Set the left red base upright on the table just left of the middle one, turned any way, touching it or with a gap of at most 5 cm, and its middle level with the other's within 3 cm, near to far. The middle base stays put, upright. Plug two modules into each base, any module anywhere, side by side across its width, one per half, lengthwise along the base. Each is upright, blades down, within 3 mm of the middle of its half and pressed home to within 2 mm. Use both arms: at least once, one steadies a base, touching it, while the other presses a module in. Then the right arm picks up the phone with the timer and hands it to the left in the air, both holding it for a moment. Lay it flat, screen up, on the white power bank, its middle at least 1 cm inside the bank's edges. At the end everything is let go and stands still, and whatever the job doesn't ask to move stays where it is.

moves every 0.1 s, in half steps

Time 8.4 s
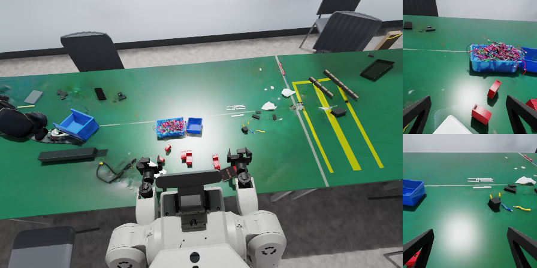C564 R547805374495533594600498506089e553797215 L423805362493534594600496508089e444797204

L512500505490506501460
R496504502 L527504509478512502460
R496504502 L539498516469518505466
L542488520467522507487
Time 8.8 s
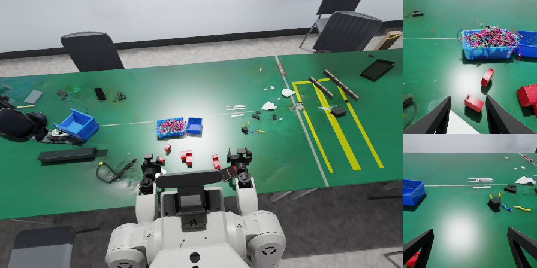C564 R547805374495533594600498506089e553797215 L429808362500551586600498501041e439799209

L542490522465524507500
L530482523482516504500
L523490516482514504500
L531506509467516505500e137414624
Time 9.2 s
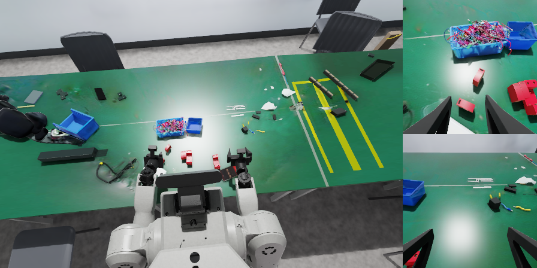C564 R547805374495533594600498506089e553797215 L435804367507560580600499492040e428802221

L550522505449528507500e083374683
L544528506440536516500e074340732
L548534507432544522500e080306777
L550550501431558530500e094276791
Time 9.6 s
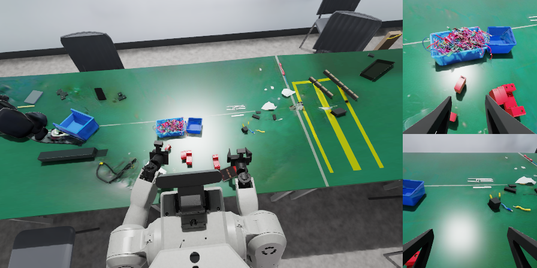C564 R547805374495533594600498506089e553797215 L445799372518560578598495482040e407800231

L545566496430570536500e116252799
L529578495436580544500e144232801
L515588495439586550500e174218800
L505598494443592555500e207212795
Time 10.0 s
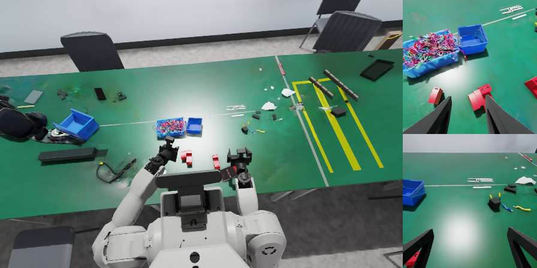C564 R547805374495533594600498506089e553797215 L460798375532564570592495462040e389794248

L496606498444598557500e237206794
L488612501448604559500e265202795
L484616504452612562500e291198795
L477620510454618562500e317196798
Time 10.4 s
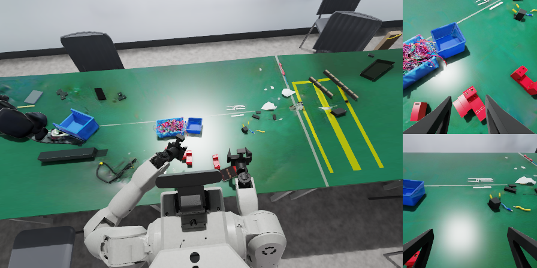C564 R547805374495533594600498506089e553797215 L472799375542568560583499444040e379787263

L472624515458624564500e343194800
L470626521459630566500e369192803
L465628529461636567500e394192807
L463630535465642569500e422196808
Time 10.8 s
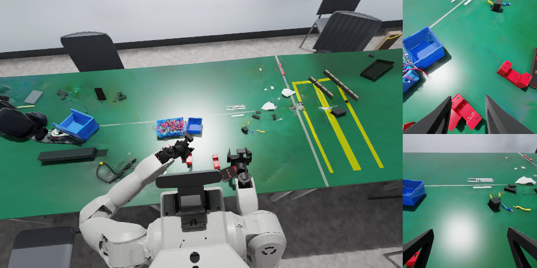C564 R547805374495533594600498506089e553797215 L482802375551570549569500428040e375779277

L460632540467650571500e448204808
L452648544469648571500e470226794
L443662547471646572500e491250778
L425674545473634570500e500280747
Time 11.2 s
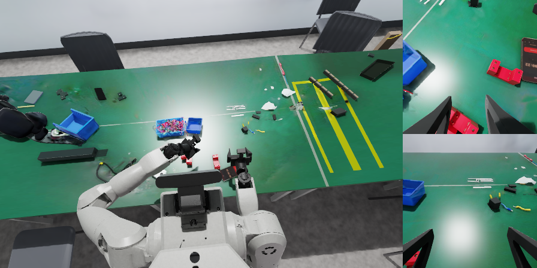C564 R547805374495533594600498506089e553797215 L491806375558573536552501415040e373771290

L411682544475622568500e507308718
L397668544478608566500e508324692
L392646542480596562500e508342668
L390622538483582557500e507358641
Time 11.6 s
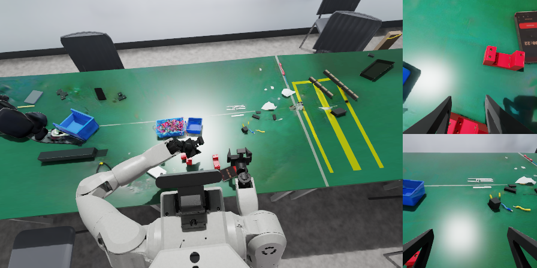C564 R547805374495533594600498506089e553797215 L492817376558579520530502405040e373762302

L388600537485566551500e505378617
L394578536488552543500e503396593
L406556533491538535500e501418570
L429534529496526526500e501440548
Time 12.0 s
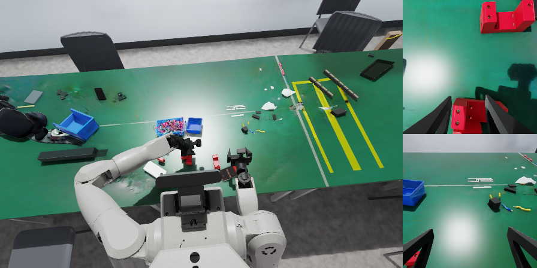C564 R547805374495533594600498506089e553797215 L482828378546589503507500400040e373752313

L455512526499512514500e501464528
L486496517
L502496504
L501508490
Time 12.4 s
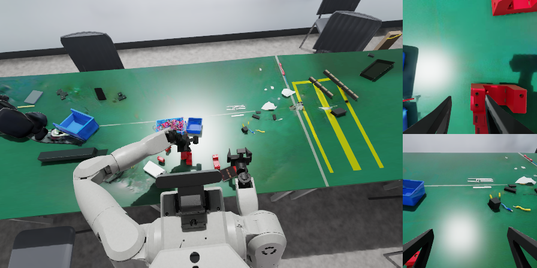C564 R547805374495533594600498506089e553797215 L477828383542591504505502400040e373748316

L501508488
L503502494
hold
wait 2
L501514492
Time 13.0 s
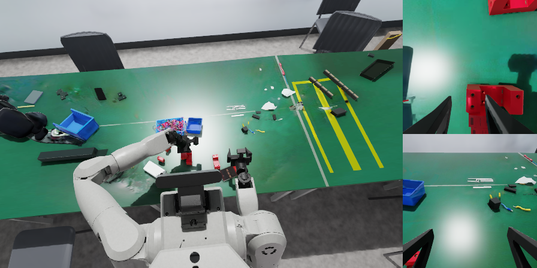C564 R547805374495533594600498506089e553797215 L478829382542591503505501400040e373748316

L499524486
L499524486
L499522492e503524486
L498518500e505524486
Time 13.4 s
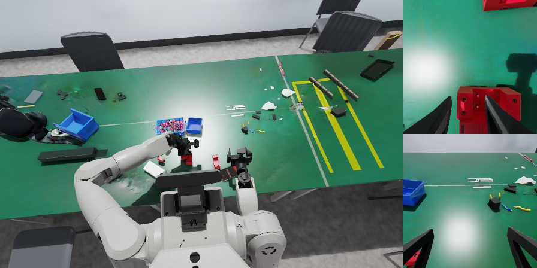C564 R547805374495533594600498506089e553797215 L478832380543590503504501400040e374751314

L500520500
L496526496
L498516502
L498514502
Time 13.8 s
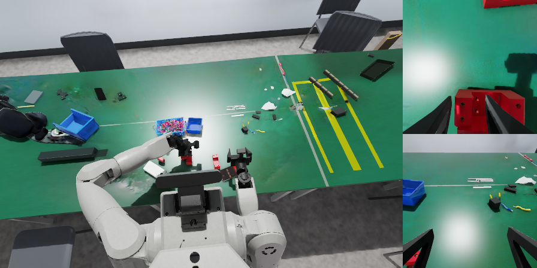C564 R547805374495533594600498506089e553797215 L479835379543590502504500400040e375753313

L498516504
L498514502
L496510502e503514492
L496504502e501512492
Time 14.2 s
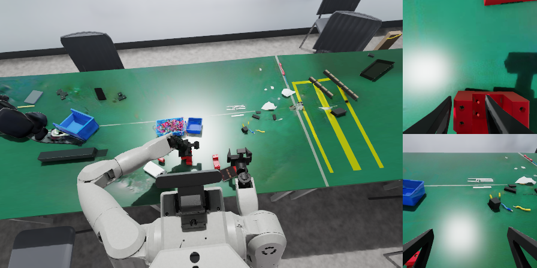C564 R547805374495533594600498506089e553797215 L479837379543590502504501400040e375754313

L496504502
L496506500
L496502502
L498502502
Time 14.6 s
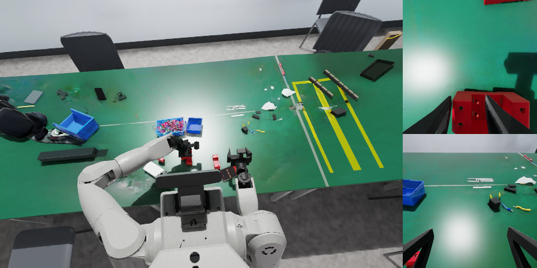C564 R547805374495533594600498506089e553797215 L479838379543590502504500400040e375755312

L498500502
L495498508500498500500
L493498511
L491498513
L495496508
L499496506
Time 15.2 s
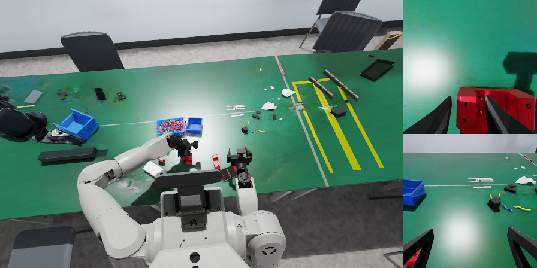C564 R547805374495533594600498506089e553797215 L477838380543590502505500400040e375755312

L500498504
hold
hold
hold
L500498502500498500460
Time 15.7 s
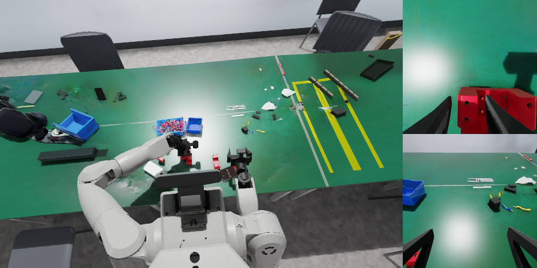C564 R547805374495533594600498506089e553797215 L477838380543590502505500400032e375755312

L500498502500498500460
L500498500500500500476
L500500498500500500480
L500500498500500500480
L500500498500500500480
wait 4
L506476501
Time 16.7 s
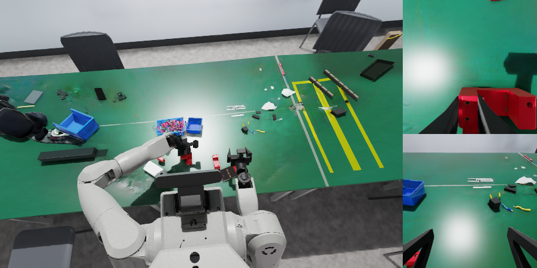C564 R547805374495533594600498506089e553797215 L477837381542591502505500400020e375755312

L512452501
L535446489502490498490
L554454481502478498490
L572480459500472498490
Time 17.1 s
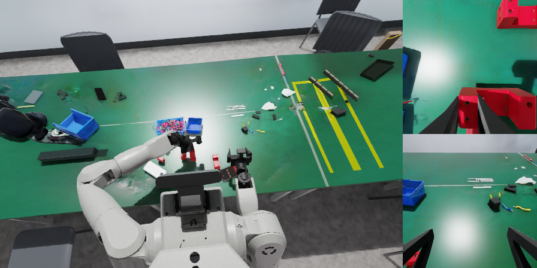C564 R547805374495533594600498506089e553797215 L483826382541590512518504402020e376756312

L581508433496468498490
L585518428494472495490
L581514435494474495490
L550520461496488496490
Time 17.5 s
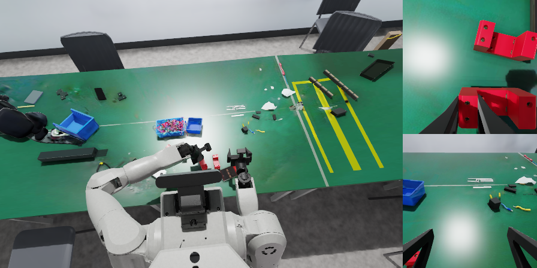C564 R547805374495533594600498506089e553797215 L497832368540590514537498407020e382766308

L522514498
L504504520506498499490e500486516
L497506506e497484514
L500496502
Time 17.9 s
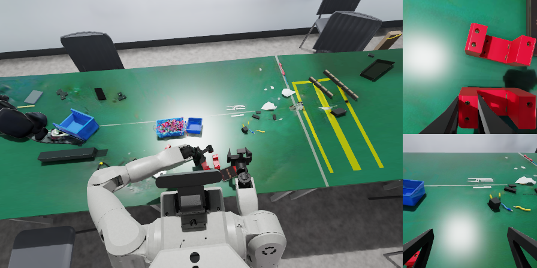C564 R547805374495533594600498506089e553797215 L499834369541590515537499407020e383765310

L501488514
hold
hold
hold
L498508500
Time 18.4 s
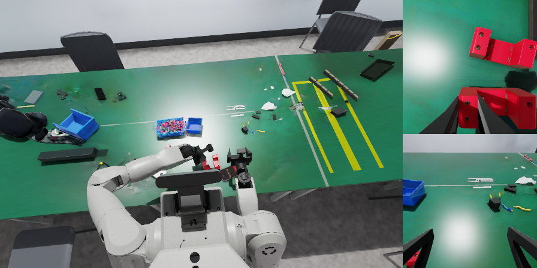C564 R547805374495533594600498506089e553797215 L499833370541590516538500407020e383765310

L494516499
L492518499
L492520497e494478518
L494514501e494472524
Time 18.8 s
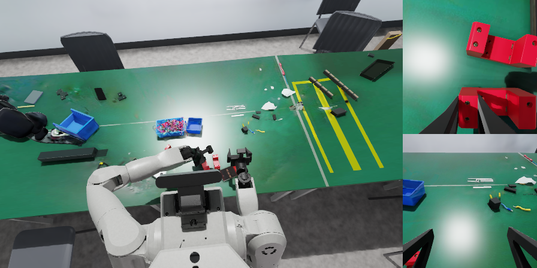C564 R547805374495533594600498506089e553797215 L499837368541590516537500407021e382764311

L495504508
L499502514
L500514504
L498512500e501494508
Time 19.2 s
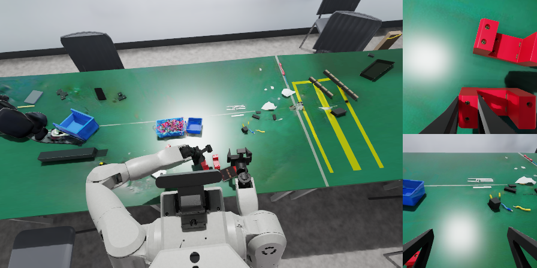C564 R547805374495533594600498506089e553797215 L498837370541589517538501407021e382761313

L498508498e499492508
L500504496
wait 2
L500502498
hold
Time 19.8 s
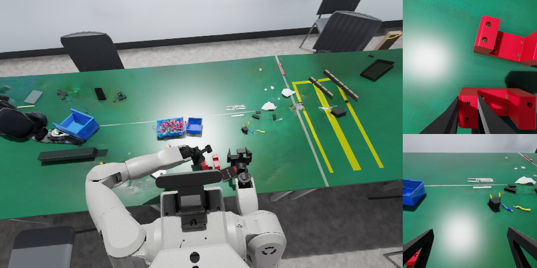C564 R547805374495533594600498506089e553797214 L497838370541589518537501407021e382760314

R480512482500494500463 L500500498500500500540
R459524464500490500463 L500500498500500500540
R439542444498484500478 L502498498500500500540
R434552433496482500500 L500496498500500500521
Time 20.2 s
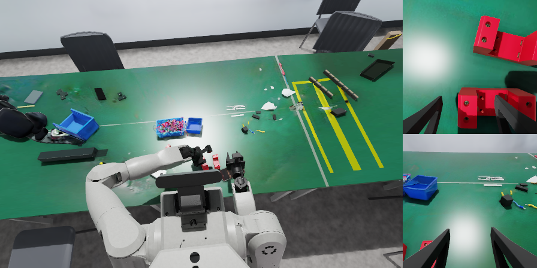C564 R538809368487532594599499514050e553794208 L498838370541590517538501407064e382760314

R432554429496482500500 L500488498500500500507e497486510
R428552429498482500500 L498480500e495482512
R426552429498482500500 L498454504
R428554429496482500500 L499428510
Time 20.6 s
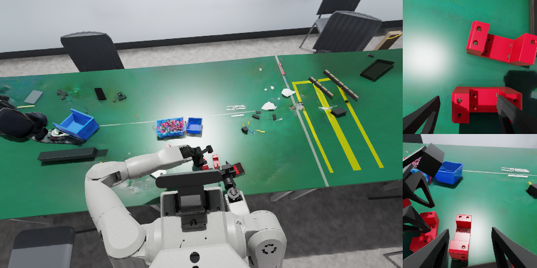C564 R522819355475532591596499526051e556789199 L499833369541590516537499407067e381758315

R428552429496482498500e529474467 L477416508502494500500
R428552429498480498500e533476471 L455418506502488502500
R440558452498484498500 L418454500500478502500e435464466
R452566477498490500500 L392486498500468502500e425468447
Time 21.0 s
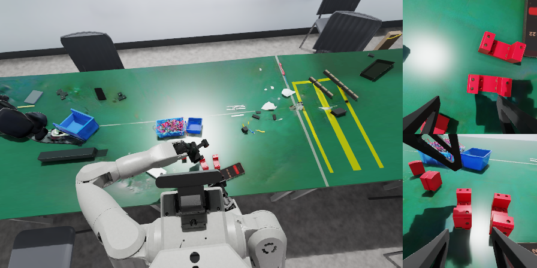C564 R508830344464534587593500538051e559786196 L490819370540589521548500412067e373753311

R469554505 L376504494498466502500
R482534524 L376504496500466502500
R492514519 L378506494500466502500
R497500510e509506511 L387504487498466500500e438462436
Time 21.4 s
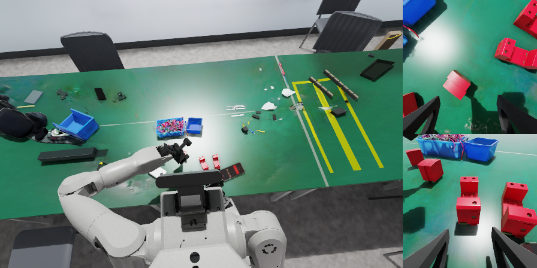C564 R505837346464534587592500539051e558788199 L467820370533590530568500426067e359749297

Re512502505 L383504489498464502500e439454440
L378496498500466502500
L380486511504466502500
L380496499502464502500
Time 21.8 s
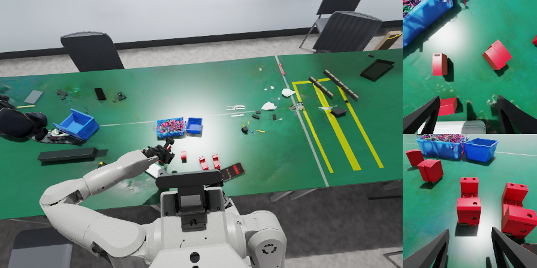C564 R505837346464534587592499539051e559789200 L444818371524590537584501445067e349742286

L403518489498470500500
L419534486498478502500
L454542494500488502500
L484544498
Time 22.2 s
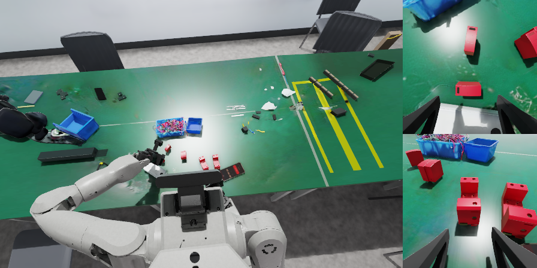C564 R505837346464534587592500539051e559789200 L431824369519590539590500457067e345739278

L498528498
L502510498
hold
L500496502
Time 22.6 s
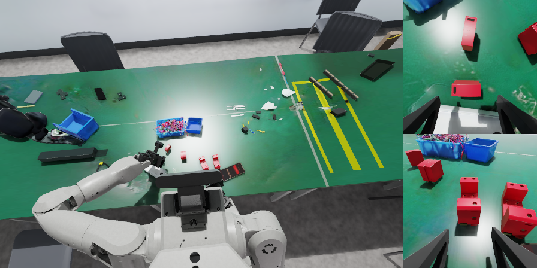C564 R505837346464534587592500539051e559789200 L431828368519590538590500457067e346741278

L500496502
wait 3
R491500515 L498518500
R485502527 L496532500500498500500
R481500532 L496536500
R485502529 L501536494
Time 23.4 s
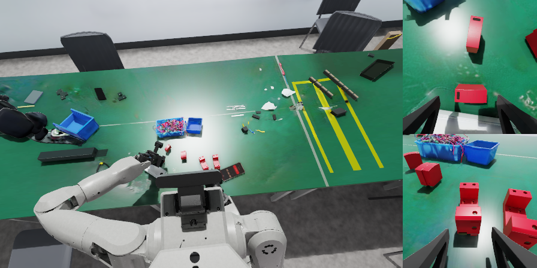C564 R503836351463534587592499539051e558791203 L430832369518590540591500458067e347742279

R488502517 L503522494
R491504513 L502512498
R491506513 L502508500
R491508513 L500508500
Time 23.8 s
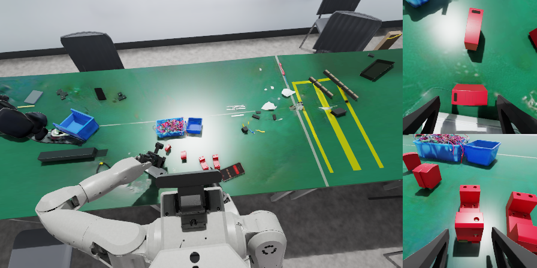C564 R502837353463534587592500539051e557793206 L431834369518590540591500458067e347743279

R491504515 L502508498
R491506515 L502510498
R491504513 L500510498
R493502507 L500506498
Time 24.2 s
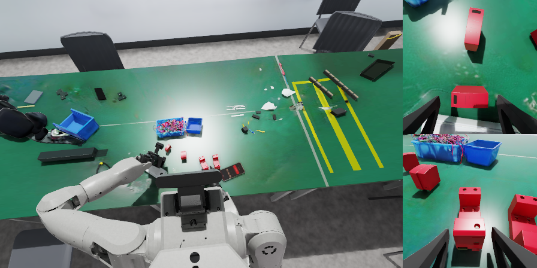C564 R501838355464533587592500539051e556794208 L431835369518590540591500458067e348743279

R496502504 L500504496
R496502500 L502504498
R496502500
hold
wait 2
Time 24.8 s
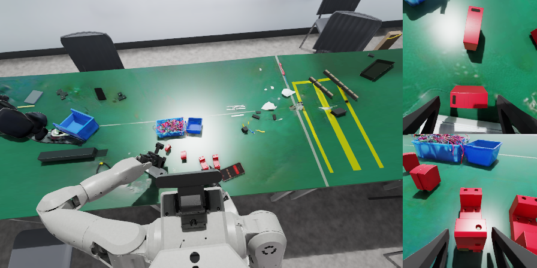C564 R501838355463534587592500539051e555794208 L431835369518590540591500458067e348744279

hold
hold
hold
R500500500500500500469 L500500498498498500460
R500500500500500500469 L500500498500498500460
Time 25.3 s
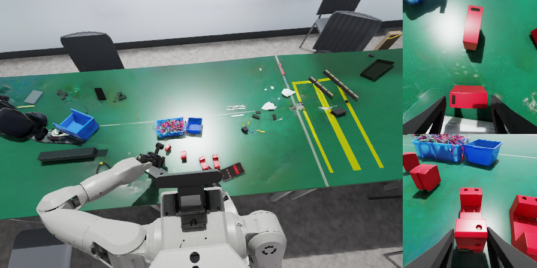C564 R501838356464534587592499539036e555794208 L431835369518590539591500458047e348744279

R500500500500500500482 L500498500500500500470
R500500500500500500487 L498498500500500500482
R500500500500500500487 L500498500500500500482
R500500500500500500487 L500498500500500500482
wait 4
L500470500
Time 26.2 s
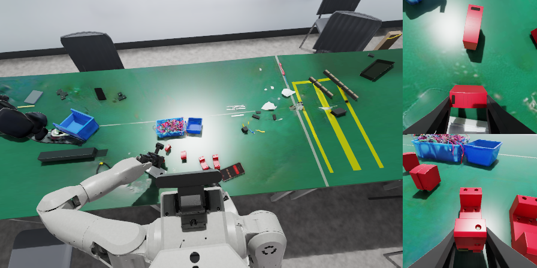C564 R501838356464534587592499539034e555794208 L431835368518590539591500458041e347743279

L500440500
L516410500500504498490
L523394508502506498490
L558424504495518493490
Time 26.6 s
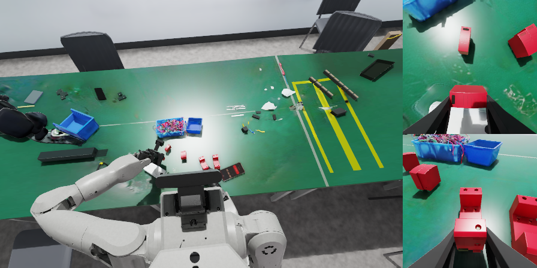C564 R501838356464534587592499539034e555794208 L435820368521591537589498455041e346740280

L587462498489530489490
L611484495487536485490
L619490495489536485490
L617492497489534487490
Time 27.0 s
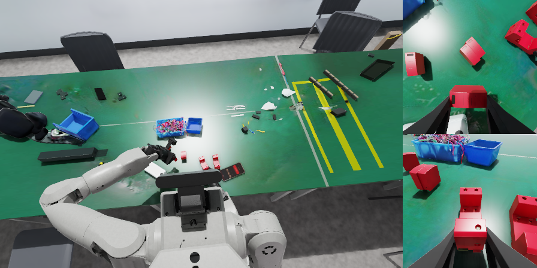C564 R501838356464534587592499539034e555794208 L455816365537591521575484436041e351741290

L614490501489534487490e548498589
L614488503489534487490e551490595
L618482505489538485490e559490598
L621478512491538485490
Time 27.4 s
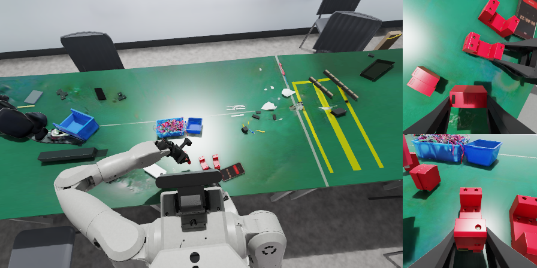C564 R501838356464534587592499539034e555794208 L477816363549587501555470422041e361742306

L620480507491536487490
L604500504493530489490
L588518502493524491490
L556532505496512496490
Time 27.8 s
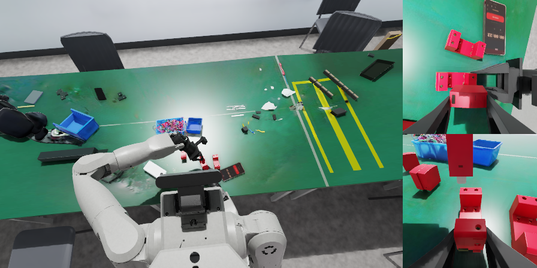C564 R501838356464534587592499539034e555794208 L497816363554583486535462414041e374743320

L527542507
L506528505
L498514502
hold
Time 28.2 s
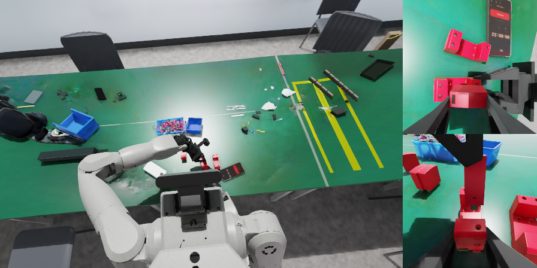C564 R501838356464534587592499539034e555794208 L498822363553583485536462415041e378745322

hold
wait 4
L498516498
L496532496
L496526496
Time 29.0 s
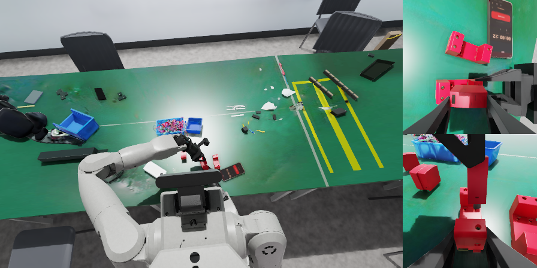C564 R501838356464534587592499539034e555794208 L498823364554583486535463414041e378745322

L494524495
L498516498
L499510506504502500490e503516492
L499510510508502503490e503516492
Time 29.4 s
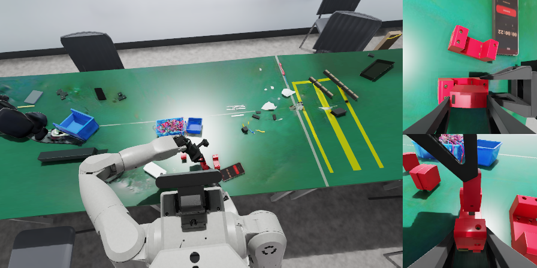C564 R501838356464534587592499539034e555794208 L497825365554583487535465413041e378747321

L500510504512500505490
L496512496513498507490
L496508500517498510490
L496508496517500510490
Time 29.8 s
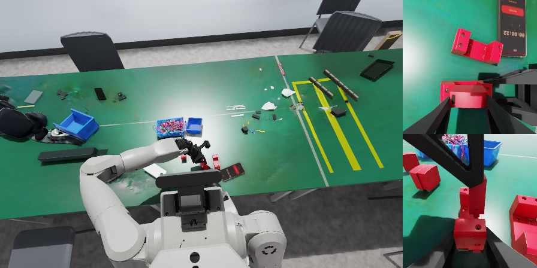C564 R501838356464534587592499539034e555794208 L498827365550586495536474410041e378749320

L496504496515500507490
L494506497515500507490
L494506497515500507490
L496508498515500507490
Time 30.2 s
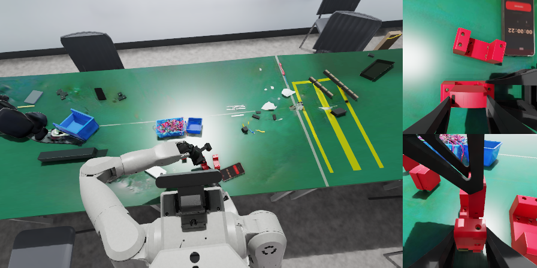C564 R501838356464534587592499539034e555794208 L499827364547588504537485408041e378750318

L496510496513498507490
L499510492513498507490
L499512490511500507490
L499514490511500507490
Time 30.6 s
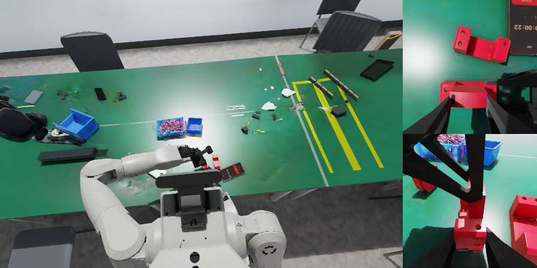C564 R501838356464534587592499539034e555794208 L499828363543589513538495408041e378752317

L499512492506500505490
L498506496
L498504496
L498504498
L498504498
hold
L502508500502500500490
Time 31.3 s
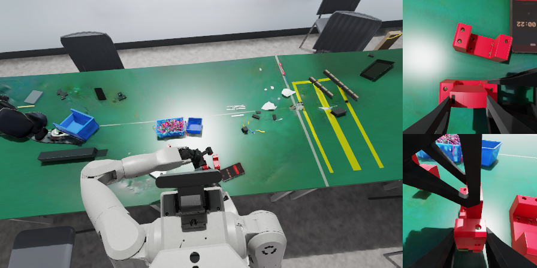C564 R501838356464534587592499539034e555794208 L498829363542590515538497408041e378753316

L504512500504500500490
L506516499
L506514499504500502490
L506514501
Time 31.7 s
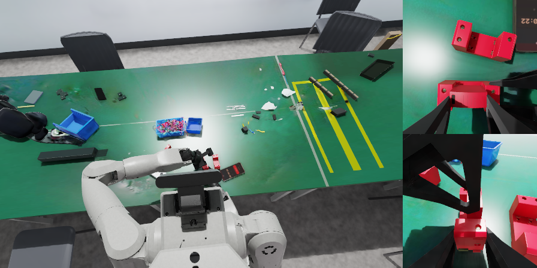C564 R501838356464534587592499539034e555794208 L499832362541590517538500408041e379754316

L504514498
L502510498
L502506500
L502504500
L500504500
L500504500
L500504500
L500504500
L500504498
L500504498
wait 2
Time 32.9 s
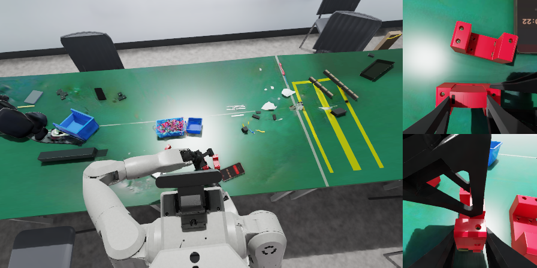C564 R501838356464534587592499539034e555794208 L500833363541590517538500408041e380755316

hold
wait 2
L498500498498500500520
L498500498498500500520
L498498500500500500516
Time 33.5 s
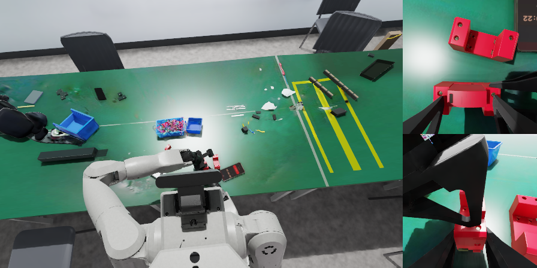C564 R501838356464534587592499539034e555794208 L499834362540590517538500408058e380755316

L502488504
L502480504
L502472504
L499450506
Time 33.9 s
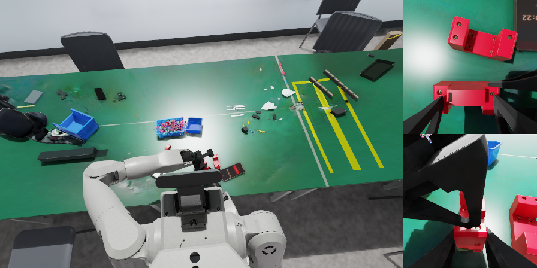C564 R501838356464534587592499539034e555794208 L499833361540590516538500408059e379754317

L502424504
L476426520502512498500
L451442533504524498500
L423464551506530501500
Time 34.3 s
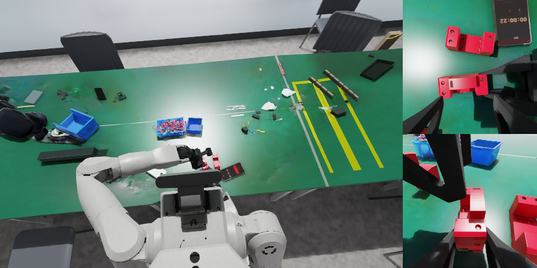C564 R501838356464534587592499539034e555794208 L495823361543590509526497403059e375746318

L412472562506530501500
L410478564506532503500e461452488
L412478562506532501500e466474479
L415488552504532498500
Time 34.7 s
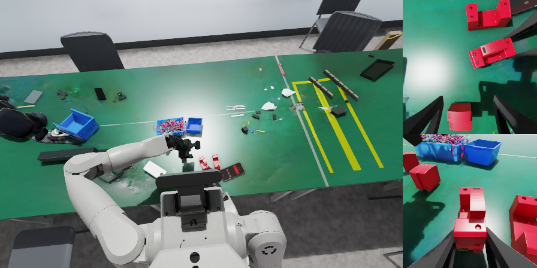C564 R501838356464534587592499539034e555794208 L479820372544590501501501400059e368735318

L408500533498534502500
L415486548502534502500e481490486
L422472563506532499500e486506483
L422482555506530497500
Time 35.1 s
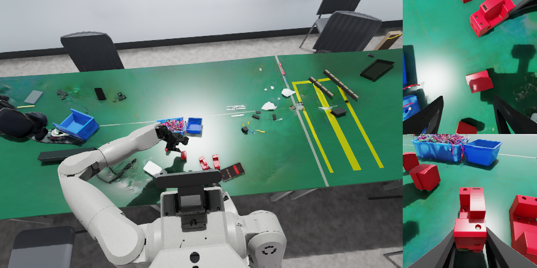C564 R501838356464534587592499539034e555794208 L463818381543590491475502403059e365733316

L413506526496532502500
L414500536500534502500e499516492
L419484550504534500500e503526492
L437498544504528498500
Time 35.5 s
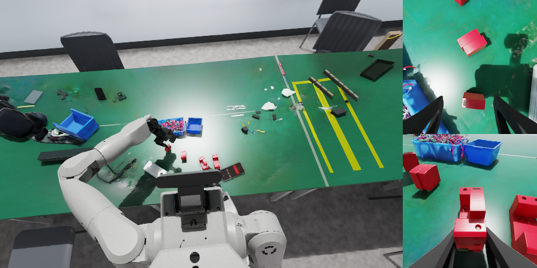C564 R501838356464534587592499539034e555794208 L446819388538590481452502412059e365735315

L444532519498520502500
L473542505498510502500e515540495
L502538504e517548492
L514522499
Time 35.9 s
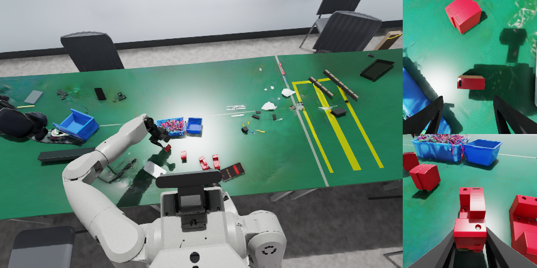C564 R501838356464534587592499539034e555794208 L439827390535591478447500415059e367740314

L511512491
L504494500
L503486508
L501486508
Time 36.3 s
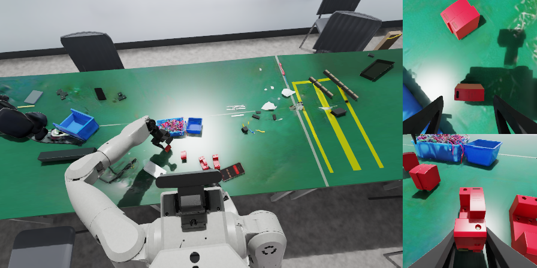C564 R501838356464534587592499539034e555794208 L441828389536591477446500416059e368742314

L500494504
hold
hold
L498514496500500500509
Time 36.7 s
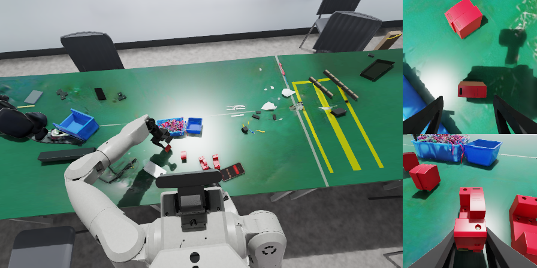C564 R501838356464534587592499539034e555794208 L441827389536591478446500416061e368742314

L499526494500500500509
L499528492500500500505
L497530492
L499522494e505524490
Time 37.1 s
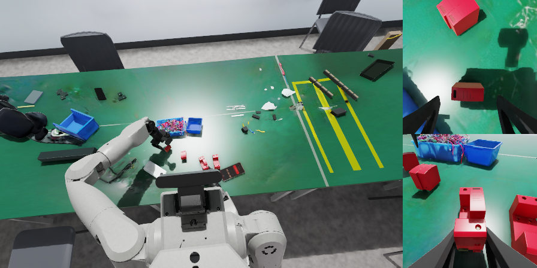C564 R501838356464534587592499539034e555794208 L440831388536591478446500416067e368743314

L500518498e507524491
L505516494
L503522490
L504516498
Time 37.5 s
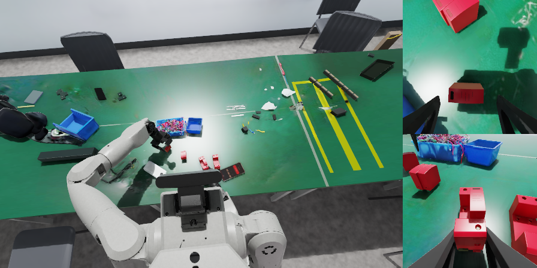C564 R501838356464534587592499539034e555794208 L440834388536591478447500415067e369746312

L502514500
L504508498
L504504498
L504504500
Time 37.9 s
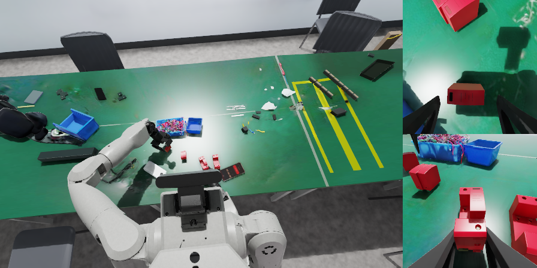C564 R501838356464534587592499539034e555794208 L440835388536591478447500415067e369746313

L504502500
L504502500
hold
hold
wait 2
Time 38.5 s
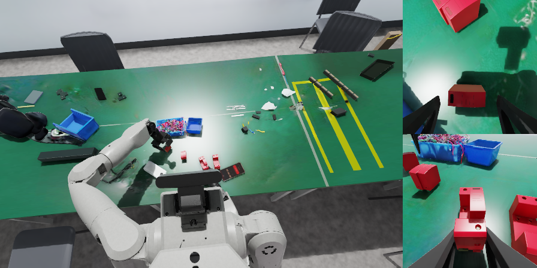C564 R501838356464534587592499539034e555794208 L440835388536591478446500416067e369747313

L498500500500500500460
L500500500500500500460
L500500500500500500470
L498500500500500500482
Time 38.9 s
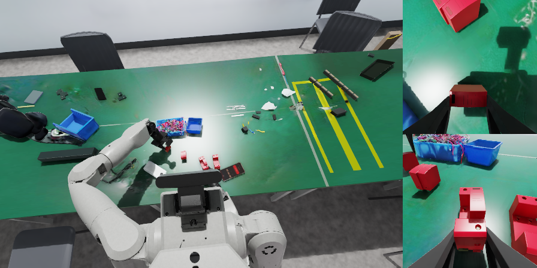C564 R501838356464534587592499539034e555794208 L440835388536591478447500416041e369747313

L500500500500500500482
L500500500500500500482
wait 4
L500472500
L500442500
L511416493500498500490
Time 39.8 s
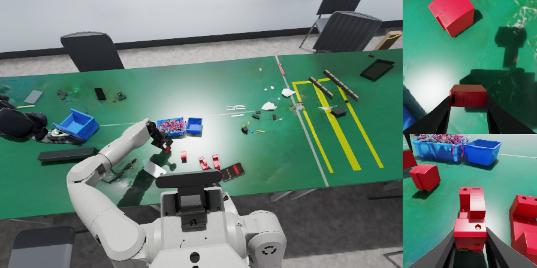C564 R501838356464534587592499539034e555794208 L441831386535591476446499416041e368745312

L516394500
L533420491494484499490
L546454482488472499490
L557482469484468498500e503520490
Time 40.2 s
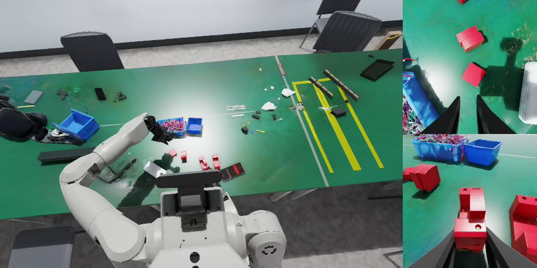C564 R501838356464534587592499539034e555794208 L446816386538590479460495408020e365741312

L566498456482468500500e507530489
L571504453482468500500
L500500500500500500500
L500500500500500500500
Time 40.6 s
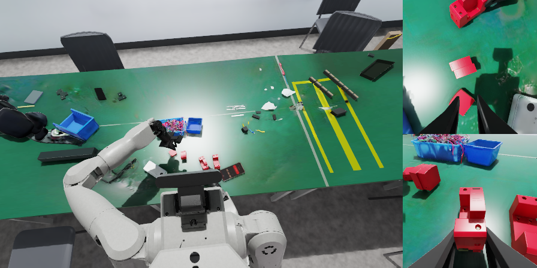C564 R501838356464534587592499539034e555794208 L455817379541588476471488405021e366745310

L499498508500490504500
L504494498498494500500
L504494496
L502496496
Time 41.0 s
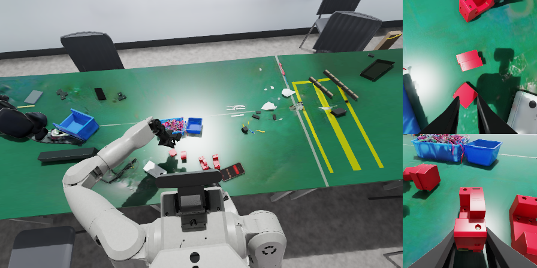C564 R501838356464534587592499539034e555794208 L454816381541589478475488404021e366745310

L502496498
L502496498502490500539
L502498500502480502539
L496500498502470504524
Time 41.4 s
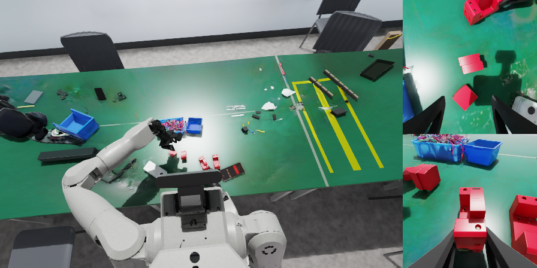C564 R501838356464534587592499539034e555794208 L455816381542589483484489402057e365745309

L492502499504464504505
L490502497504462504500
L491504493504464504500
L493506493504464504500
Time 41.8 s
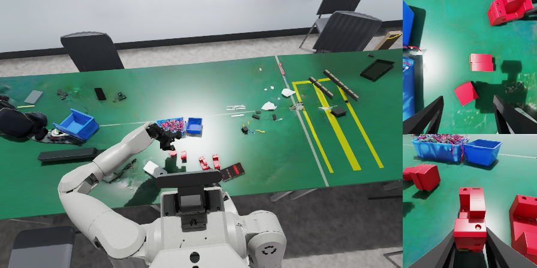C564 R501838356464534587592499539034e555794208 L454816383542591499512493401059e362747303

L497506494502464504500
L495506493502464504500
L497506492504464504500
L497508490502464504500
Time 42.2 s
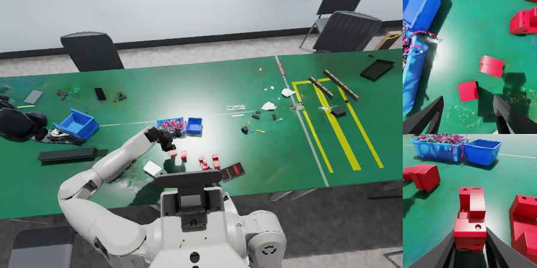C564 R501838356464534587592499539034e555794208 L453815384538592514539498408059e361752297

L497512488500464504500
L499530488500470504500
L492530497503472506500e487468513
L486542517508482505500e499490510
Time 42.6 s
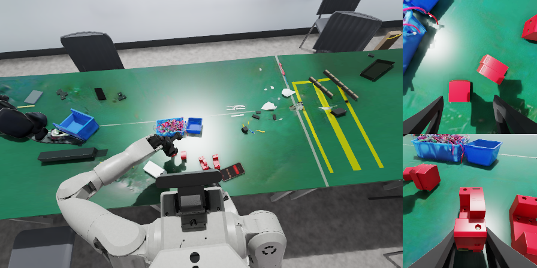C564 R501838356464534587592499539034e555794208 L454822381533592521556499417059e360751296

L493572511
L496574504
L499566494
L504530498
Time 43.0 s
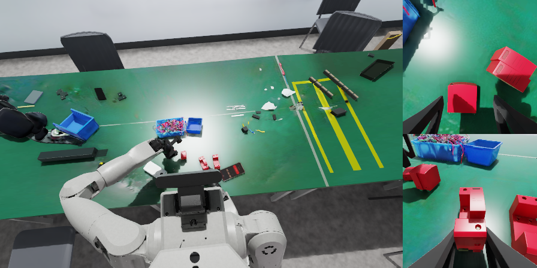C564 R501838356464534587592499539034e555794208 L452835381532592521557499418059e361753296

L504506504e501492510
L499496508e499488510
L495492510
L495492510
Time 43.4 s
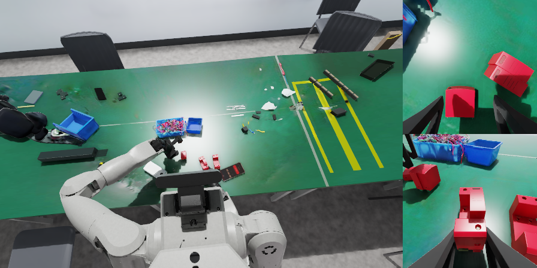C564 R501838356464534587592499539034e555794208 L453835382532592521557499418059e361752298

L498498504
hold
hold
L491512509
L487522515
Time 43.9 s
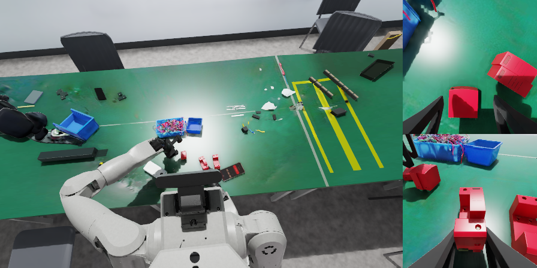C564 R501838356464534587592499539034e555794208 L452836383532592522557500418059e362752298

L487522511
L500518504
L506516501e504488516
L508516497e502486518
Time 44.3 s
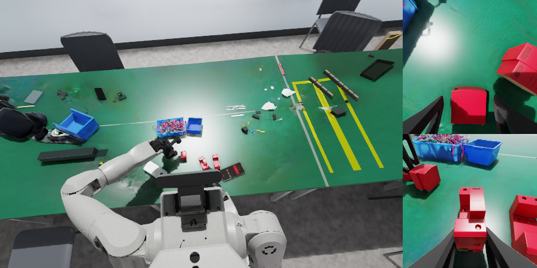C564 R501838356464534587592499539034e555794208 L451841382532592521557499418059e362752299

L504510502
L502498516
L501506508
L504512502
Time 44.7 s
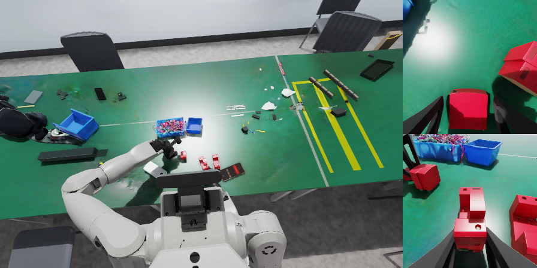C564 R501838356464534587592499539034e555794208 L451843384532592522557499418059e363751300

L504510500
L504506500
L504502498e501494506
Le499492506
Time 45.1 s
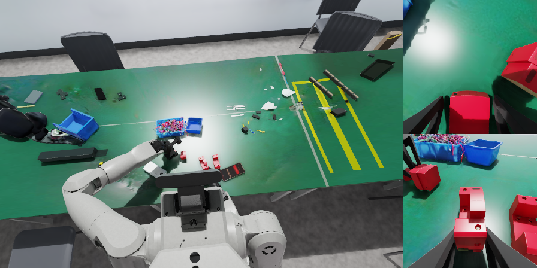C564 R501838356464534587592499539034e555794208 L451844383532592522557500418059e363751301

hold
L502498502
hold
hold
L506496503
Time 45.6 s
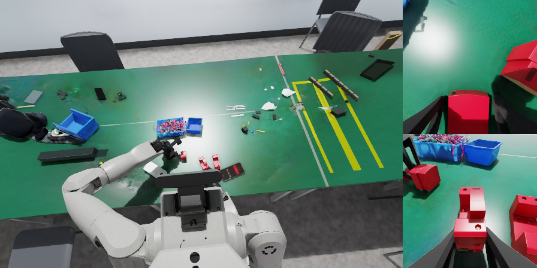C564 R501838356464534587592499539034e555794208 L451844383532592522557500418059e363751301

L508494505
L506494503
L504496502
hold
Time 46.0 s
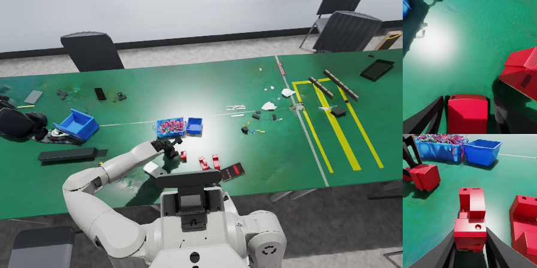C564 R501838356464534587592499539034e555794208 L452843384532592522557500418059e363751302

hold
hold
L500500500500498500463
L500500500500498500463
L500500500500500500478
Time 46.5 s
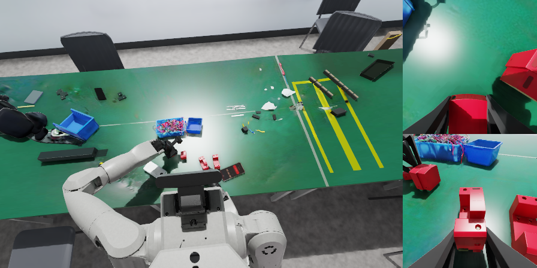C564 R501838356464534587592499539034e555794208 L452843384532592522557500418041e363751302

L500500500500500500482
L500500500500500500482
L500500498500500500482
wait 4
L500472500
L500442498
L504450498500524498490
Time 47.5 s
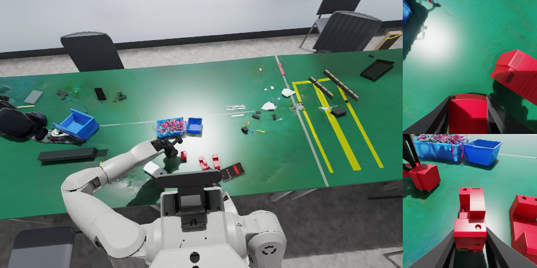C564 R501838356464534587592499539034e555794208 L454838382534592519554498416041e362749302

L497472506502546498490
L489488513504550502490
L494486518504548500490
L505486513502552498490e514500517
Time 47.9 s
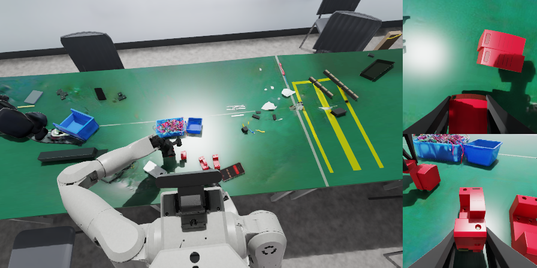C564 R501838356464534587592499539034e555794208 L451837381538593505520497402041e362741308

L509484511502554496490e517516512
L506500503500550496490
L500516482494552499490
L503506494500550500490e523518514
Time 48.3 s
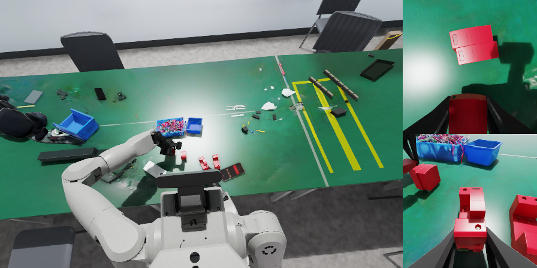C564 R501838356464534587592499539034e555794208 L451837379538592489481496402041e365742311

L507490511504546498490e523526510
L511504509502528496490
L503532488496514500490
L501526488
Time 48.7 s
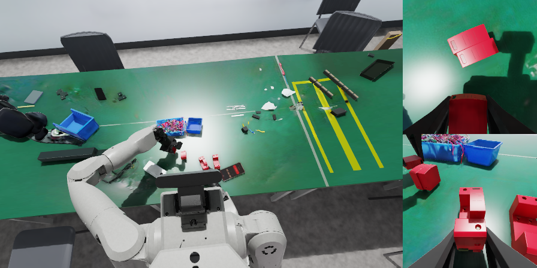C564 R501838356464534587592499539034e555794208 L453837382537592484464498407041e369745313

L501512494e505518490
Le503514492
hold
L498502498
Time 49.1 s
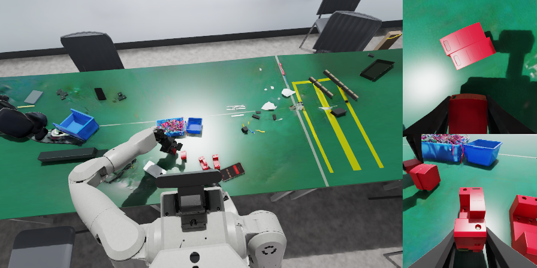C564 R501838356464534587592499539034e555794208 L453839381537592484464498407041e369748312

hold
hold
hold
L498506502
L498514500
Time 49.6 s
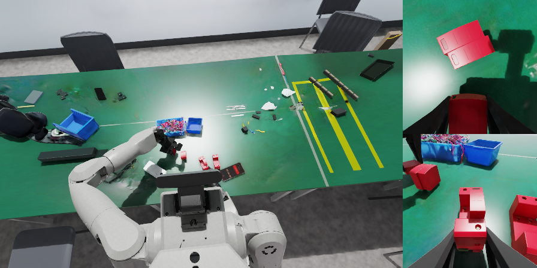C564 R501838356464534587592499539034e555794208 L452839381536592484464498407041e369748312

L498518498
L502514498e507522491
L504516496e507524489
L505520492
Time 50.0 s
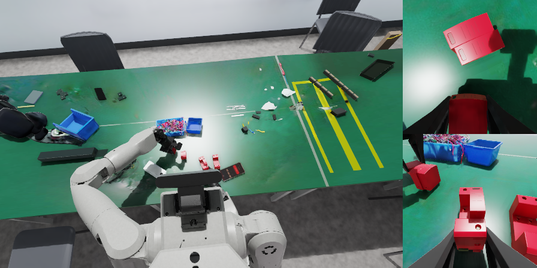C564 R501838356464534587592499539034e555794208 L452841382537592485464499407041e370750311

L501526488
L502512496
L502506496
L502502498
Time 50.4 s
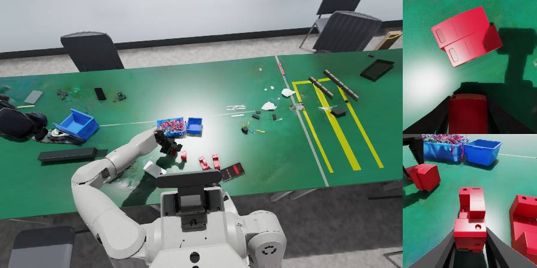C564 R501838356464534587592499539034e555794208 L452843381537592484464498407041e371751311

hold
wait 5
L500500498500500500520
L500498500500500500520
L500496500500500500515
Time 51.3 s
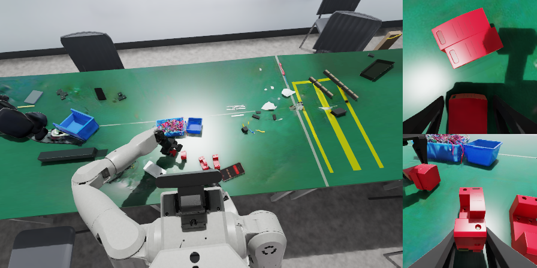C564 R501838356464534587592499539034e555794208 L452843381537592484464498407058e371751311

L498496498
L498496500503500510500
L498498502508500519500
L502496500512500523500e506502505
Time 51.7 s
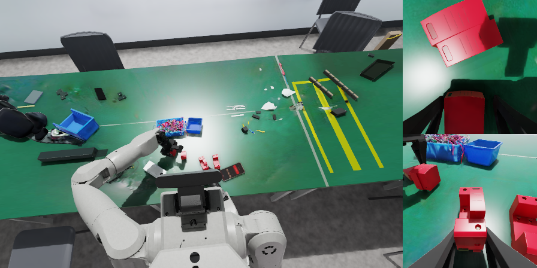C564 R501838356464534587592499539034e555794208 L451844381528595487465498407059e371751311

L506492505512500525500e509504507
L506494503511500529500
L506498497513502531500
L508496497513504529500
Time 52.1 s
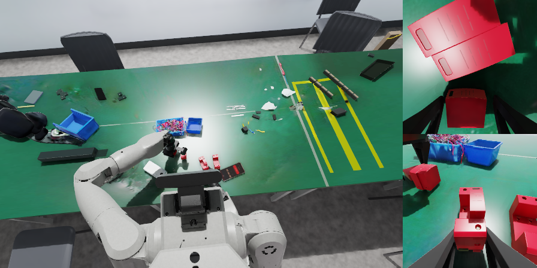C564 R501838356464534587592499539034e555794208 L450844381507600496465499406059e373751314

L508494501513502529500e521510512
L505490509513500527500e523516510
L510494505512500523500
L507504489504500516500
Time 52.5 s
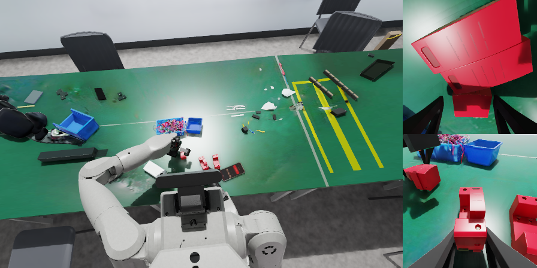C564 R501838356464534587592499539034e555794208 L450843382488599505465500406059e377752316

L507500495505502513500
L504494504503500506500e509516495
L501492506e505516492
hold
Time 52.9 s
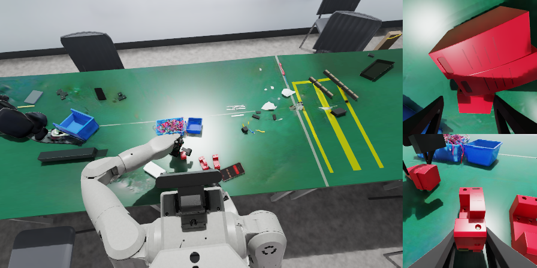C564 R501838356464534587592499539034e555794208 L451841384484598509465502406059e379753317

L497510486
L499504492
hold
hold
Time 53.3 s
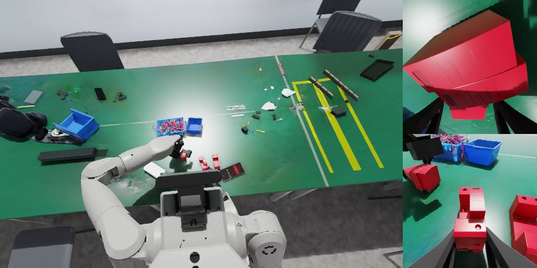C564 R501838356464534587592499539034e555794208 L451843382483598507464501407059e379754317

hold
L500500500500500500463
L500500500500500500463
L500500500500500500478
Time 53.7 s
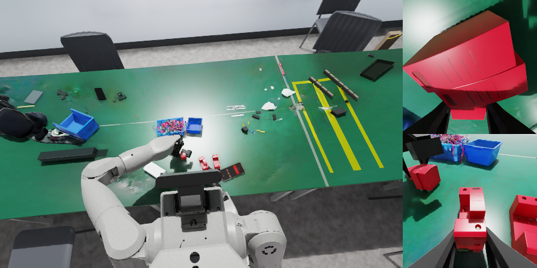C564 R501838356464534587592499539034e555794208 L451843382483598507464501407041e379754317

L500500500500500500482
L500500500500500500482
L500500500500500500482
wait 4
L500470500
L500442500
L495438506499500486490
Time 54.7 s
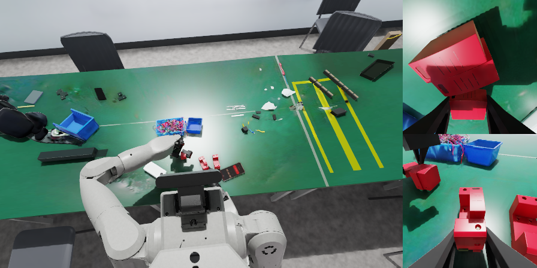C564 R501838356464534587592499539034e555794208 L453837380485599505463499407041e377752316

L486448517497496472490e459500462
L477476508492494461490e457516444
L477508492486494456490
L482524476482496456490
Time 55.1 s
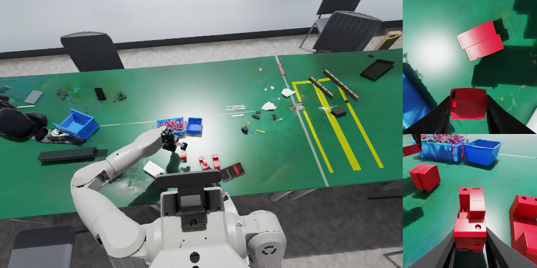C564 R501838356464534587592499539034e555794208 L452830383515599500466505406041e370753308

L483516488486494454490
L484504498486494454490
L484502500486494454490
L482506502488492455490
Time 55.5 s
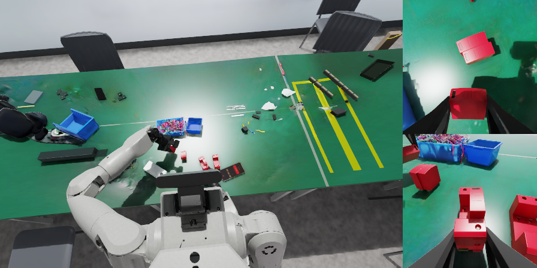C564 R501838356464534587592499539034e555794208 L451829383548587491471507405041e366757300

L484508500488492453490
L484514496486494454490
L486514495486496454490
L488510497486496454490e522542480
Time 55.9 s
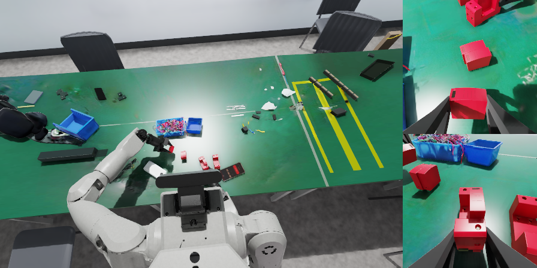C564 R501838356464534587592499539034e555794208 L448829383575565486477507403041e367762295

L492504503486494452490e532546485
L500508498486494452490
L501514494486496452490
L498514496486496454490
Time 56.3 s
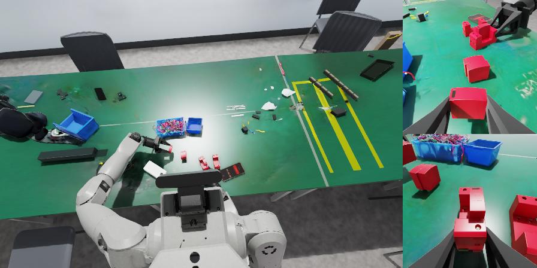C564 R501838356464534587592499539034e555794208 L446829383593533484481505402041e373770294

L500510504488494459490
L502520502492496475490
L504526502497498488490
L502516502
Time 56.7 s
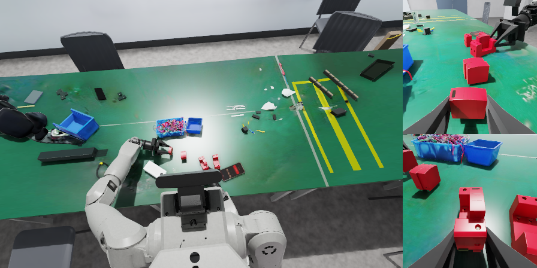C564 R501838356464534587592499539034e555794208 L446833382597517484484502401041e380775295

L502504504
L500498504
L500498504
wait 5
L500506500500500502490
L502512500500500504490
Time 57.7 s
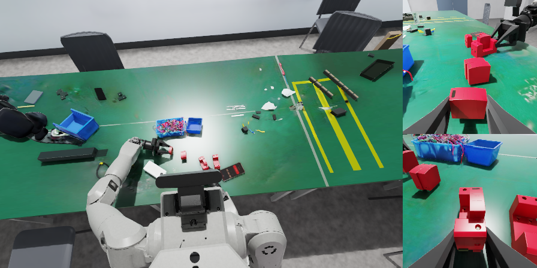C564 R501838356464534587592499539034e555794208 L446833383597517485484502401041e381776295

L504514498500502504490
L504514498
L504516498
L504514498
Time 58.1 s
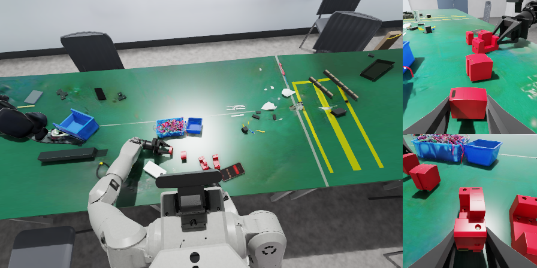C564 R501838356464534587592499539034e555794208 L446835384597518485484502401041e383776296

L502508496e495492508
L502504496e493490505
L498504498
hold
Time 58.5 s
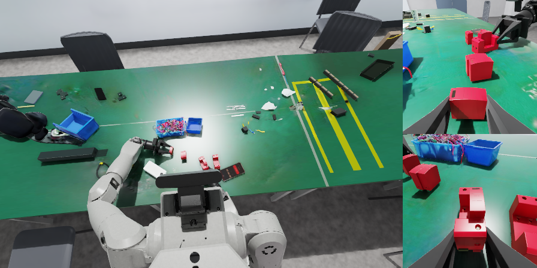C564 R501838356464534587592499539034e555794208 L447835384597518484483503401041e382775297

L500504496
L500504498
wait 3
L500502500
L500506500
L500504500
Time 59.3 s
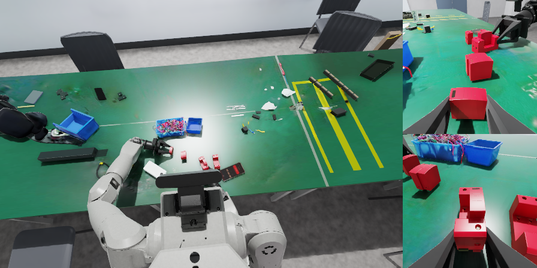C564 R501838356464534587592499539034e555794208 L446836384597517484483503401041e382775297

L500504498
L500504500
L500504500
hold
L500504500
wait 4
L500502500500500502526
L500500500500500502526
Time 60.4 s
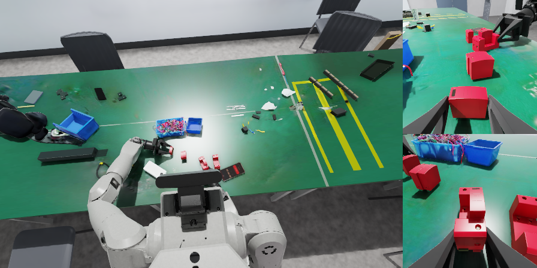C564 R501838356464534587592499539034e555794208 L446837384597519484484503401054e382775298

L500496498500500500520
L500486498
L500490498501500508500
L502494500502500518500
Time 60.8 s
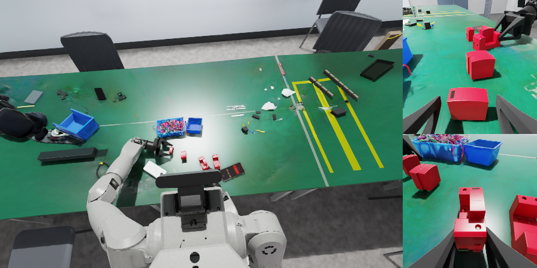C564 R501838356464534587592499539034e555794208 L447837383596523485484502401065e381774297

L496494498503502530500
L494488503507500535500e448456497
L495480506509500535500
L493480507507502537500
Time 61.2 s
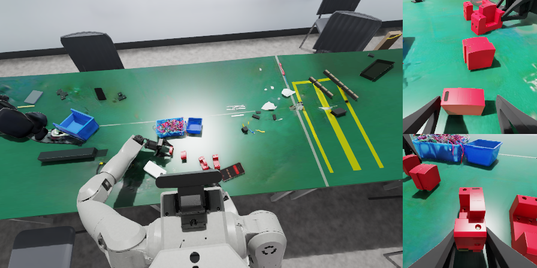C564 R501838356464534587592499539034e555794208 L447838383587547486484501401065e373767296

L495484506507502537500
L500486502507500535500
L502486500507500535500
L500488500507502535500
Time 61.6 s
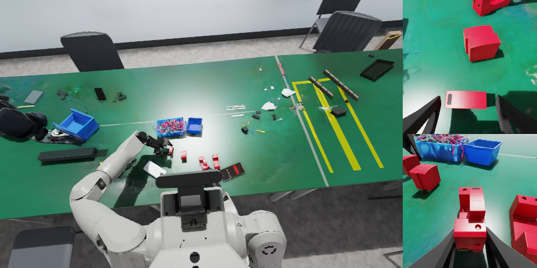C564 R501838356464534587592499539034e555794208 L447838383572569488484500401065e368761297

L500486502507502537500
L502482504507500535500
L504482504507500533500
L502486504507500531500
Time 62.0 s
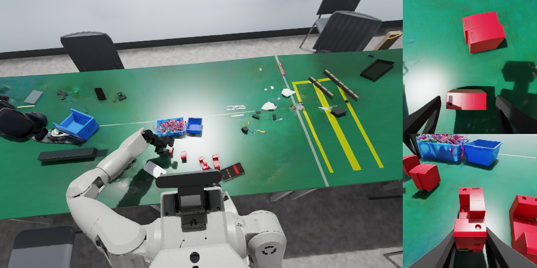C564 R501838356464534587592499539034e555794208 L446837383552585491484500401065e366757299

L502490502506502523500e501496508
L504490502502502516500e504500504
L504492500501500508500
L506496497
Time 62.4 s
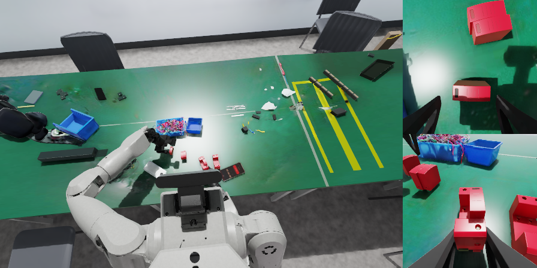C564 R501838356464534587592499539034e555794208 L445835385542590493484500401065e366756300

L507498495
L506498497
L504496496
L504498498
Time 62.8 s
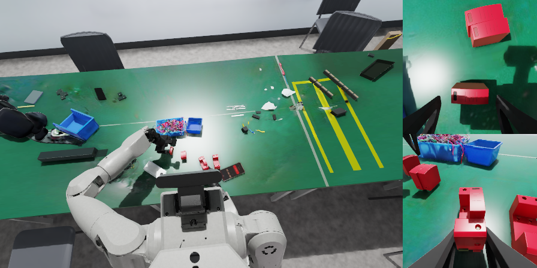C564 R501838356464534587592499539034e555794208 L445835385542590493483501401065e366756300

L502500498
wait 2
L502500498
L506502497500498500500
L504502496
hold
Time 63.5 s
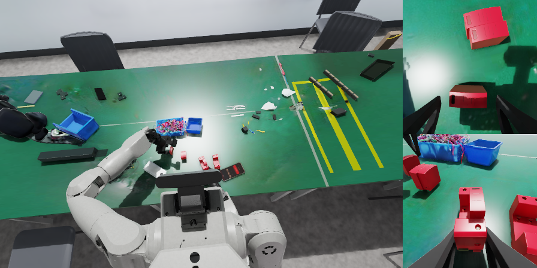C564 R501838356464534587592499539034e555794208 L446835384542590494484500401065e366757300

hold
hold
hold
L500500502500500500460
L500498502500500500460
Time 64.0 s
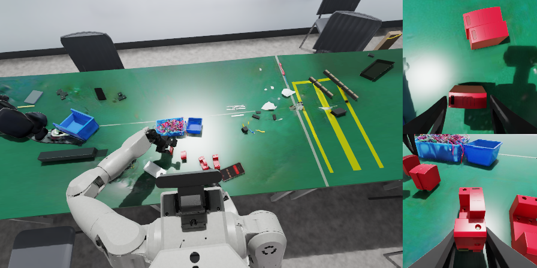C564 R501838356464534587592499539034e555794208 L446835384542590494484500401046e366757300

L500500502500500500472
L500500502500500500482
L500500500500500500482
L502500500500500500482
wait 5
L500470500
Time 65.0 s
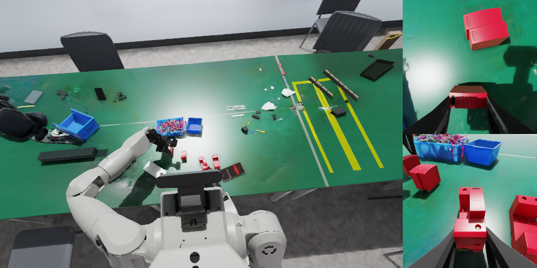C564 R501838356464534587592499539034e555794208 L447835384542590493484500401041e366756300

L498440500
L511410495498498498490
L516394500
L542422486492484497490
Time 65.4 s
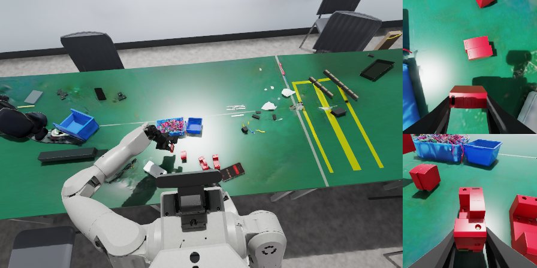C564 R501838356464534587592499539034e555794208 L450819382543590493488498401041e364753300

L567458468480474496490
L587488454476472496490
L602500443476474496490e538552500
L604496444476474494490e543558496
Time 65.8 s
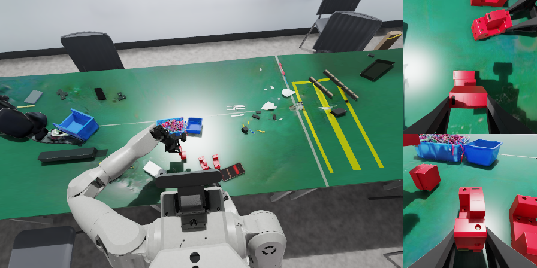C564 R501838356464534587592499539034e555794208 L465815375546588489510483402041e367757301

L603494448474472494490
L597496447474472494490
L599492451478472494490
L586496462480476496490
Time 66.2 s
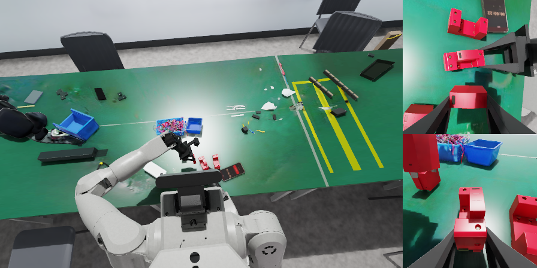C564 R501838356464534587592499539034e555794208 L484817363553583483523466409041e373760304

L576498483484470500490e505428575
L557516491488478501490e512446561
L541538492490488501490e518464548
L524524498
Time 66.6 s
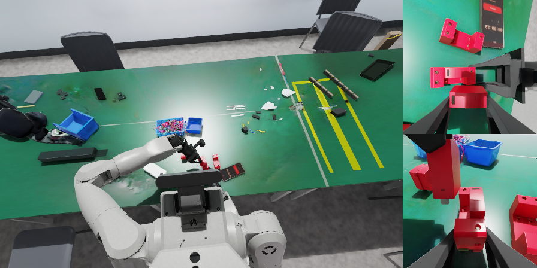C564 R501838356464534587592499539034e555794208 L493820360555581482533459415041e374752313

L503506514
L497492514
L495496508
L495498506
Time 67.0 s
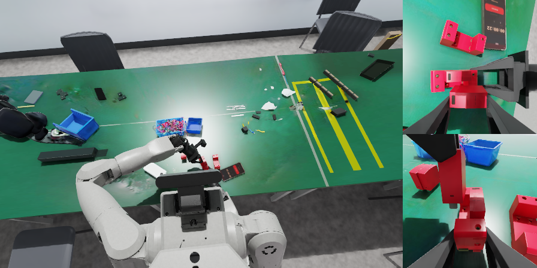C564 R501838356464534587592499539034e555794208 L494821361555582483533460415041e375752314

L498498504
L498498504
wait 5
L494504501500496500490
L487508505502494500490
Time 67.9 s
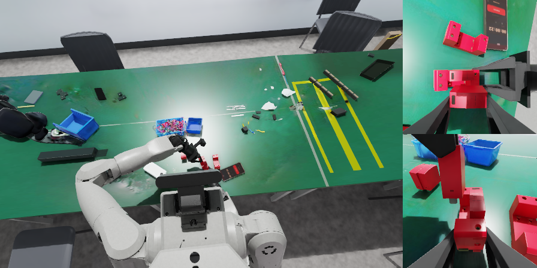C564 R501838356464534587592499539034e555794208 L493820363555582485534461415041e374751314

L494522499e496488504
L503534486e503490510
L503528488
L509506509
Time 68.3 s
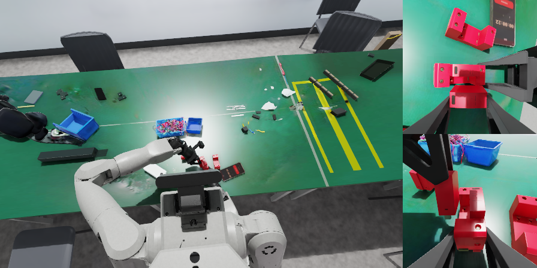C564 R501838356464534587592499539034e555794208 L492826361555582485536460416041e373751314

L505506511504500502490
L499506512506500505490
L499504506512502505490
L502504502515502507490
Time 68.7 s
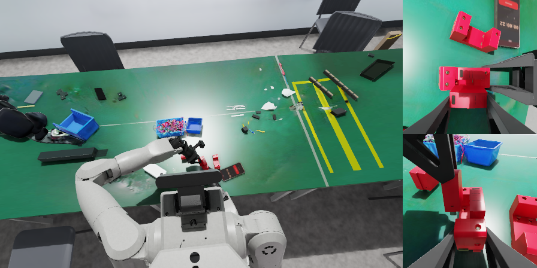C564 R501838356464534587592499539034e555794208 L492826363554584488536465414041e374751315

L500506504519500510490
L502504498519500508490
L502504498517498508490e496496500
L500502498515498507490e496494502
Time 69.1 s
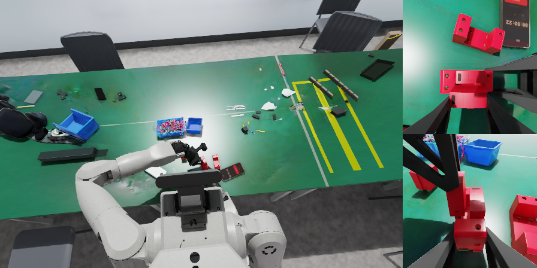C564 R501838356464534587592499539034e555794208 L493827362549587499538477410041e374751314

L498500500515500507490
L500502500515500507490
L498506498515500507490
L503506490514500505490
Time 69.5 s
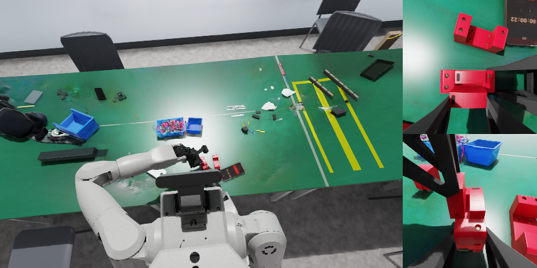C564 R501838356464534587592499539034e555794208 L494827361546589507538488409041e374751314

L501506492508500505490
L499510494508500505490
L503512490508500505490
L501510494508500505490
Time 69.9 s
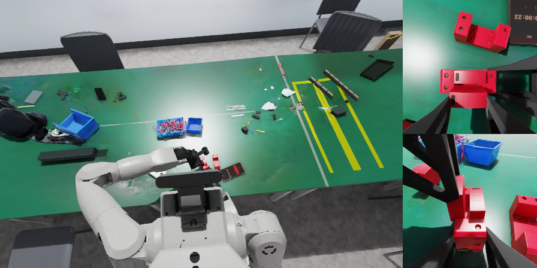C564 R501838356464534587592499539034e555794208 L494828361544589512539494408041e374752313

L500506496
L500504496
L502504496
L502502496
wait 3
L502508498502500500490
L502514498504500500490
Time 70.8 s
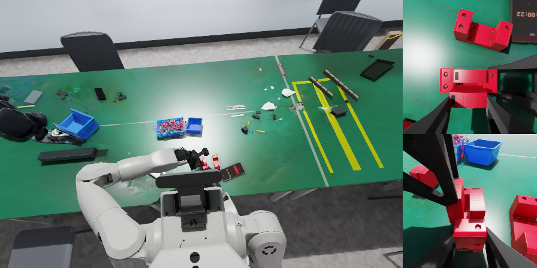C564 R501838356464534587592499539034e555794208 L494830361543589514539496408041e374753312

L504516500506502503490
L508514503
L514508505
L512502503
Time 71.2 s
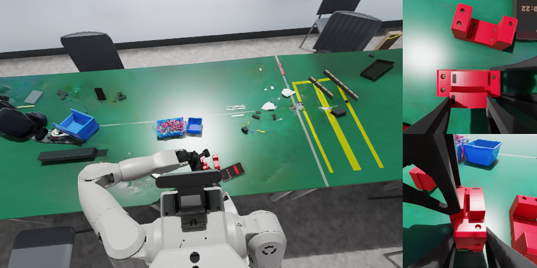C564 R501838356464534587592499539034e555794208 L494832361541590515538498408041e375754313

L508504501
L504506502
L502506502
hold
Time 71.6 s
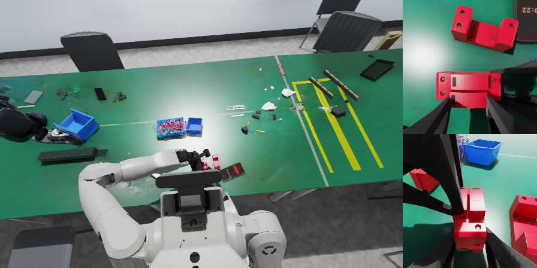C564 R501838356464534587592499539034e555794208 L495833361542590515538498408041e376755313

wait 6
L502500500
hold
hold
hold
hold
hold
R500500500500500500523 L500500500500500500520
R500500498500500500523 L500498500500500500520
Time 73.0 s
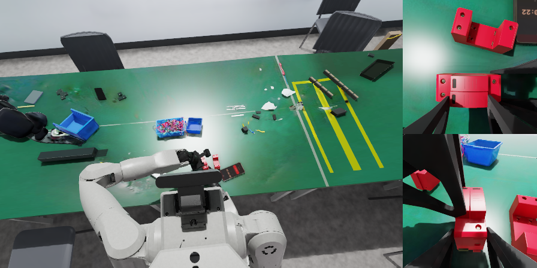C564 R501838356464534587592499539046e555794208 L495833361542589516538498408051e376755313

R505492488500500500518 L500496500500500500516
R508486481 L502494500
R515464471 L502486500
R517444467 L500478500
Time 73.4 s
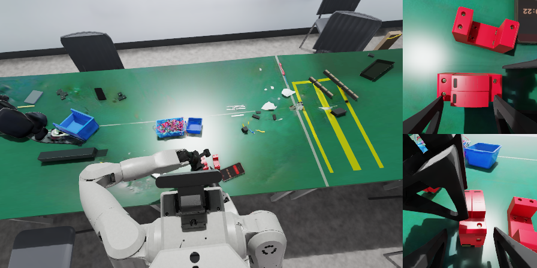C564 R501833352463534587592500539056e557792205 L495833361541590516539498408059e376754313

R526450476497486494500 L498456502
R537468488495474487500 L500436498
R552486503496470482500 L470434517502508500500
R551494509496468480500 L441446532502516500500
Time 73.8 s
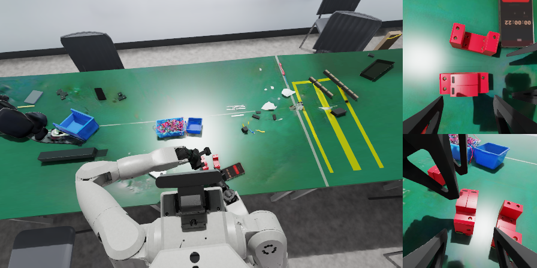C564 R508828349452541577583495555056e572789206 L494822360544589511533496406059e373749314

R541494510496464482500 L409468550504520502500
R543492512496464482500 L393482564506520503500
R551496515496466480500 L391490564506522505500e456454478
R549496513496466480500 L398488561506524503500e462474472
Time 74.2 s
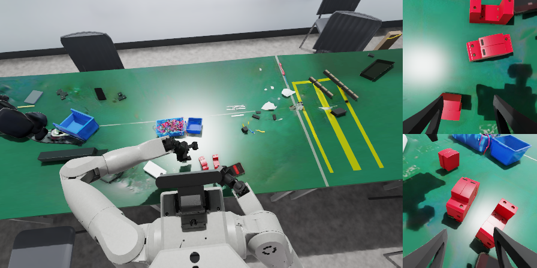C564 R515828349439551561565489575056e592788217 L475818371543590506515500401059e364737313

R545496512494466481500 L417510544504518500500
R547496513494466481500 L429536523498512502500
R549496515496466482500 L463540512500506502500e500532480
R551498515496466482500 L491534507e508552477
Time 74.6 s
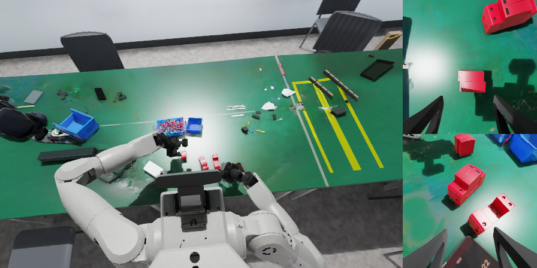C564 R523828350433561541543487589056e609782231 L463823378543590505509502400059e361737310

R551498515496466482500 L505528494e508550477
R549494517496464482500 L502530476494502499500
R549496517496466482500 L500516484
R547496517496466482500
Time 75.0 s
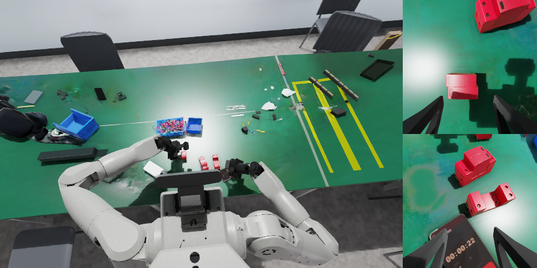C564 R531828351433571521517488598056e622775246 L464828374543590502507499400059e362743307

R547496517496466482500 L501490510e503516490
R549496517498466480500 L499494506e503520488
R550494521498468482500 L501504494
R548494519496466482500 L498514484
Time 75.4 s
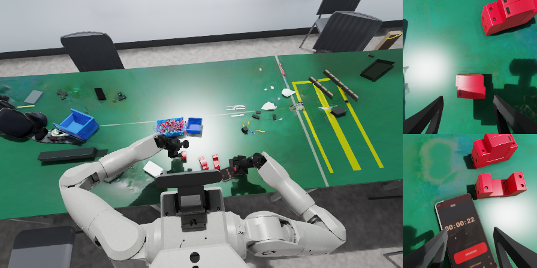C564 R540828351439579500491493599056e629768259 L464827375543590503507500400059e363744306

R550494521498466482500
R550492523498466482500 L501490510
R544500522498470484500 L499492508
R536510522499476486500
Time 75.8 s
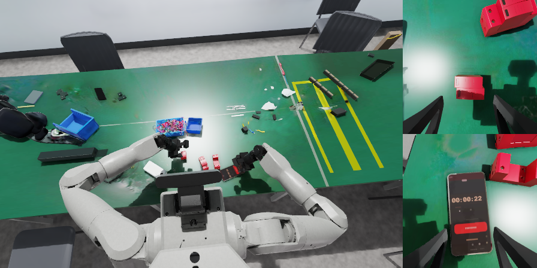C564 R548829353451586484467499594056e631765270 L465826376544590504508500400059e363745306

R519528516501488494500 Le503512492
R507540509 Le503512492
R502528504 L500504498
R496512498 L500504496
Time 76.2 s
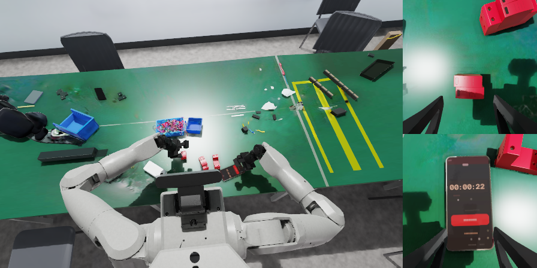C564 R551835354453587482464500593056e629766272 L464827375543590503507500400059e363746305

hold
L500496504
R500498504
hold
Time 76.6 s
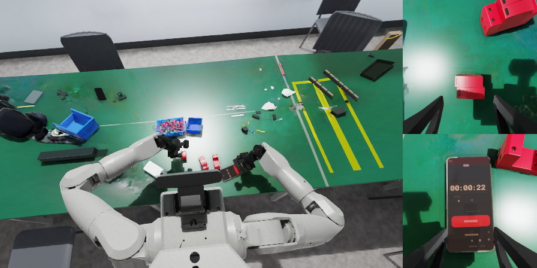C564 R551835354453587482464500593056e629766272 L464826376544590504507501400059e363746305

hold
hold
hold
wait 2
R500500500500500500534 L498514500
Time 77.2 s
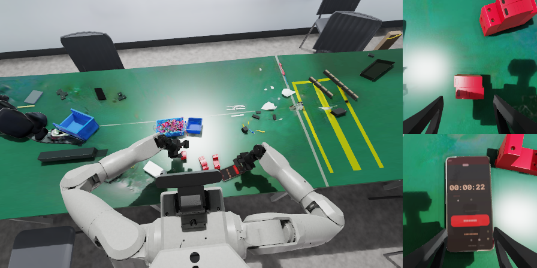C564 R551835354453587482464500593062e629766272 L464827376544590503507500400059e363747305

R500500500500500500534 L498526498
R500500500500500500521 L498530498
L502524496
L504518498
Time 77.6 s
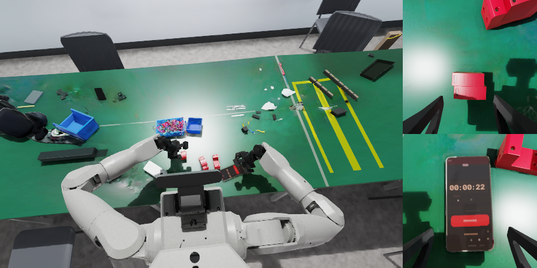C564 R551835354453587482464500593089e629766272 L463831376543590503508500400059e363748305

L502516500
L502512500
L502514498
L502516498
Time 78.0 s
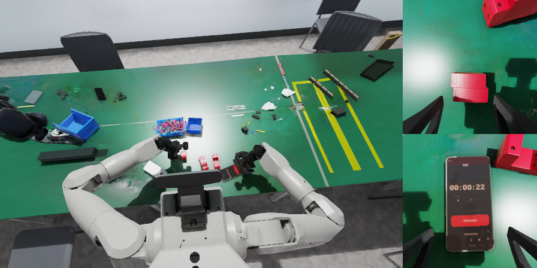C564 R551835354453587482464500593089e629766272 L463834376543590503508500400059e364749304

L502514500e507516495
L502506498e505514494
L505504494
L505504494
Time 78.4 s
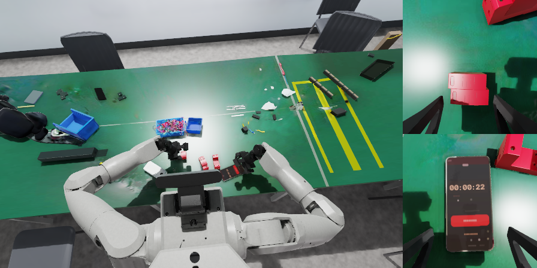C564 R551835354453587482464500593089e629766272 L463836376543590504508500400059e365751303

hold
L504498500
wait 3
L504498500
L506498501
L504498498
hold
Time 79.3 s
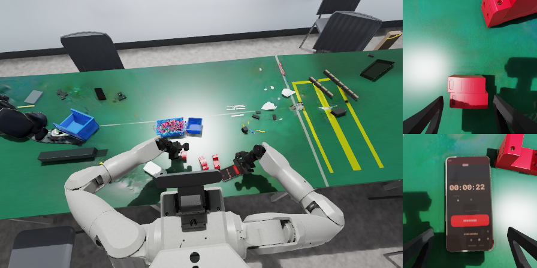C564 R551835354453587482464500593089e629766272 L464835375544590503508500400059e365751304

hold
hold
L498500502500500500463
L500500502500500500463
L500500502500500500477
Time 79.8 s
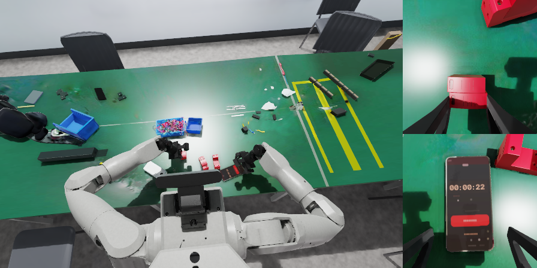C564 R551835354453587482464500593089e629766272 L464835375543590503508500400041e365751304

L500500500500500500482
L500498500500500500482
L500500500500500500482
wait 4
L498488500
L496478500
L494464499
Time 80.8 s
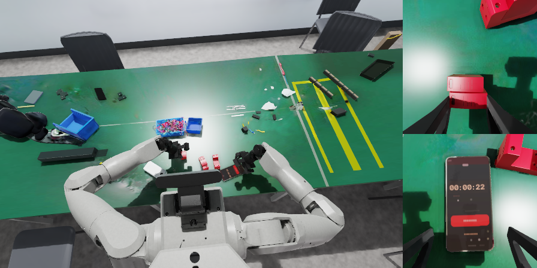C564 R551835354453587482464500593089e629766272 L464834375543590503507500400041e364750304

L492454501
L490438503
L491428505
L532430497492498499490
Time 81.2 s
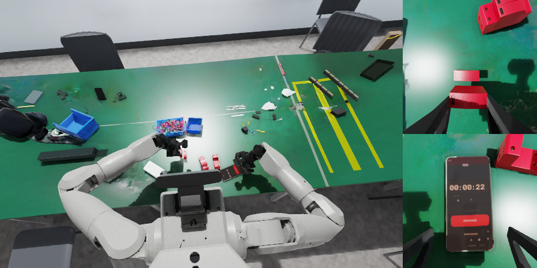C564 R551835354453587482464500593089e629766272 L463822375543590502508498400041e363746305

L571440493486498499490
L612464487482498496490
L637480477478500494490
L637488479476500496490
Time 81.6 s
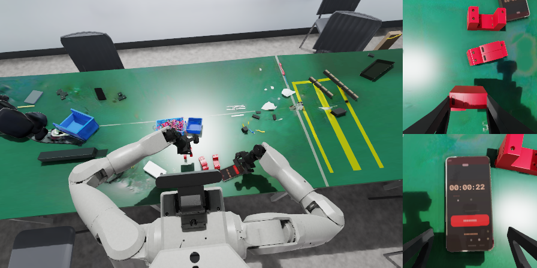C564 R551835354453587482464500593089e629766272 L482814373544589492511485402041e372748314

L628496480474498498490
L624496482474496498490
L626492482476496496490
L616504481480498496490
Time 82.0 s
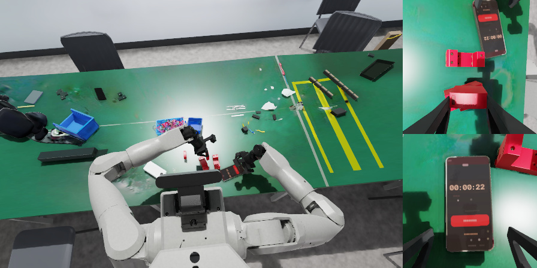C564 R551835354453587482464500593089e629766272 L506815367546585476514466407041e389753324

L601512490484500498490e580478562
L567520510494498497490
L533532509
L510526505
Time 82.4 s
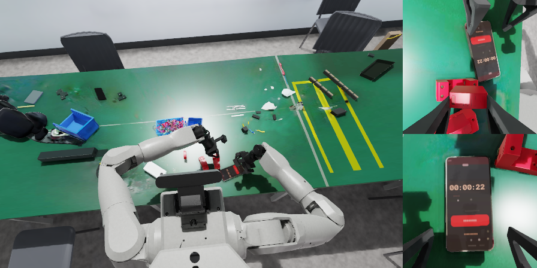C564 R551835354453587482464500593089e629766272 L519818368548583472513462408041e399751332

L494520499e502496502
L498504498e500492504
L502496502
L503492506
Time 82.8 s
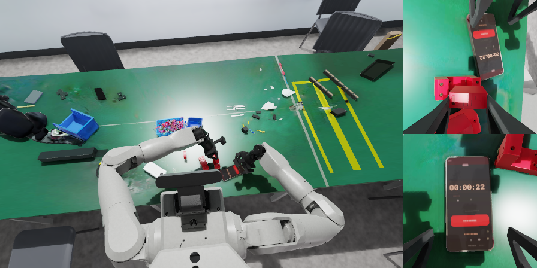C564 R551835354453587482464500593089e629766272 L518821367547584472514461409041e400752332

L502496504
hold
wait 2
L500520496
L501534492502498498490
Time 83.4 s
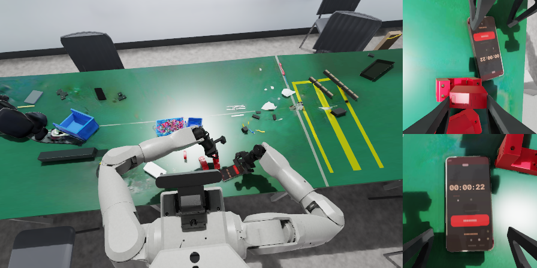C564 R551835354453587482464500593089e629766272 L518821368548584473514462408041e400752331

L499532492
L499524490
L498516496
L499512506504500500490e501492506
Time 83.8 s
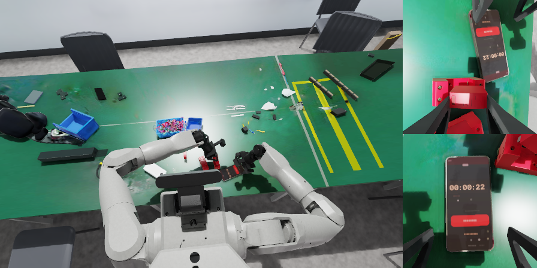C564 R551835354453587482464500593089e629766272 L518827366548584473514463408041e400754330

L501506510508500501490e499490506
L499502508512500501490
L500502504516500502490
L500502496518500504490
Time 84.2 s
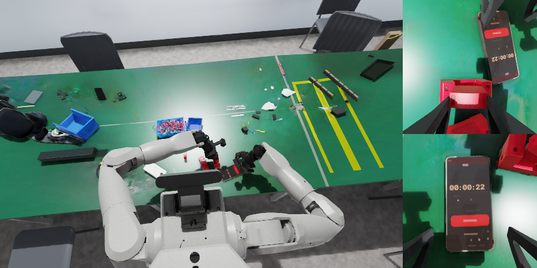C564 R551835354453587482464500593089e629766272 L518827368547586482515472405041e399753330

L499502492516500504490
L499504492516500504490
L499504492514500503490
L499504492514500503490
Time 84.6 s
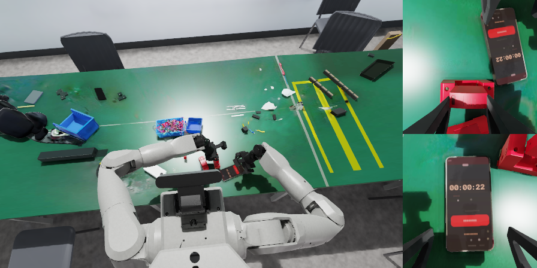C564 R551835354453587482464500593089e629766272 L518827368545589492515483403041e397755329

L499504492514500501490
L499506492512500501490
L499508490510500503490e494500497
L499510490510500503490e496500498
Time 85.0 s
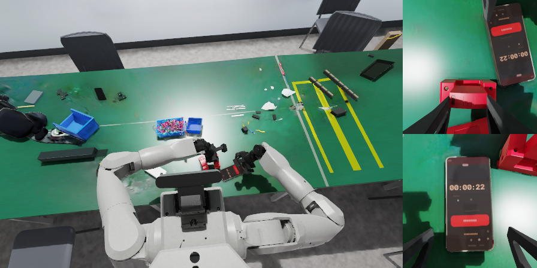C564 R551835354453587482464500593089e629766272 L518829367544590501516493402041e396756327

L501512486510500503490
L503506490506500501490
L501502492
L499504494
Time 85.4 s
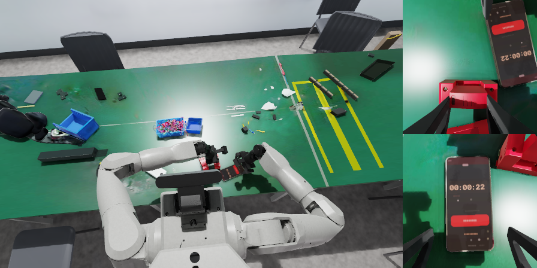C564 R551835354453587482464500593089e629766272 L519830366543590504516497401041e396756327

L498502496
L500502496
L498502496
L500500496
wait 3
L504506498502500500490
L506512499504498500490
L508516499
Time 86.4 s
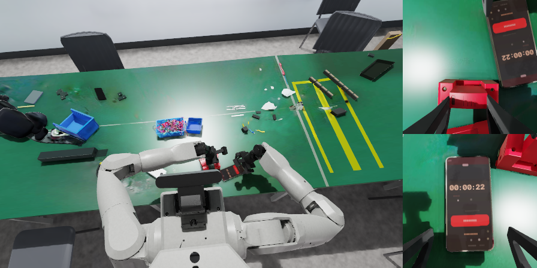C564 R551835354453587482464500593089e629766272 L518831365543590506517498402041e396757326

L506514499502500500490
L506512501
L506514503
L502512504
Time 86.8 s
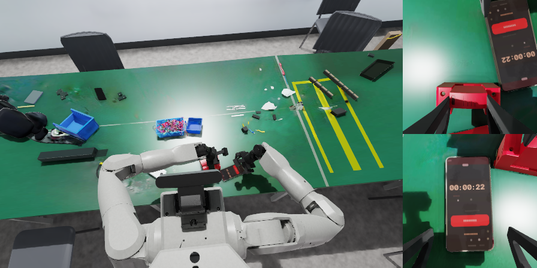C564 R551835354453587482464500593089e629766272 L520833365543590506517499401041e397759326

L500506504
L500504504
L500504502
L498504502
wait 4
L498500502502498500528
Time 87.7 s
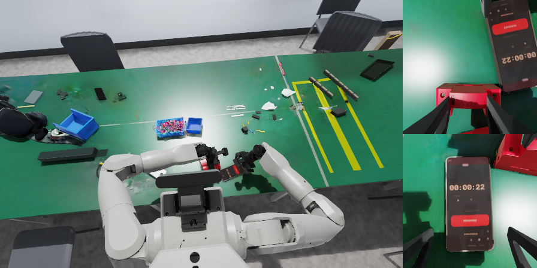C564 R551835354453587482464500593089e629766272 L520833365543590507517499401044e397759325

L498500500502498500528
L500498498500500500521
L504490498
L504482500
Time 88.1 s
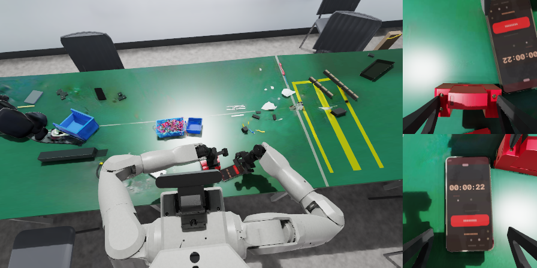C564 R551835354453587482464500593089e629766272 L520834365543590507517499401067e397759325

L502474500
L500448504
L502424504
L462428516502502498500
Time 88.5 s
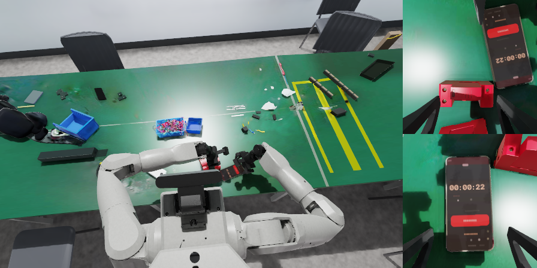C564 R551835354453587482464500593089e629766272 L519825364543590506516498401067e394756326

L421448527
L386474533502502500500
L374488540504502502500e412442474
L376492534504504502500
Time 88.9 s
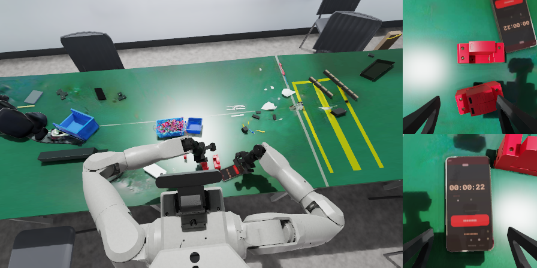C564 R551835354453587482464500593089e629766272 L499822369543590504513498401067e380746323

L384488535504504500500
L388484534
L388484535502502498500e437488446
L398500532502502498500e449508443
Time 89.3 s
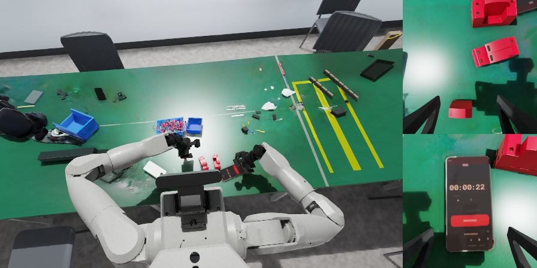C564 R551835354453587482464500593089e629766272 L478819376543590504508501400067e368739316

L410524521502500498500
L444550497
L484544498e504538478
L510518505e511536489
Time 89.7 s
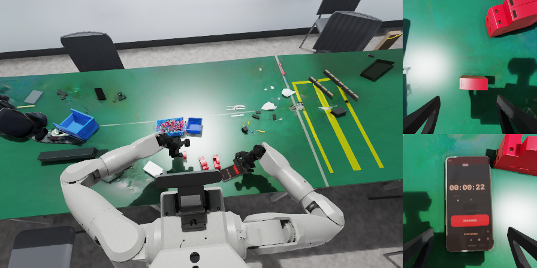C564 R551835354453587482464500593089e629766272 L466827378542591505509501400067e364742310

L516508496
L509504489
L506492501
L503490506
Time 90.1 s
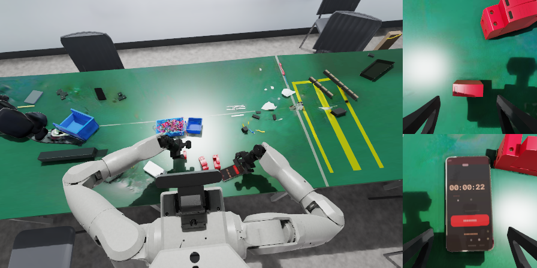C564 R551835354453587482464500593089e629766272 L467829376543590503508500400067e365745309

L503490506
L504494502
L502496502
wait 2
L502512498
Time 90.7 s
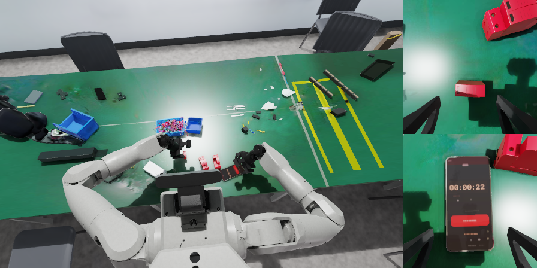C564 R551835354453587482464500593089e629766272 L468828377543590504508500400067e365745309

L504522496
L505526494
L505526492e509530489
L501526492e509530487
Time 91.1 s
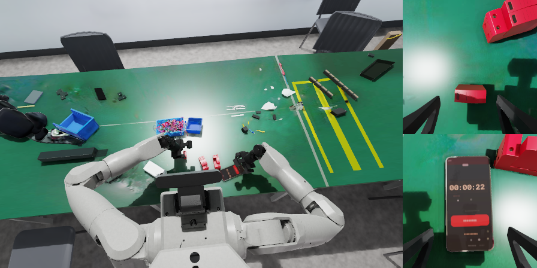C564 R551835354453587482464500593089e629766272 L469831377544590505508501400067e366747308

L501526490
L499522488
L500514498
L500514502
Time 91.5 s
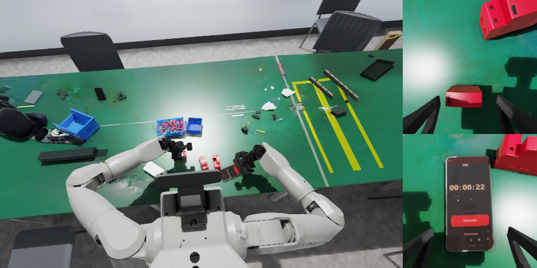C564 R551835354453587482464500593089e629766272 L469834375543590503508500400067e367750307

L500514502
L500508500e507514495
L500506498e505514494
L501508494
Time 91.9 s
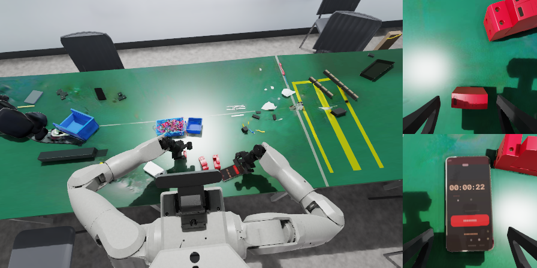C564 R551835354453587482464500593089e629766272 L469834377544590504508501400067e367751307

L501510494
L500504498
hold
hold
hold
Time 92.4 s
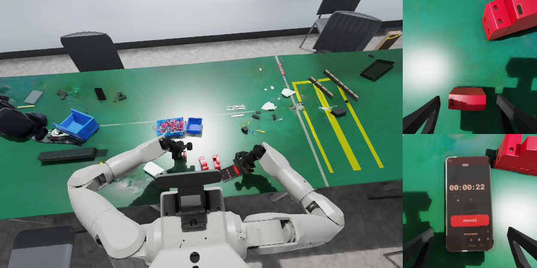C564 R551835354453587482464500593089e629766272 L469835376544590504508500400067e367751307

L498502498500500502460
L500502498500500500460
L500500500500502500470
L500500500500500500482
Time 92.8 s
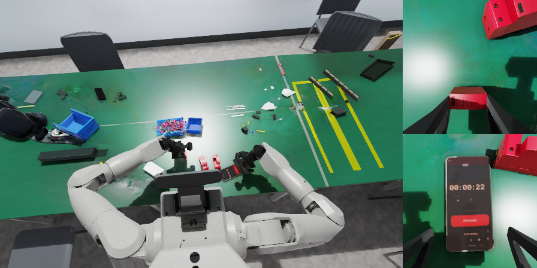C564 R551835354453587482464500593089e629766272 L469835376543590504508500400041e367751307

L500500500500500500482
L500500500500500500482
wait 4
L500470500
L500440500
L512412497498500500490
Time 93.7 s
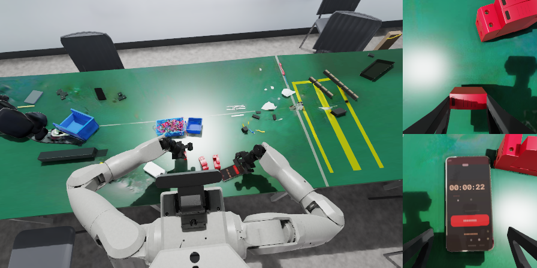C564 R551835354453587482464500593089e629766272 L470830374543590502508498400041e367750307

L524392506498500498490
L560418500488498495490
L592454485476494494490
L619480473471496491490
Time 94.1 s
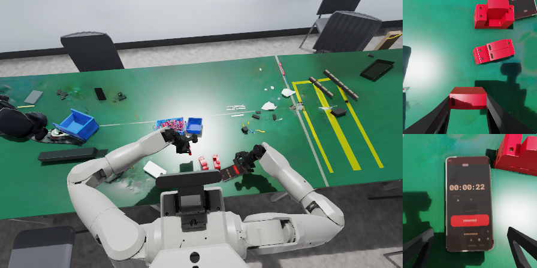C564 R551835354453587482464500593089e629766272 L481815374546589495512488401041e371748313

L628492464471498491490
L619492471473496493490
L615488477473494493490
L604504482476496494490
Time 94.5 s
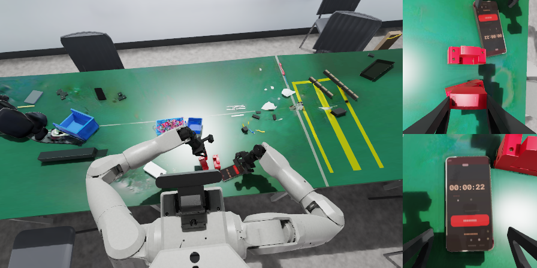C564 R551835354453587482464500593089e629766272 L504813369550584479514468406041e386755321

L594518485480498494490e571518535
L555536489488498497490e544504526
L524542496
L503518510
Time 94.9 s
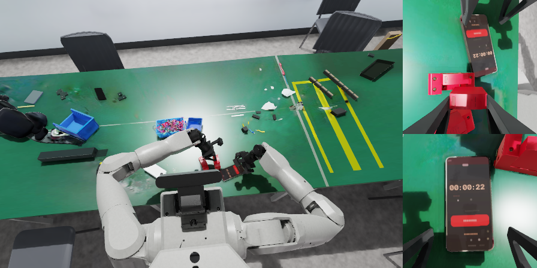C564 R551835354453587482464500593089e629766272 L515820365552581472513460409041e395758325

L495504514
L497498506
hold
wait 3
L496516496
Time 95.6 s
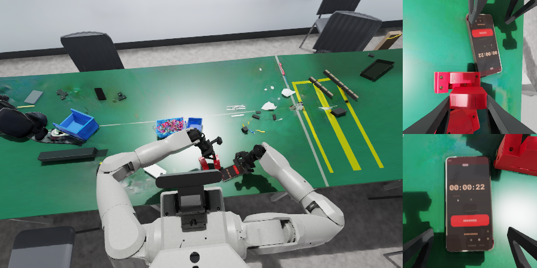C564 R551835354453587482464500593089e629766272 L514821366552581473514460409041e395758325

L495530491
L497528490
L499524492e499484510
L500518500e500478518
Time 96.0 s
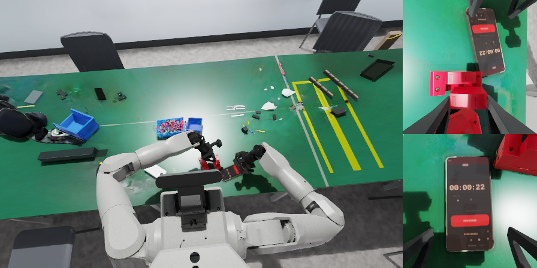C564 R551835354453587482464500593089e629766272 L514826364552581472514460410041e395759324

L499506512504500502490
L500498522510498501490
L501504506514500501490
L502504498516500504490e492492501
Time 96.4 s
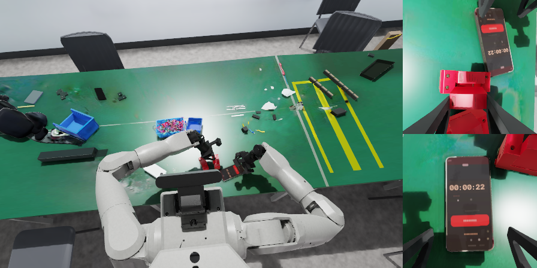C564 R551835354453587482464500593089e629766272 L514826367551583479515467407041e394756326

L503504494518500504490e492490501
L499504492516500504490
L499502492516500504490
L499504490516500504490
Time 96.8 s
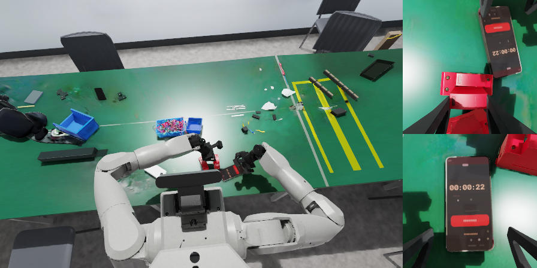C564 R551835354453587482464500593089e629766272 L514826367550586490516479404041e393756325

L501506490514502503490
L499506492512500503490
L501508492512500503490
L501508488512500503490e494498497
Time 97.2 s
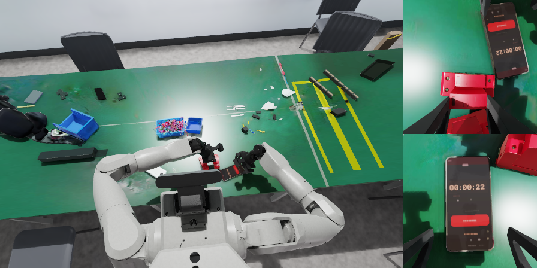C564 R551835354453587482464500593089e629766272 L515827366548588498516489402041e392757324

L501512486512500503490e494498497
L499512486510500503490
L501506490
L503504492
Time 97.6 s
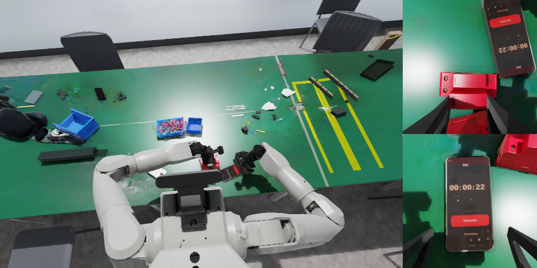C564 R551835354453587482464500593089e629766272 L514829365546589503517495402041e391757323

L501504494
L501502494
L503502494
L501502494
L501502494
L503502494
hold
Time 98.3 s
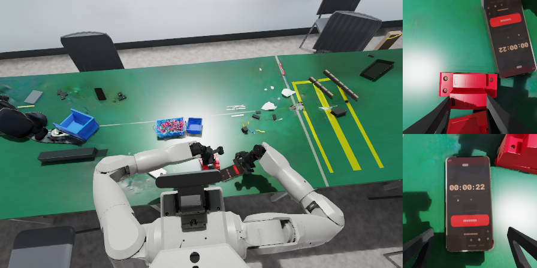C564 R551835354453587482464500593089e629766272 L514829365546589504517496402041e391757323

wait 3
L500506498502502500490
L500512496504504500490
L500514498506504501490
L500510498
L504506502
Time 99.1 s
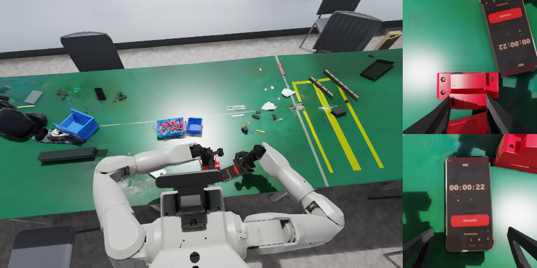C564 R551835354453587482464500593089e629766272 L514831364546589505515498401041e391758323

L506508505
L504510504
L504510502
L502508502
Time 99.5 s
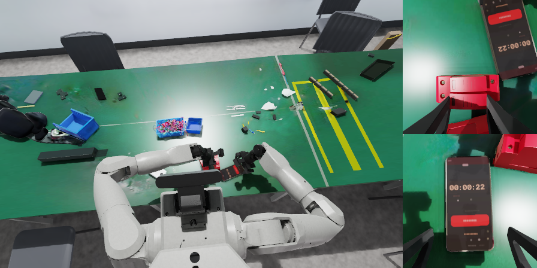C564 R551835354453587482464500593089e629766272 L515832364546588505515498401041e391758323

L500506502
hold
hold
R500508498500498500500 L500500502500500500540
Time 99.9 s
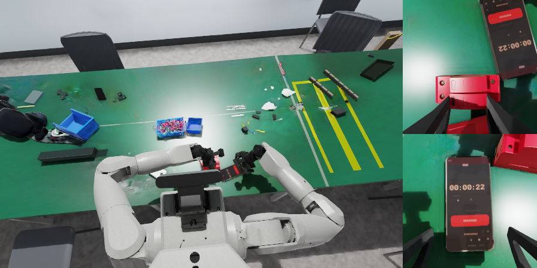C564 R551835354453587482464500593089e629766272 L515833363546588505515498401045e392758323

R500518498500496500500 L500498502500500500540
R500522498500496500500 L500498502502500500540
R500524498500496498500 L498496504502500500520
R500518500 L498486502500500500507
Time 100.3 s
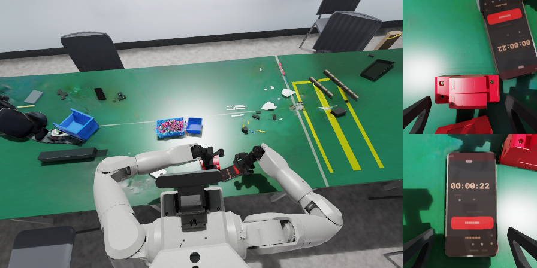C564 R551839353454587481461500592089e628768272 L515833363547588505514498401088e392758323

R500514502500498500500 L498480504
R502514502 L498456504
R502514502 L498430504
R500512502 L468424521503502492500
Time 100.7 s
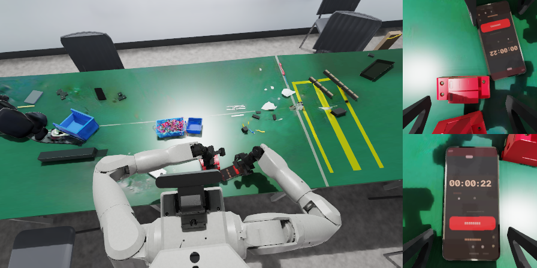C564 R551841353454587480460500592089e627769272 L516824362548588503513497401089e389755323

R500512502 L432434536503506486500
R500510502 L395462550504506482500
R500508502 L376486560506504480500
R500506502 L376492558504504478500e420486434
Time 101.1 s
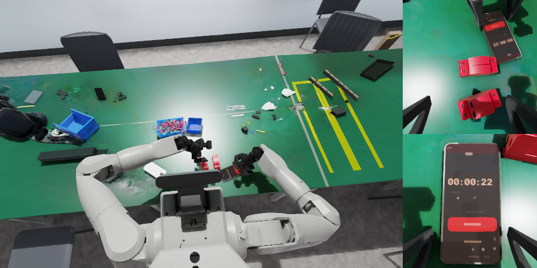C564 R551843353454587480460500592089e627769272 L500815370561579500504497400089e375746318

R500506502 L380496553502506478500e434500433
R500506500 L385500545500504478500
R500504500 L384506539500506480500
L387492549502506478500
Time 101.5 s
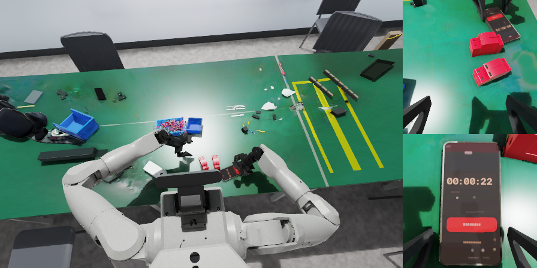C564 R551843353454587480460500592089e626770272 L479814378574567496496498400089e365745308

L386488553502506476500e473502463
L393490550502504478500e483508470
L400502541502504482500
L425508523499504488500
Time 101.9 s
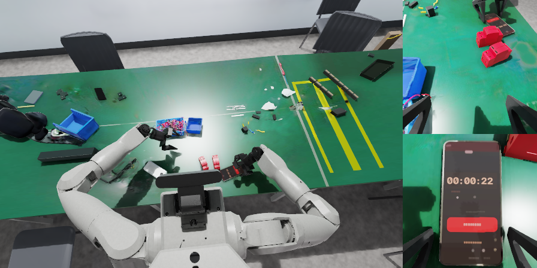C564 R551844353454587480460500592089e626770272 L459812387583556492491500400089e361745304

L446500523499502490500
L474494516501500494500
L493496507
L502496502
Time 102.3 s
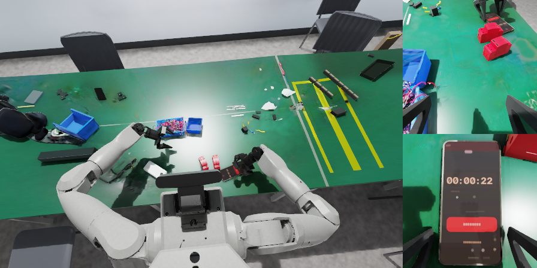C564 R551844354454587480460500592089e626770272 L453812389585553492490500400089e361745303

L502496502
L502496502
hold
R500502500500500500466
R500500500500500500466
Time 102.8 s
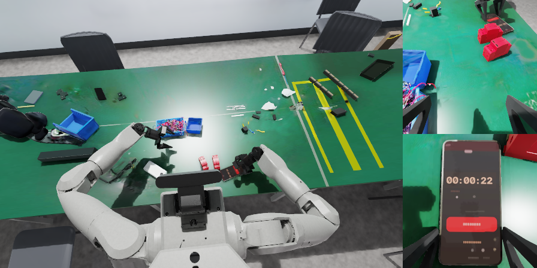C564 R551844354454587480460500592075e626770272 L453812389585553492490500400089e361745303

R500500500500500500479
R500500500500500500482
R500500500500500500482
R500500498500500500482
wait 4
R500470500
R500440500
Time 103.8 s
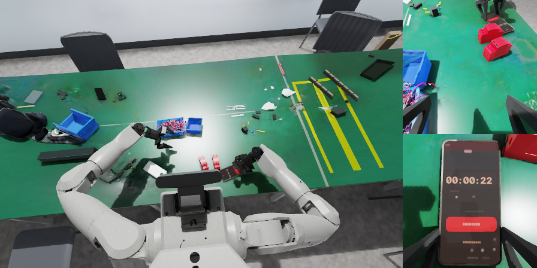C564 R550842353454587480460500592073e627769272 L453812389585553492490500400089e361745303

R494404503
R495384510
R465396527502506500490
R434418540502514500490
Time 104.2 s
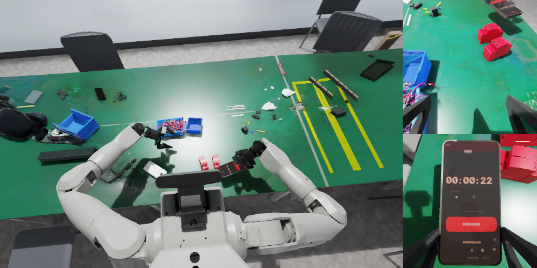C564 R548823356456588481464502593073e629765275 L453812389585553492490500400089e361745303

R404448555504520504490
R384468553501520506490
R384480555502522504490
R386478561502522504490
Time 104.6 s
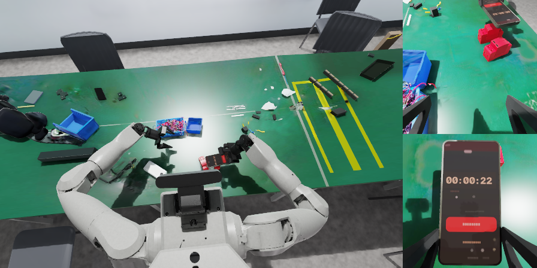C564 R528819365453588489479502598073e617775284 L453812389585553492490500400089e361745303

R389474564504522504490
R389472564504522504490
R390474562502520504490
R388476562502520504490
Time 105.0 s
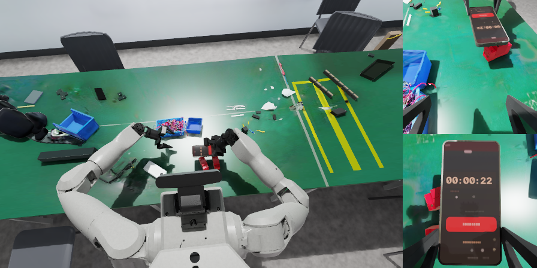C564 R508817377452588497496501600073e601784295 L453812389585553492490500400089e361745303

R392476558502520504490
R399476553502518504490
R422478541502514502490
R443482533502510502490
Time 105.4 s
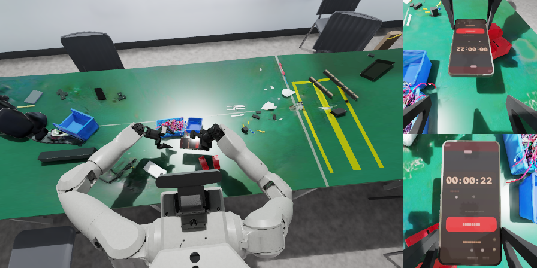C564 R490815385451587504507500600073e587788303 L453812389585553492490500400089e361745303

R468486517
R489492507e482506500
R502494504e492506497
R502496502
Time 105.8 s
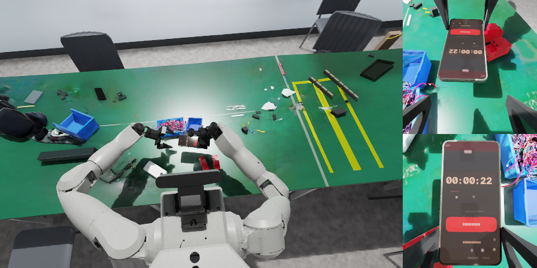C564 R489814388451587505509499600073e583789304 L453812389585553492490500400089e361745303

R494496497
R494496497
R496496498
hold
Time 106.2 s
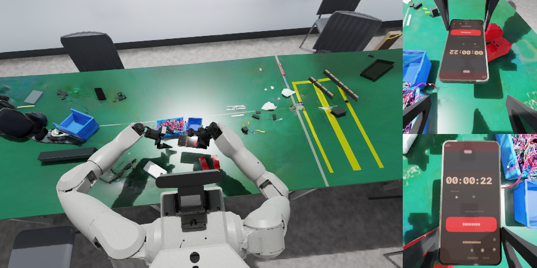C564 R488813388451587505509500600073e583789304 L453812389585553492490500400089e361746303

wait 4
L522506504
L541510508498498500500
L540508506
L536506499
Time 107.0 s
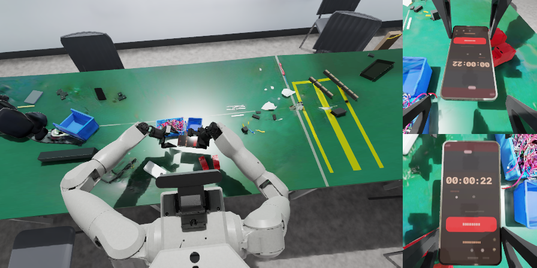C564 R488813388451587505509500600073e583789304 L461812391585552492491500400089e364747306

L528510497
L524510496
L516510496
L518506496
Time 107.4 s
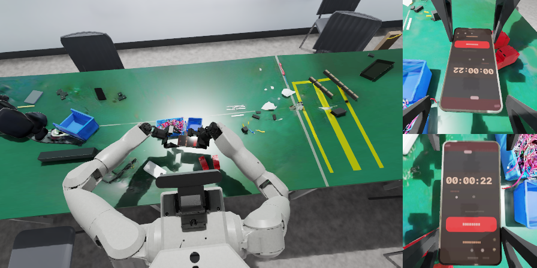C564 R488813388451587505509500600073e583789304 L463813391585552493492500400089e365748307

L518504496
L519504494
L516506496
L516508496
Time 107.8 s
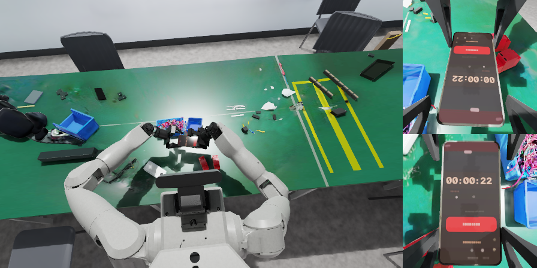C564 R488813388451587505509500600073e583789304 L467813391585552493492500400089e366749307

L516506496
L511506495
L504504496e504510496
L500504498
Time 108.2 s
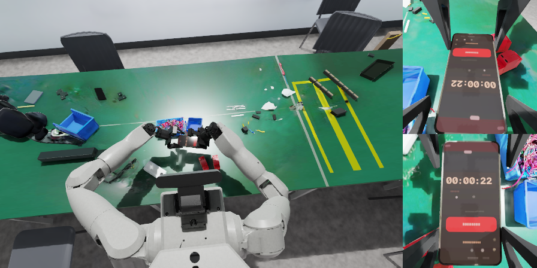C564 R488813388451587505509500600073e583789304 L468813391585552493492500400089e367750308

L500506496
L501506494
hold
hold
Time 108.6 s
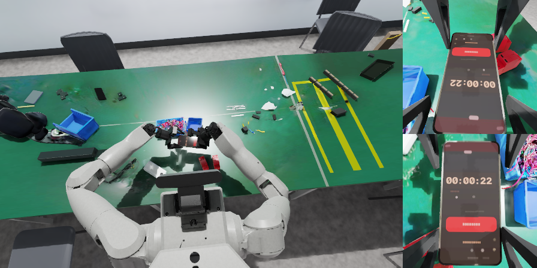C564 R488813388451587505509500600073e583789304 L468814390585552493492500400089e367750307

hold
hold
L500500500500500500466
L500500500500500500466
L500500500500500500480
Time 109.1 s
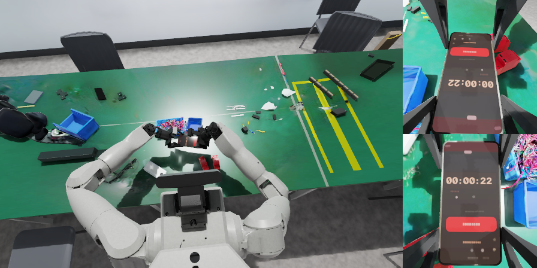C564 R488813388451587505509499600073e583789304 L468814390585552492491499400074e367750307

L500502500500500500482
L500500500500500500482
L500500500500500500482
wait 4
R500500500500500500518
R502498500500500500518
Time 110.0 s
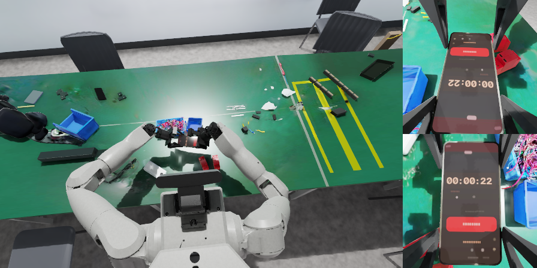C564 R488813387450587505509500600081e583789304 L468815390584553492491499400074e367750307

R504494500500500500514
R510492503 L502494502
R528470501e511498495 L502494504
R542448500e522492496 L501492506
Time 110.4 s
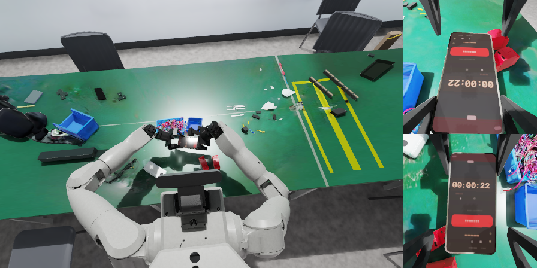C564 R489807386449586503507501600089e585788303 L468816388584553491491498400074e367751307

R582456502 L473496489502506498490
R611478495 L444502473502514498490
R625494492 L412512455500520502490
R622504490499502494500 L389520447500520504490
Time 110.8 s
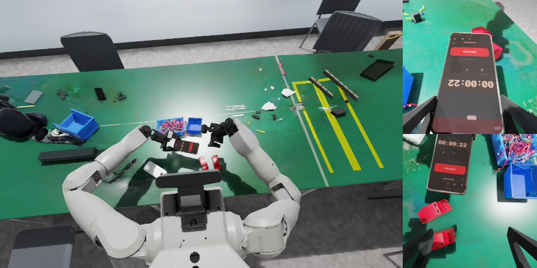C564 R509800386449586505508499600089e596785299 L459815381584551481478500402074e363749304

R590506488 L383520445500520502490
R563504488 L383520445500520502490e464494452
R533504495 L387522443500520502490e470498453
R511508495 L393522442500520502490
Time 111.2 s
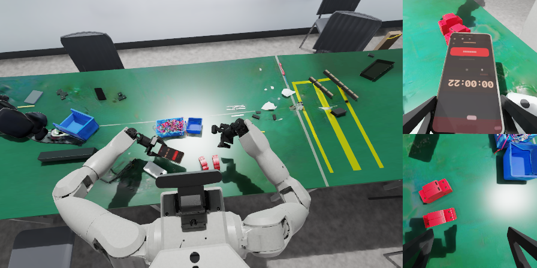C564 R520799385450587505509499600089e604782295 L438817372580552468462502407074e357747296

R504506498e514490499 L392528433498522504490
R504506498e516488500 L389522437498522502490
R506506501 L402532450500516502490
R507500507 L417542460500512502490
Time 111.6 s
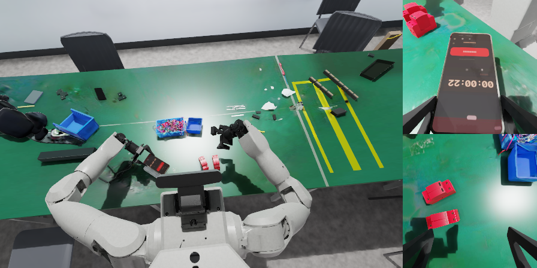C564 R519801383450586503508501600089e605781295 L418822360573552457448501414074e353745291

R505500507 L454552474498506502490
L485556487
L507536495
L511516495
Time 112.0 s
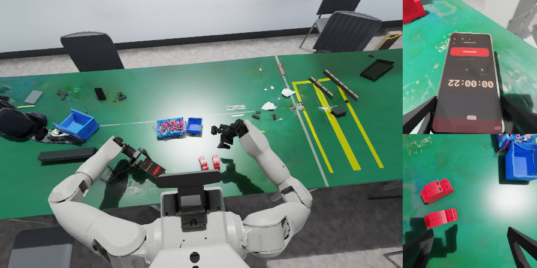C564 R520800384450587504508500600089e606781295 L414831358572552455447500415074e354748290

L502504498
hold
L494500499
L494500497
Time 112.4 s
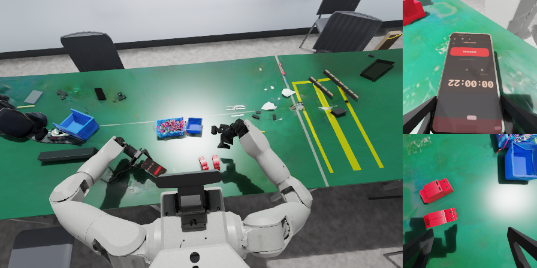C564 R520800384450587505508499600089e606781295 L414831358572552455447500415074e355748291

L494500497
L496502500
hold
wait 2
L502512500500502502490
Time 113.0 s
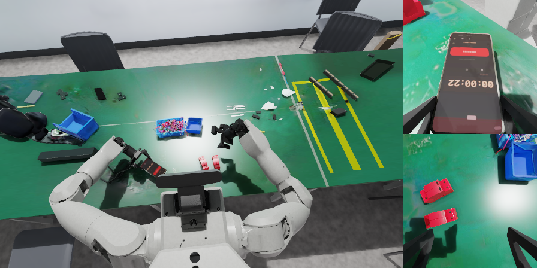C564 R520800384450587505508500600089e606781295 L414831358572552455447500415074e355748291

L504522502
L506524503
L508522503500502500490
L506520501
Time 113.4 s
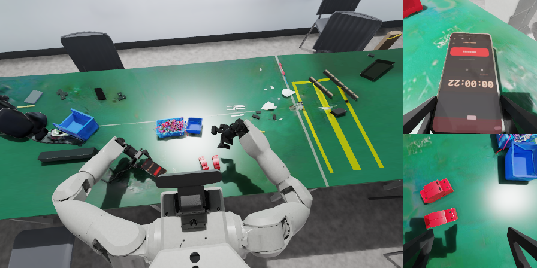C564 R520800384450587505508500600089e606781295 L414835358571553454446499416074e356750292

L504518498
L502518498
L500518498
L502514498e501496508
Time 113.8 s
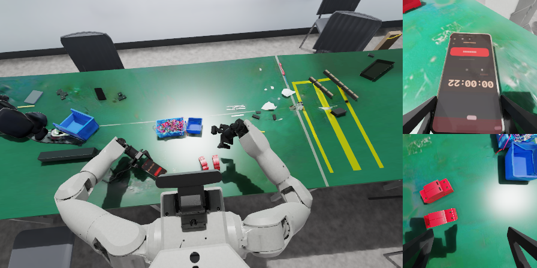C564 R520800384450587505508500600089e606781295 L414837358571553454446499416074e358751293

L502508498e499492506
L502506500
L504504500
L502506500
L504504500
L504504500
L502504500
L504504500
L504502500
L504502500
L504502502
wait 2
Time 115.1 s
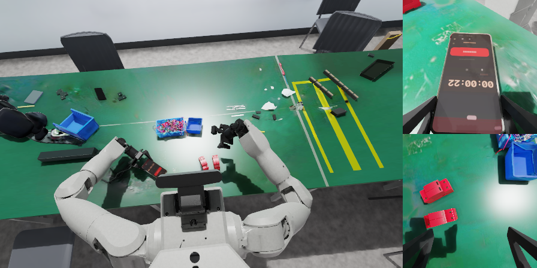C564 R520800384450587505508500600089e606781295 L414837358571553454446499416074e358750294

L504502500502498500517
L502500500502498500517
L502498500500500500513
L493492491
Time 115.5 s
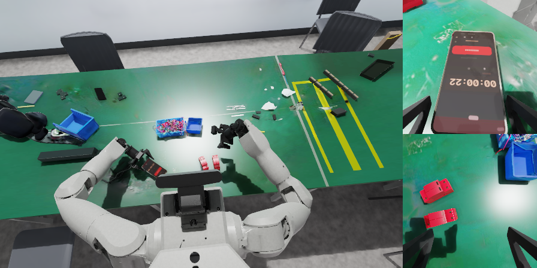C564 R520800384450587505508500600089e606781295 L414838359572554455447500415089e358750294

L496484498
L494478497
L486448503
L471420509
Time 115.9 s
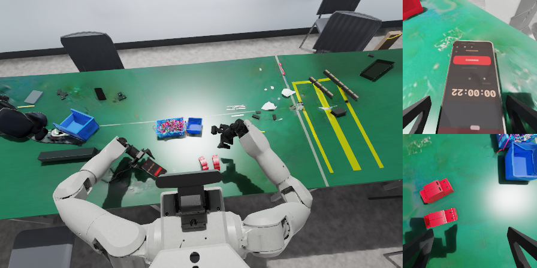C564 R520800384450587505508500600089e606781295 L416833359571552453446500416089e356748294

L460406518
L458408520
L462412514
L467414511
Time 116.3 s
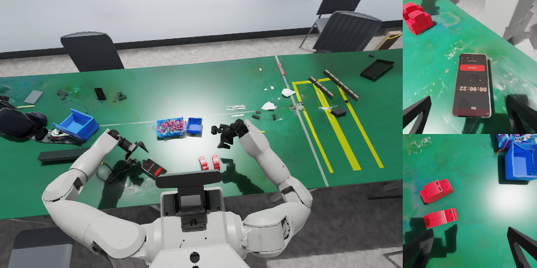C564 R520800384450587505508500600089e606781295 L410816363572553454446500416089e351740292

L477446506
L486478501e490476497
L490496495e494484499
L493500491
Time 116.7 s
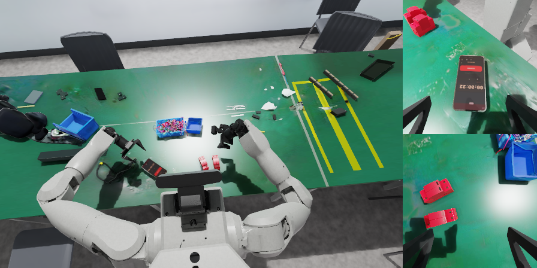C564 R520800384450587505508500600089e606781295 L407811364572553455447500415089e350737291

L496494498
L494494497
L496498496
L496498496
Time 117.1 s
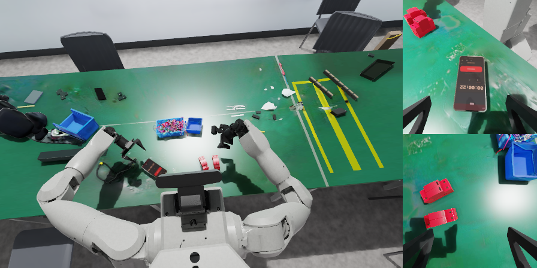C564 R520800384450587505508500600089e606781295 L407811364571553455446500416089e350737291

hold
hold
hold
hold
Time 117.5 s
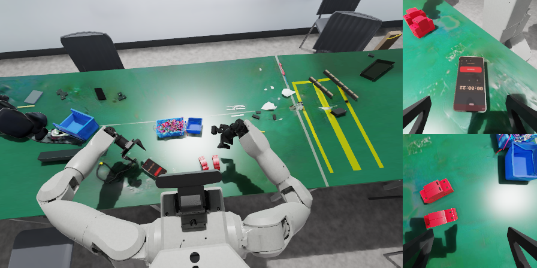C564 R520800384450587505508500600089e606781295 L407810364571553454446500416089e350736291

hold
hold
hold
hold
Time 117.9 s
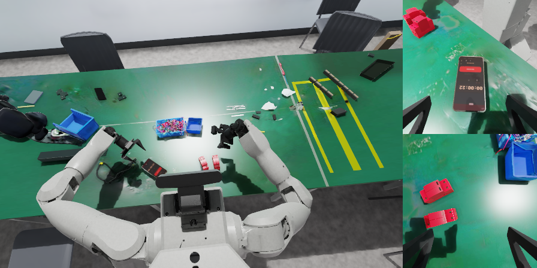C564 R520800384450587505508500600089e606781295 L407810363571553454446500416089e350736291

hold
hold
hold
hold
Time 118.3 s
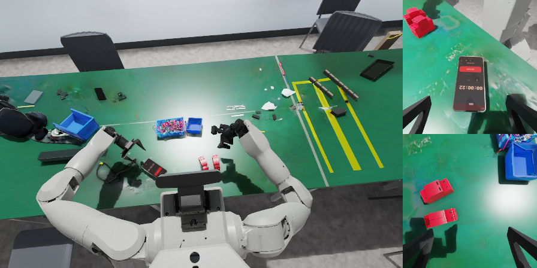C564 R520800384450587505508500600089e606781295 L407810363571553454446500416089e350736291

done
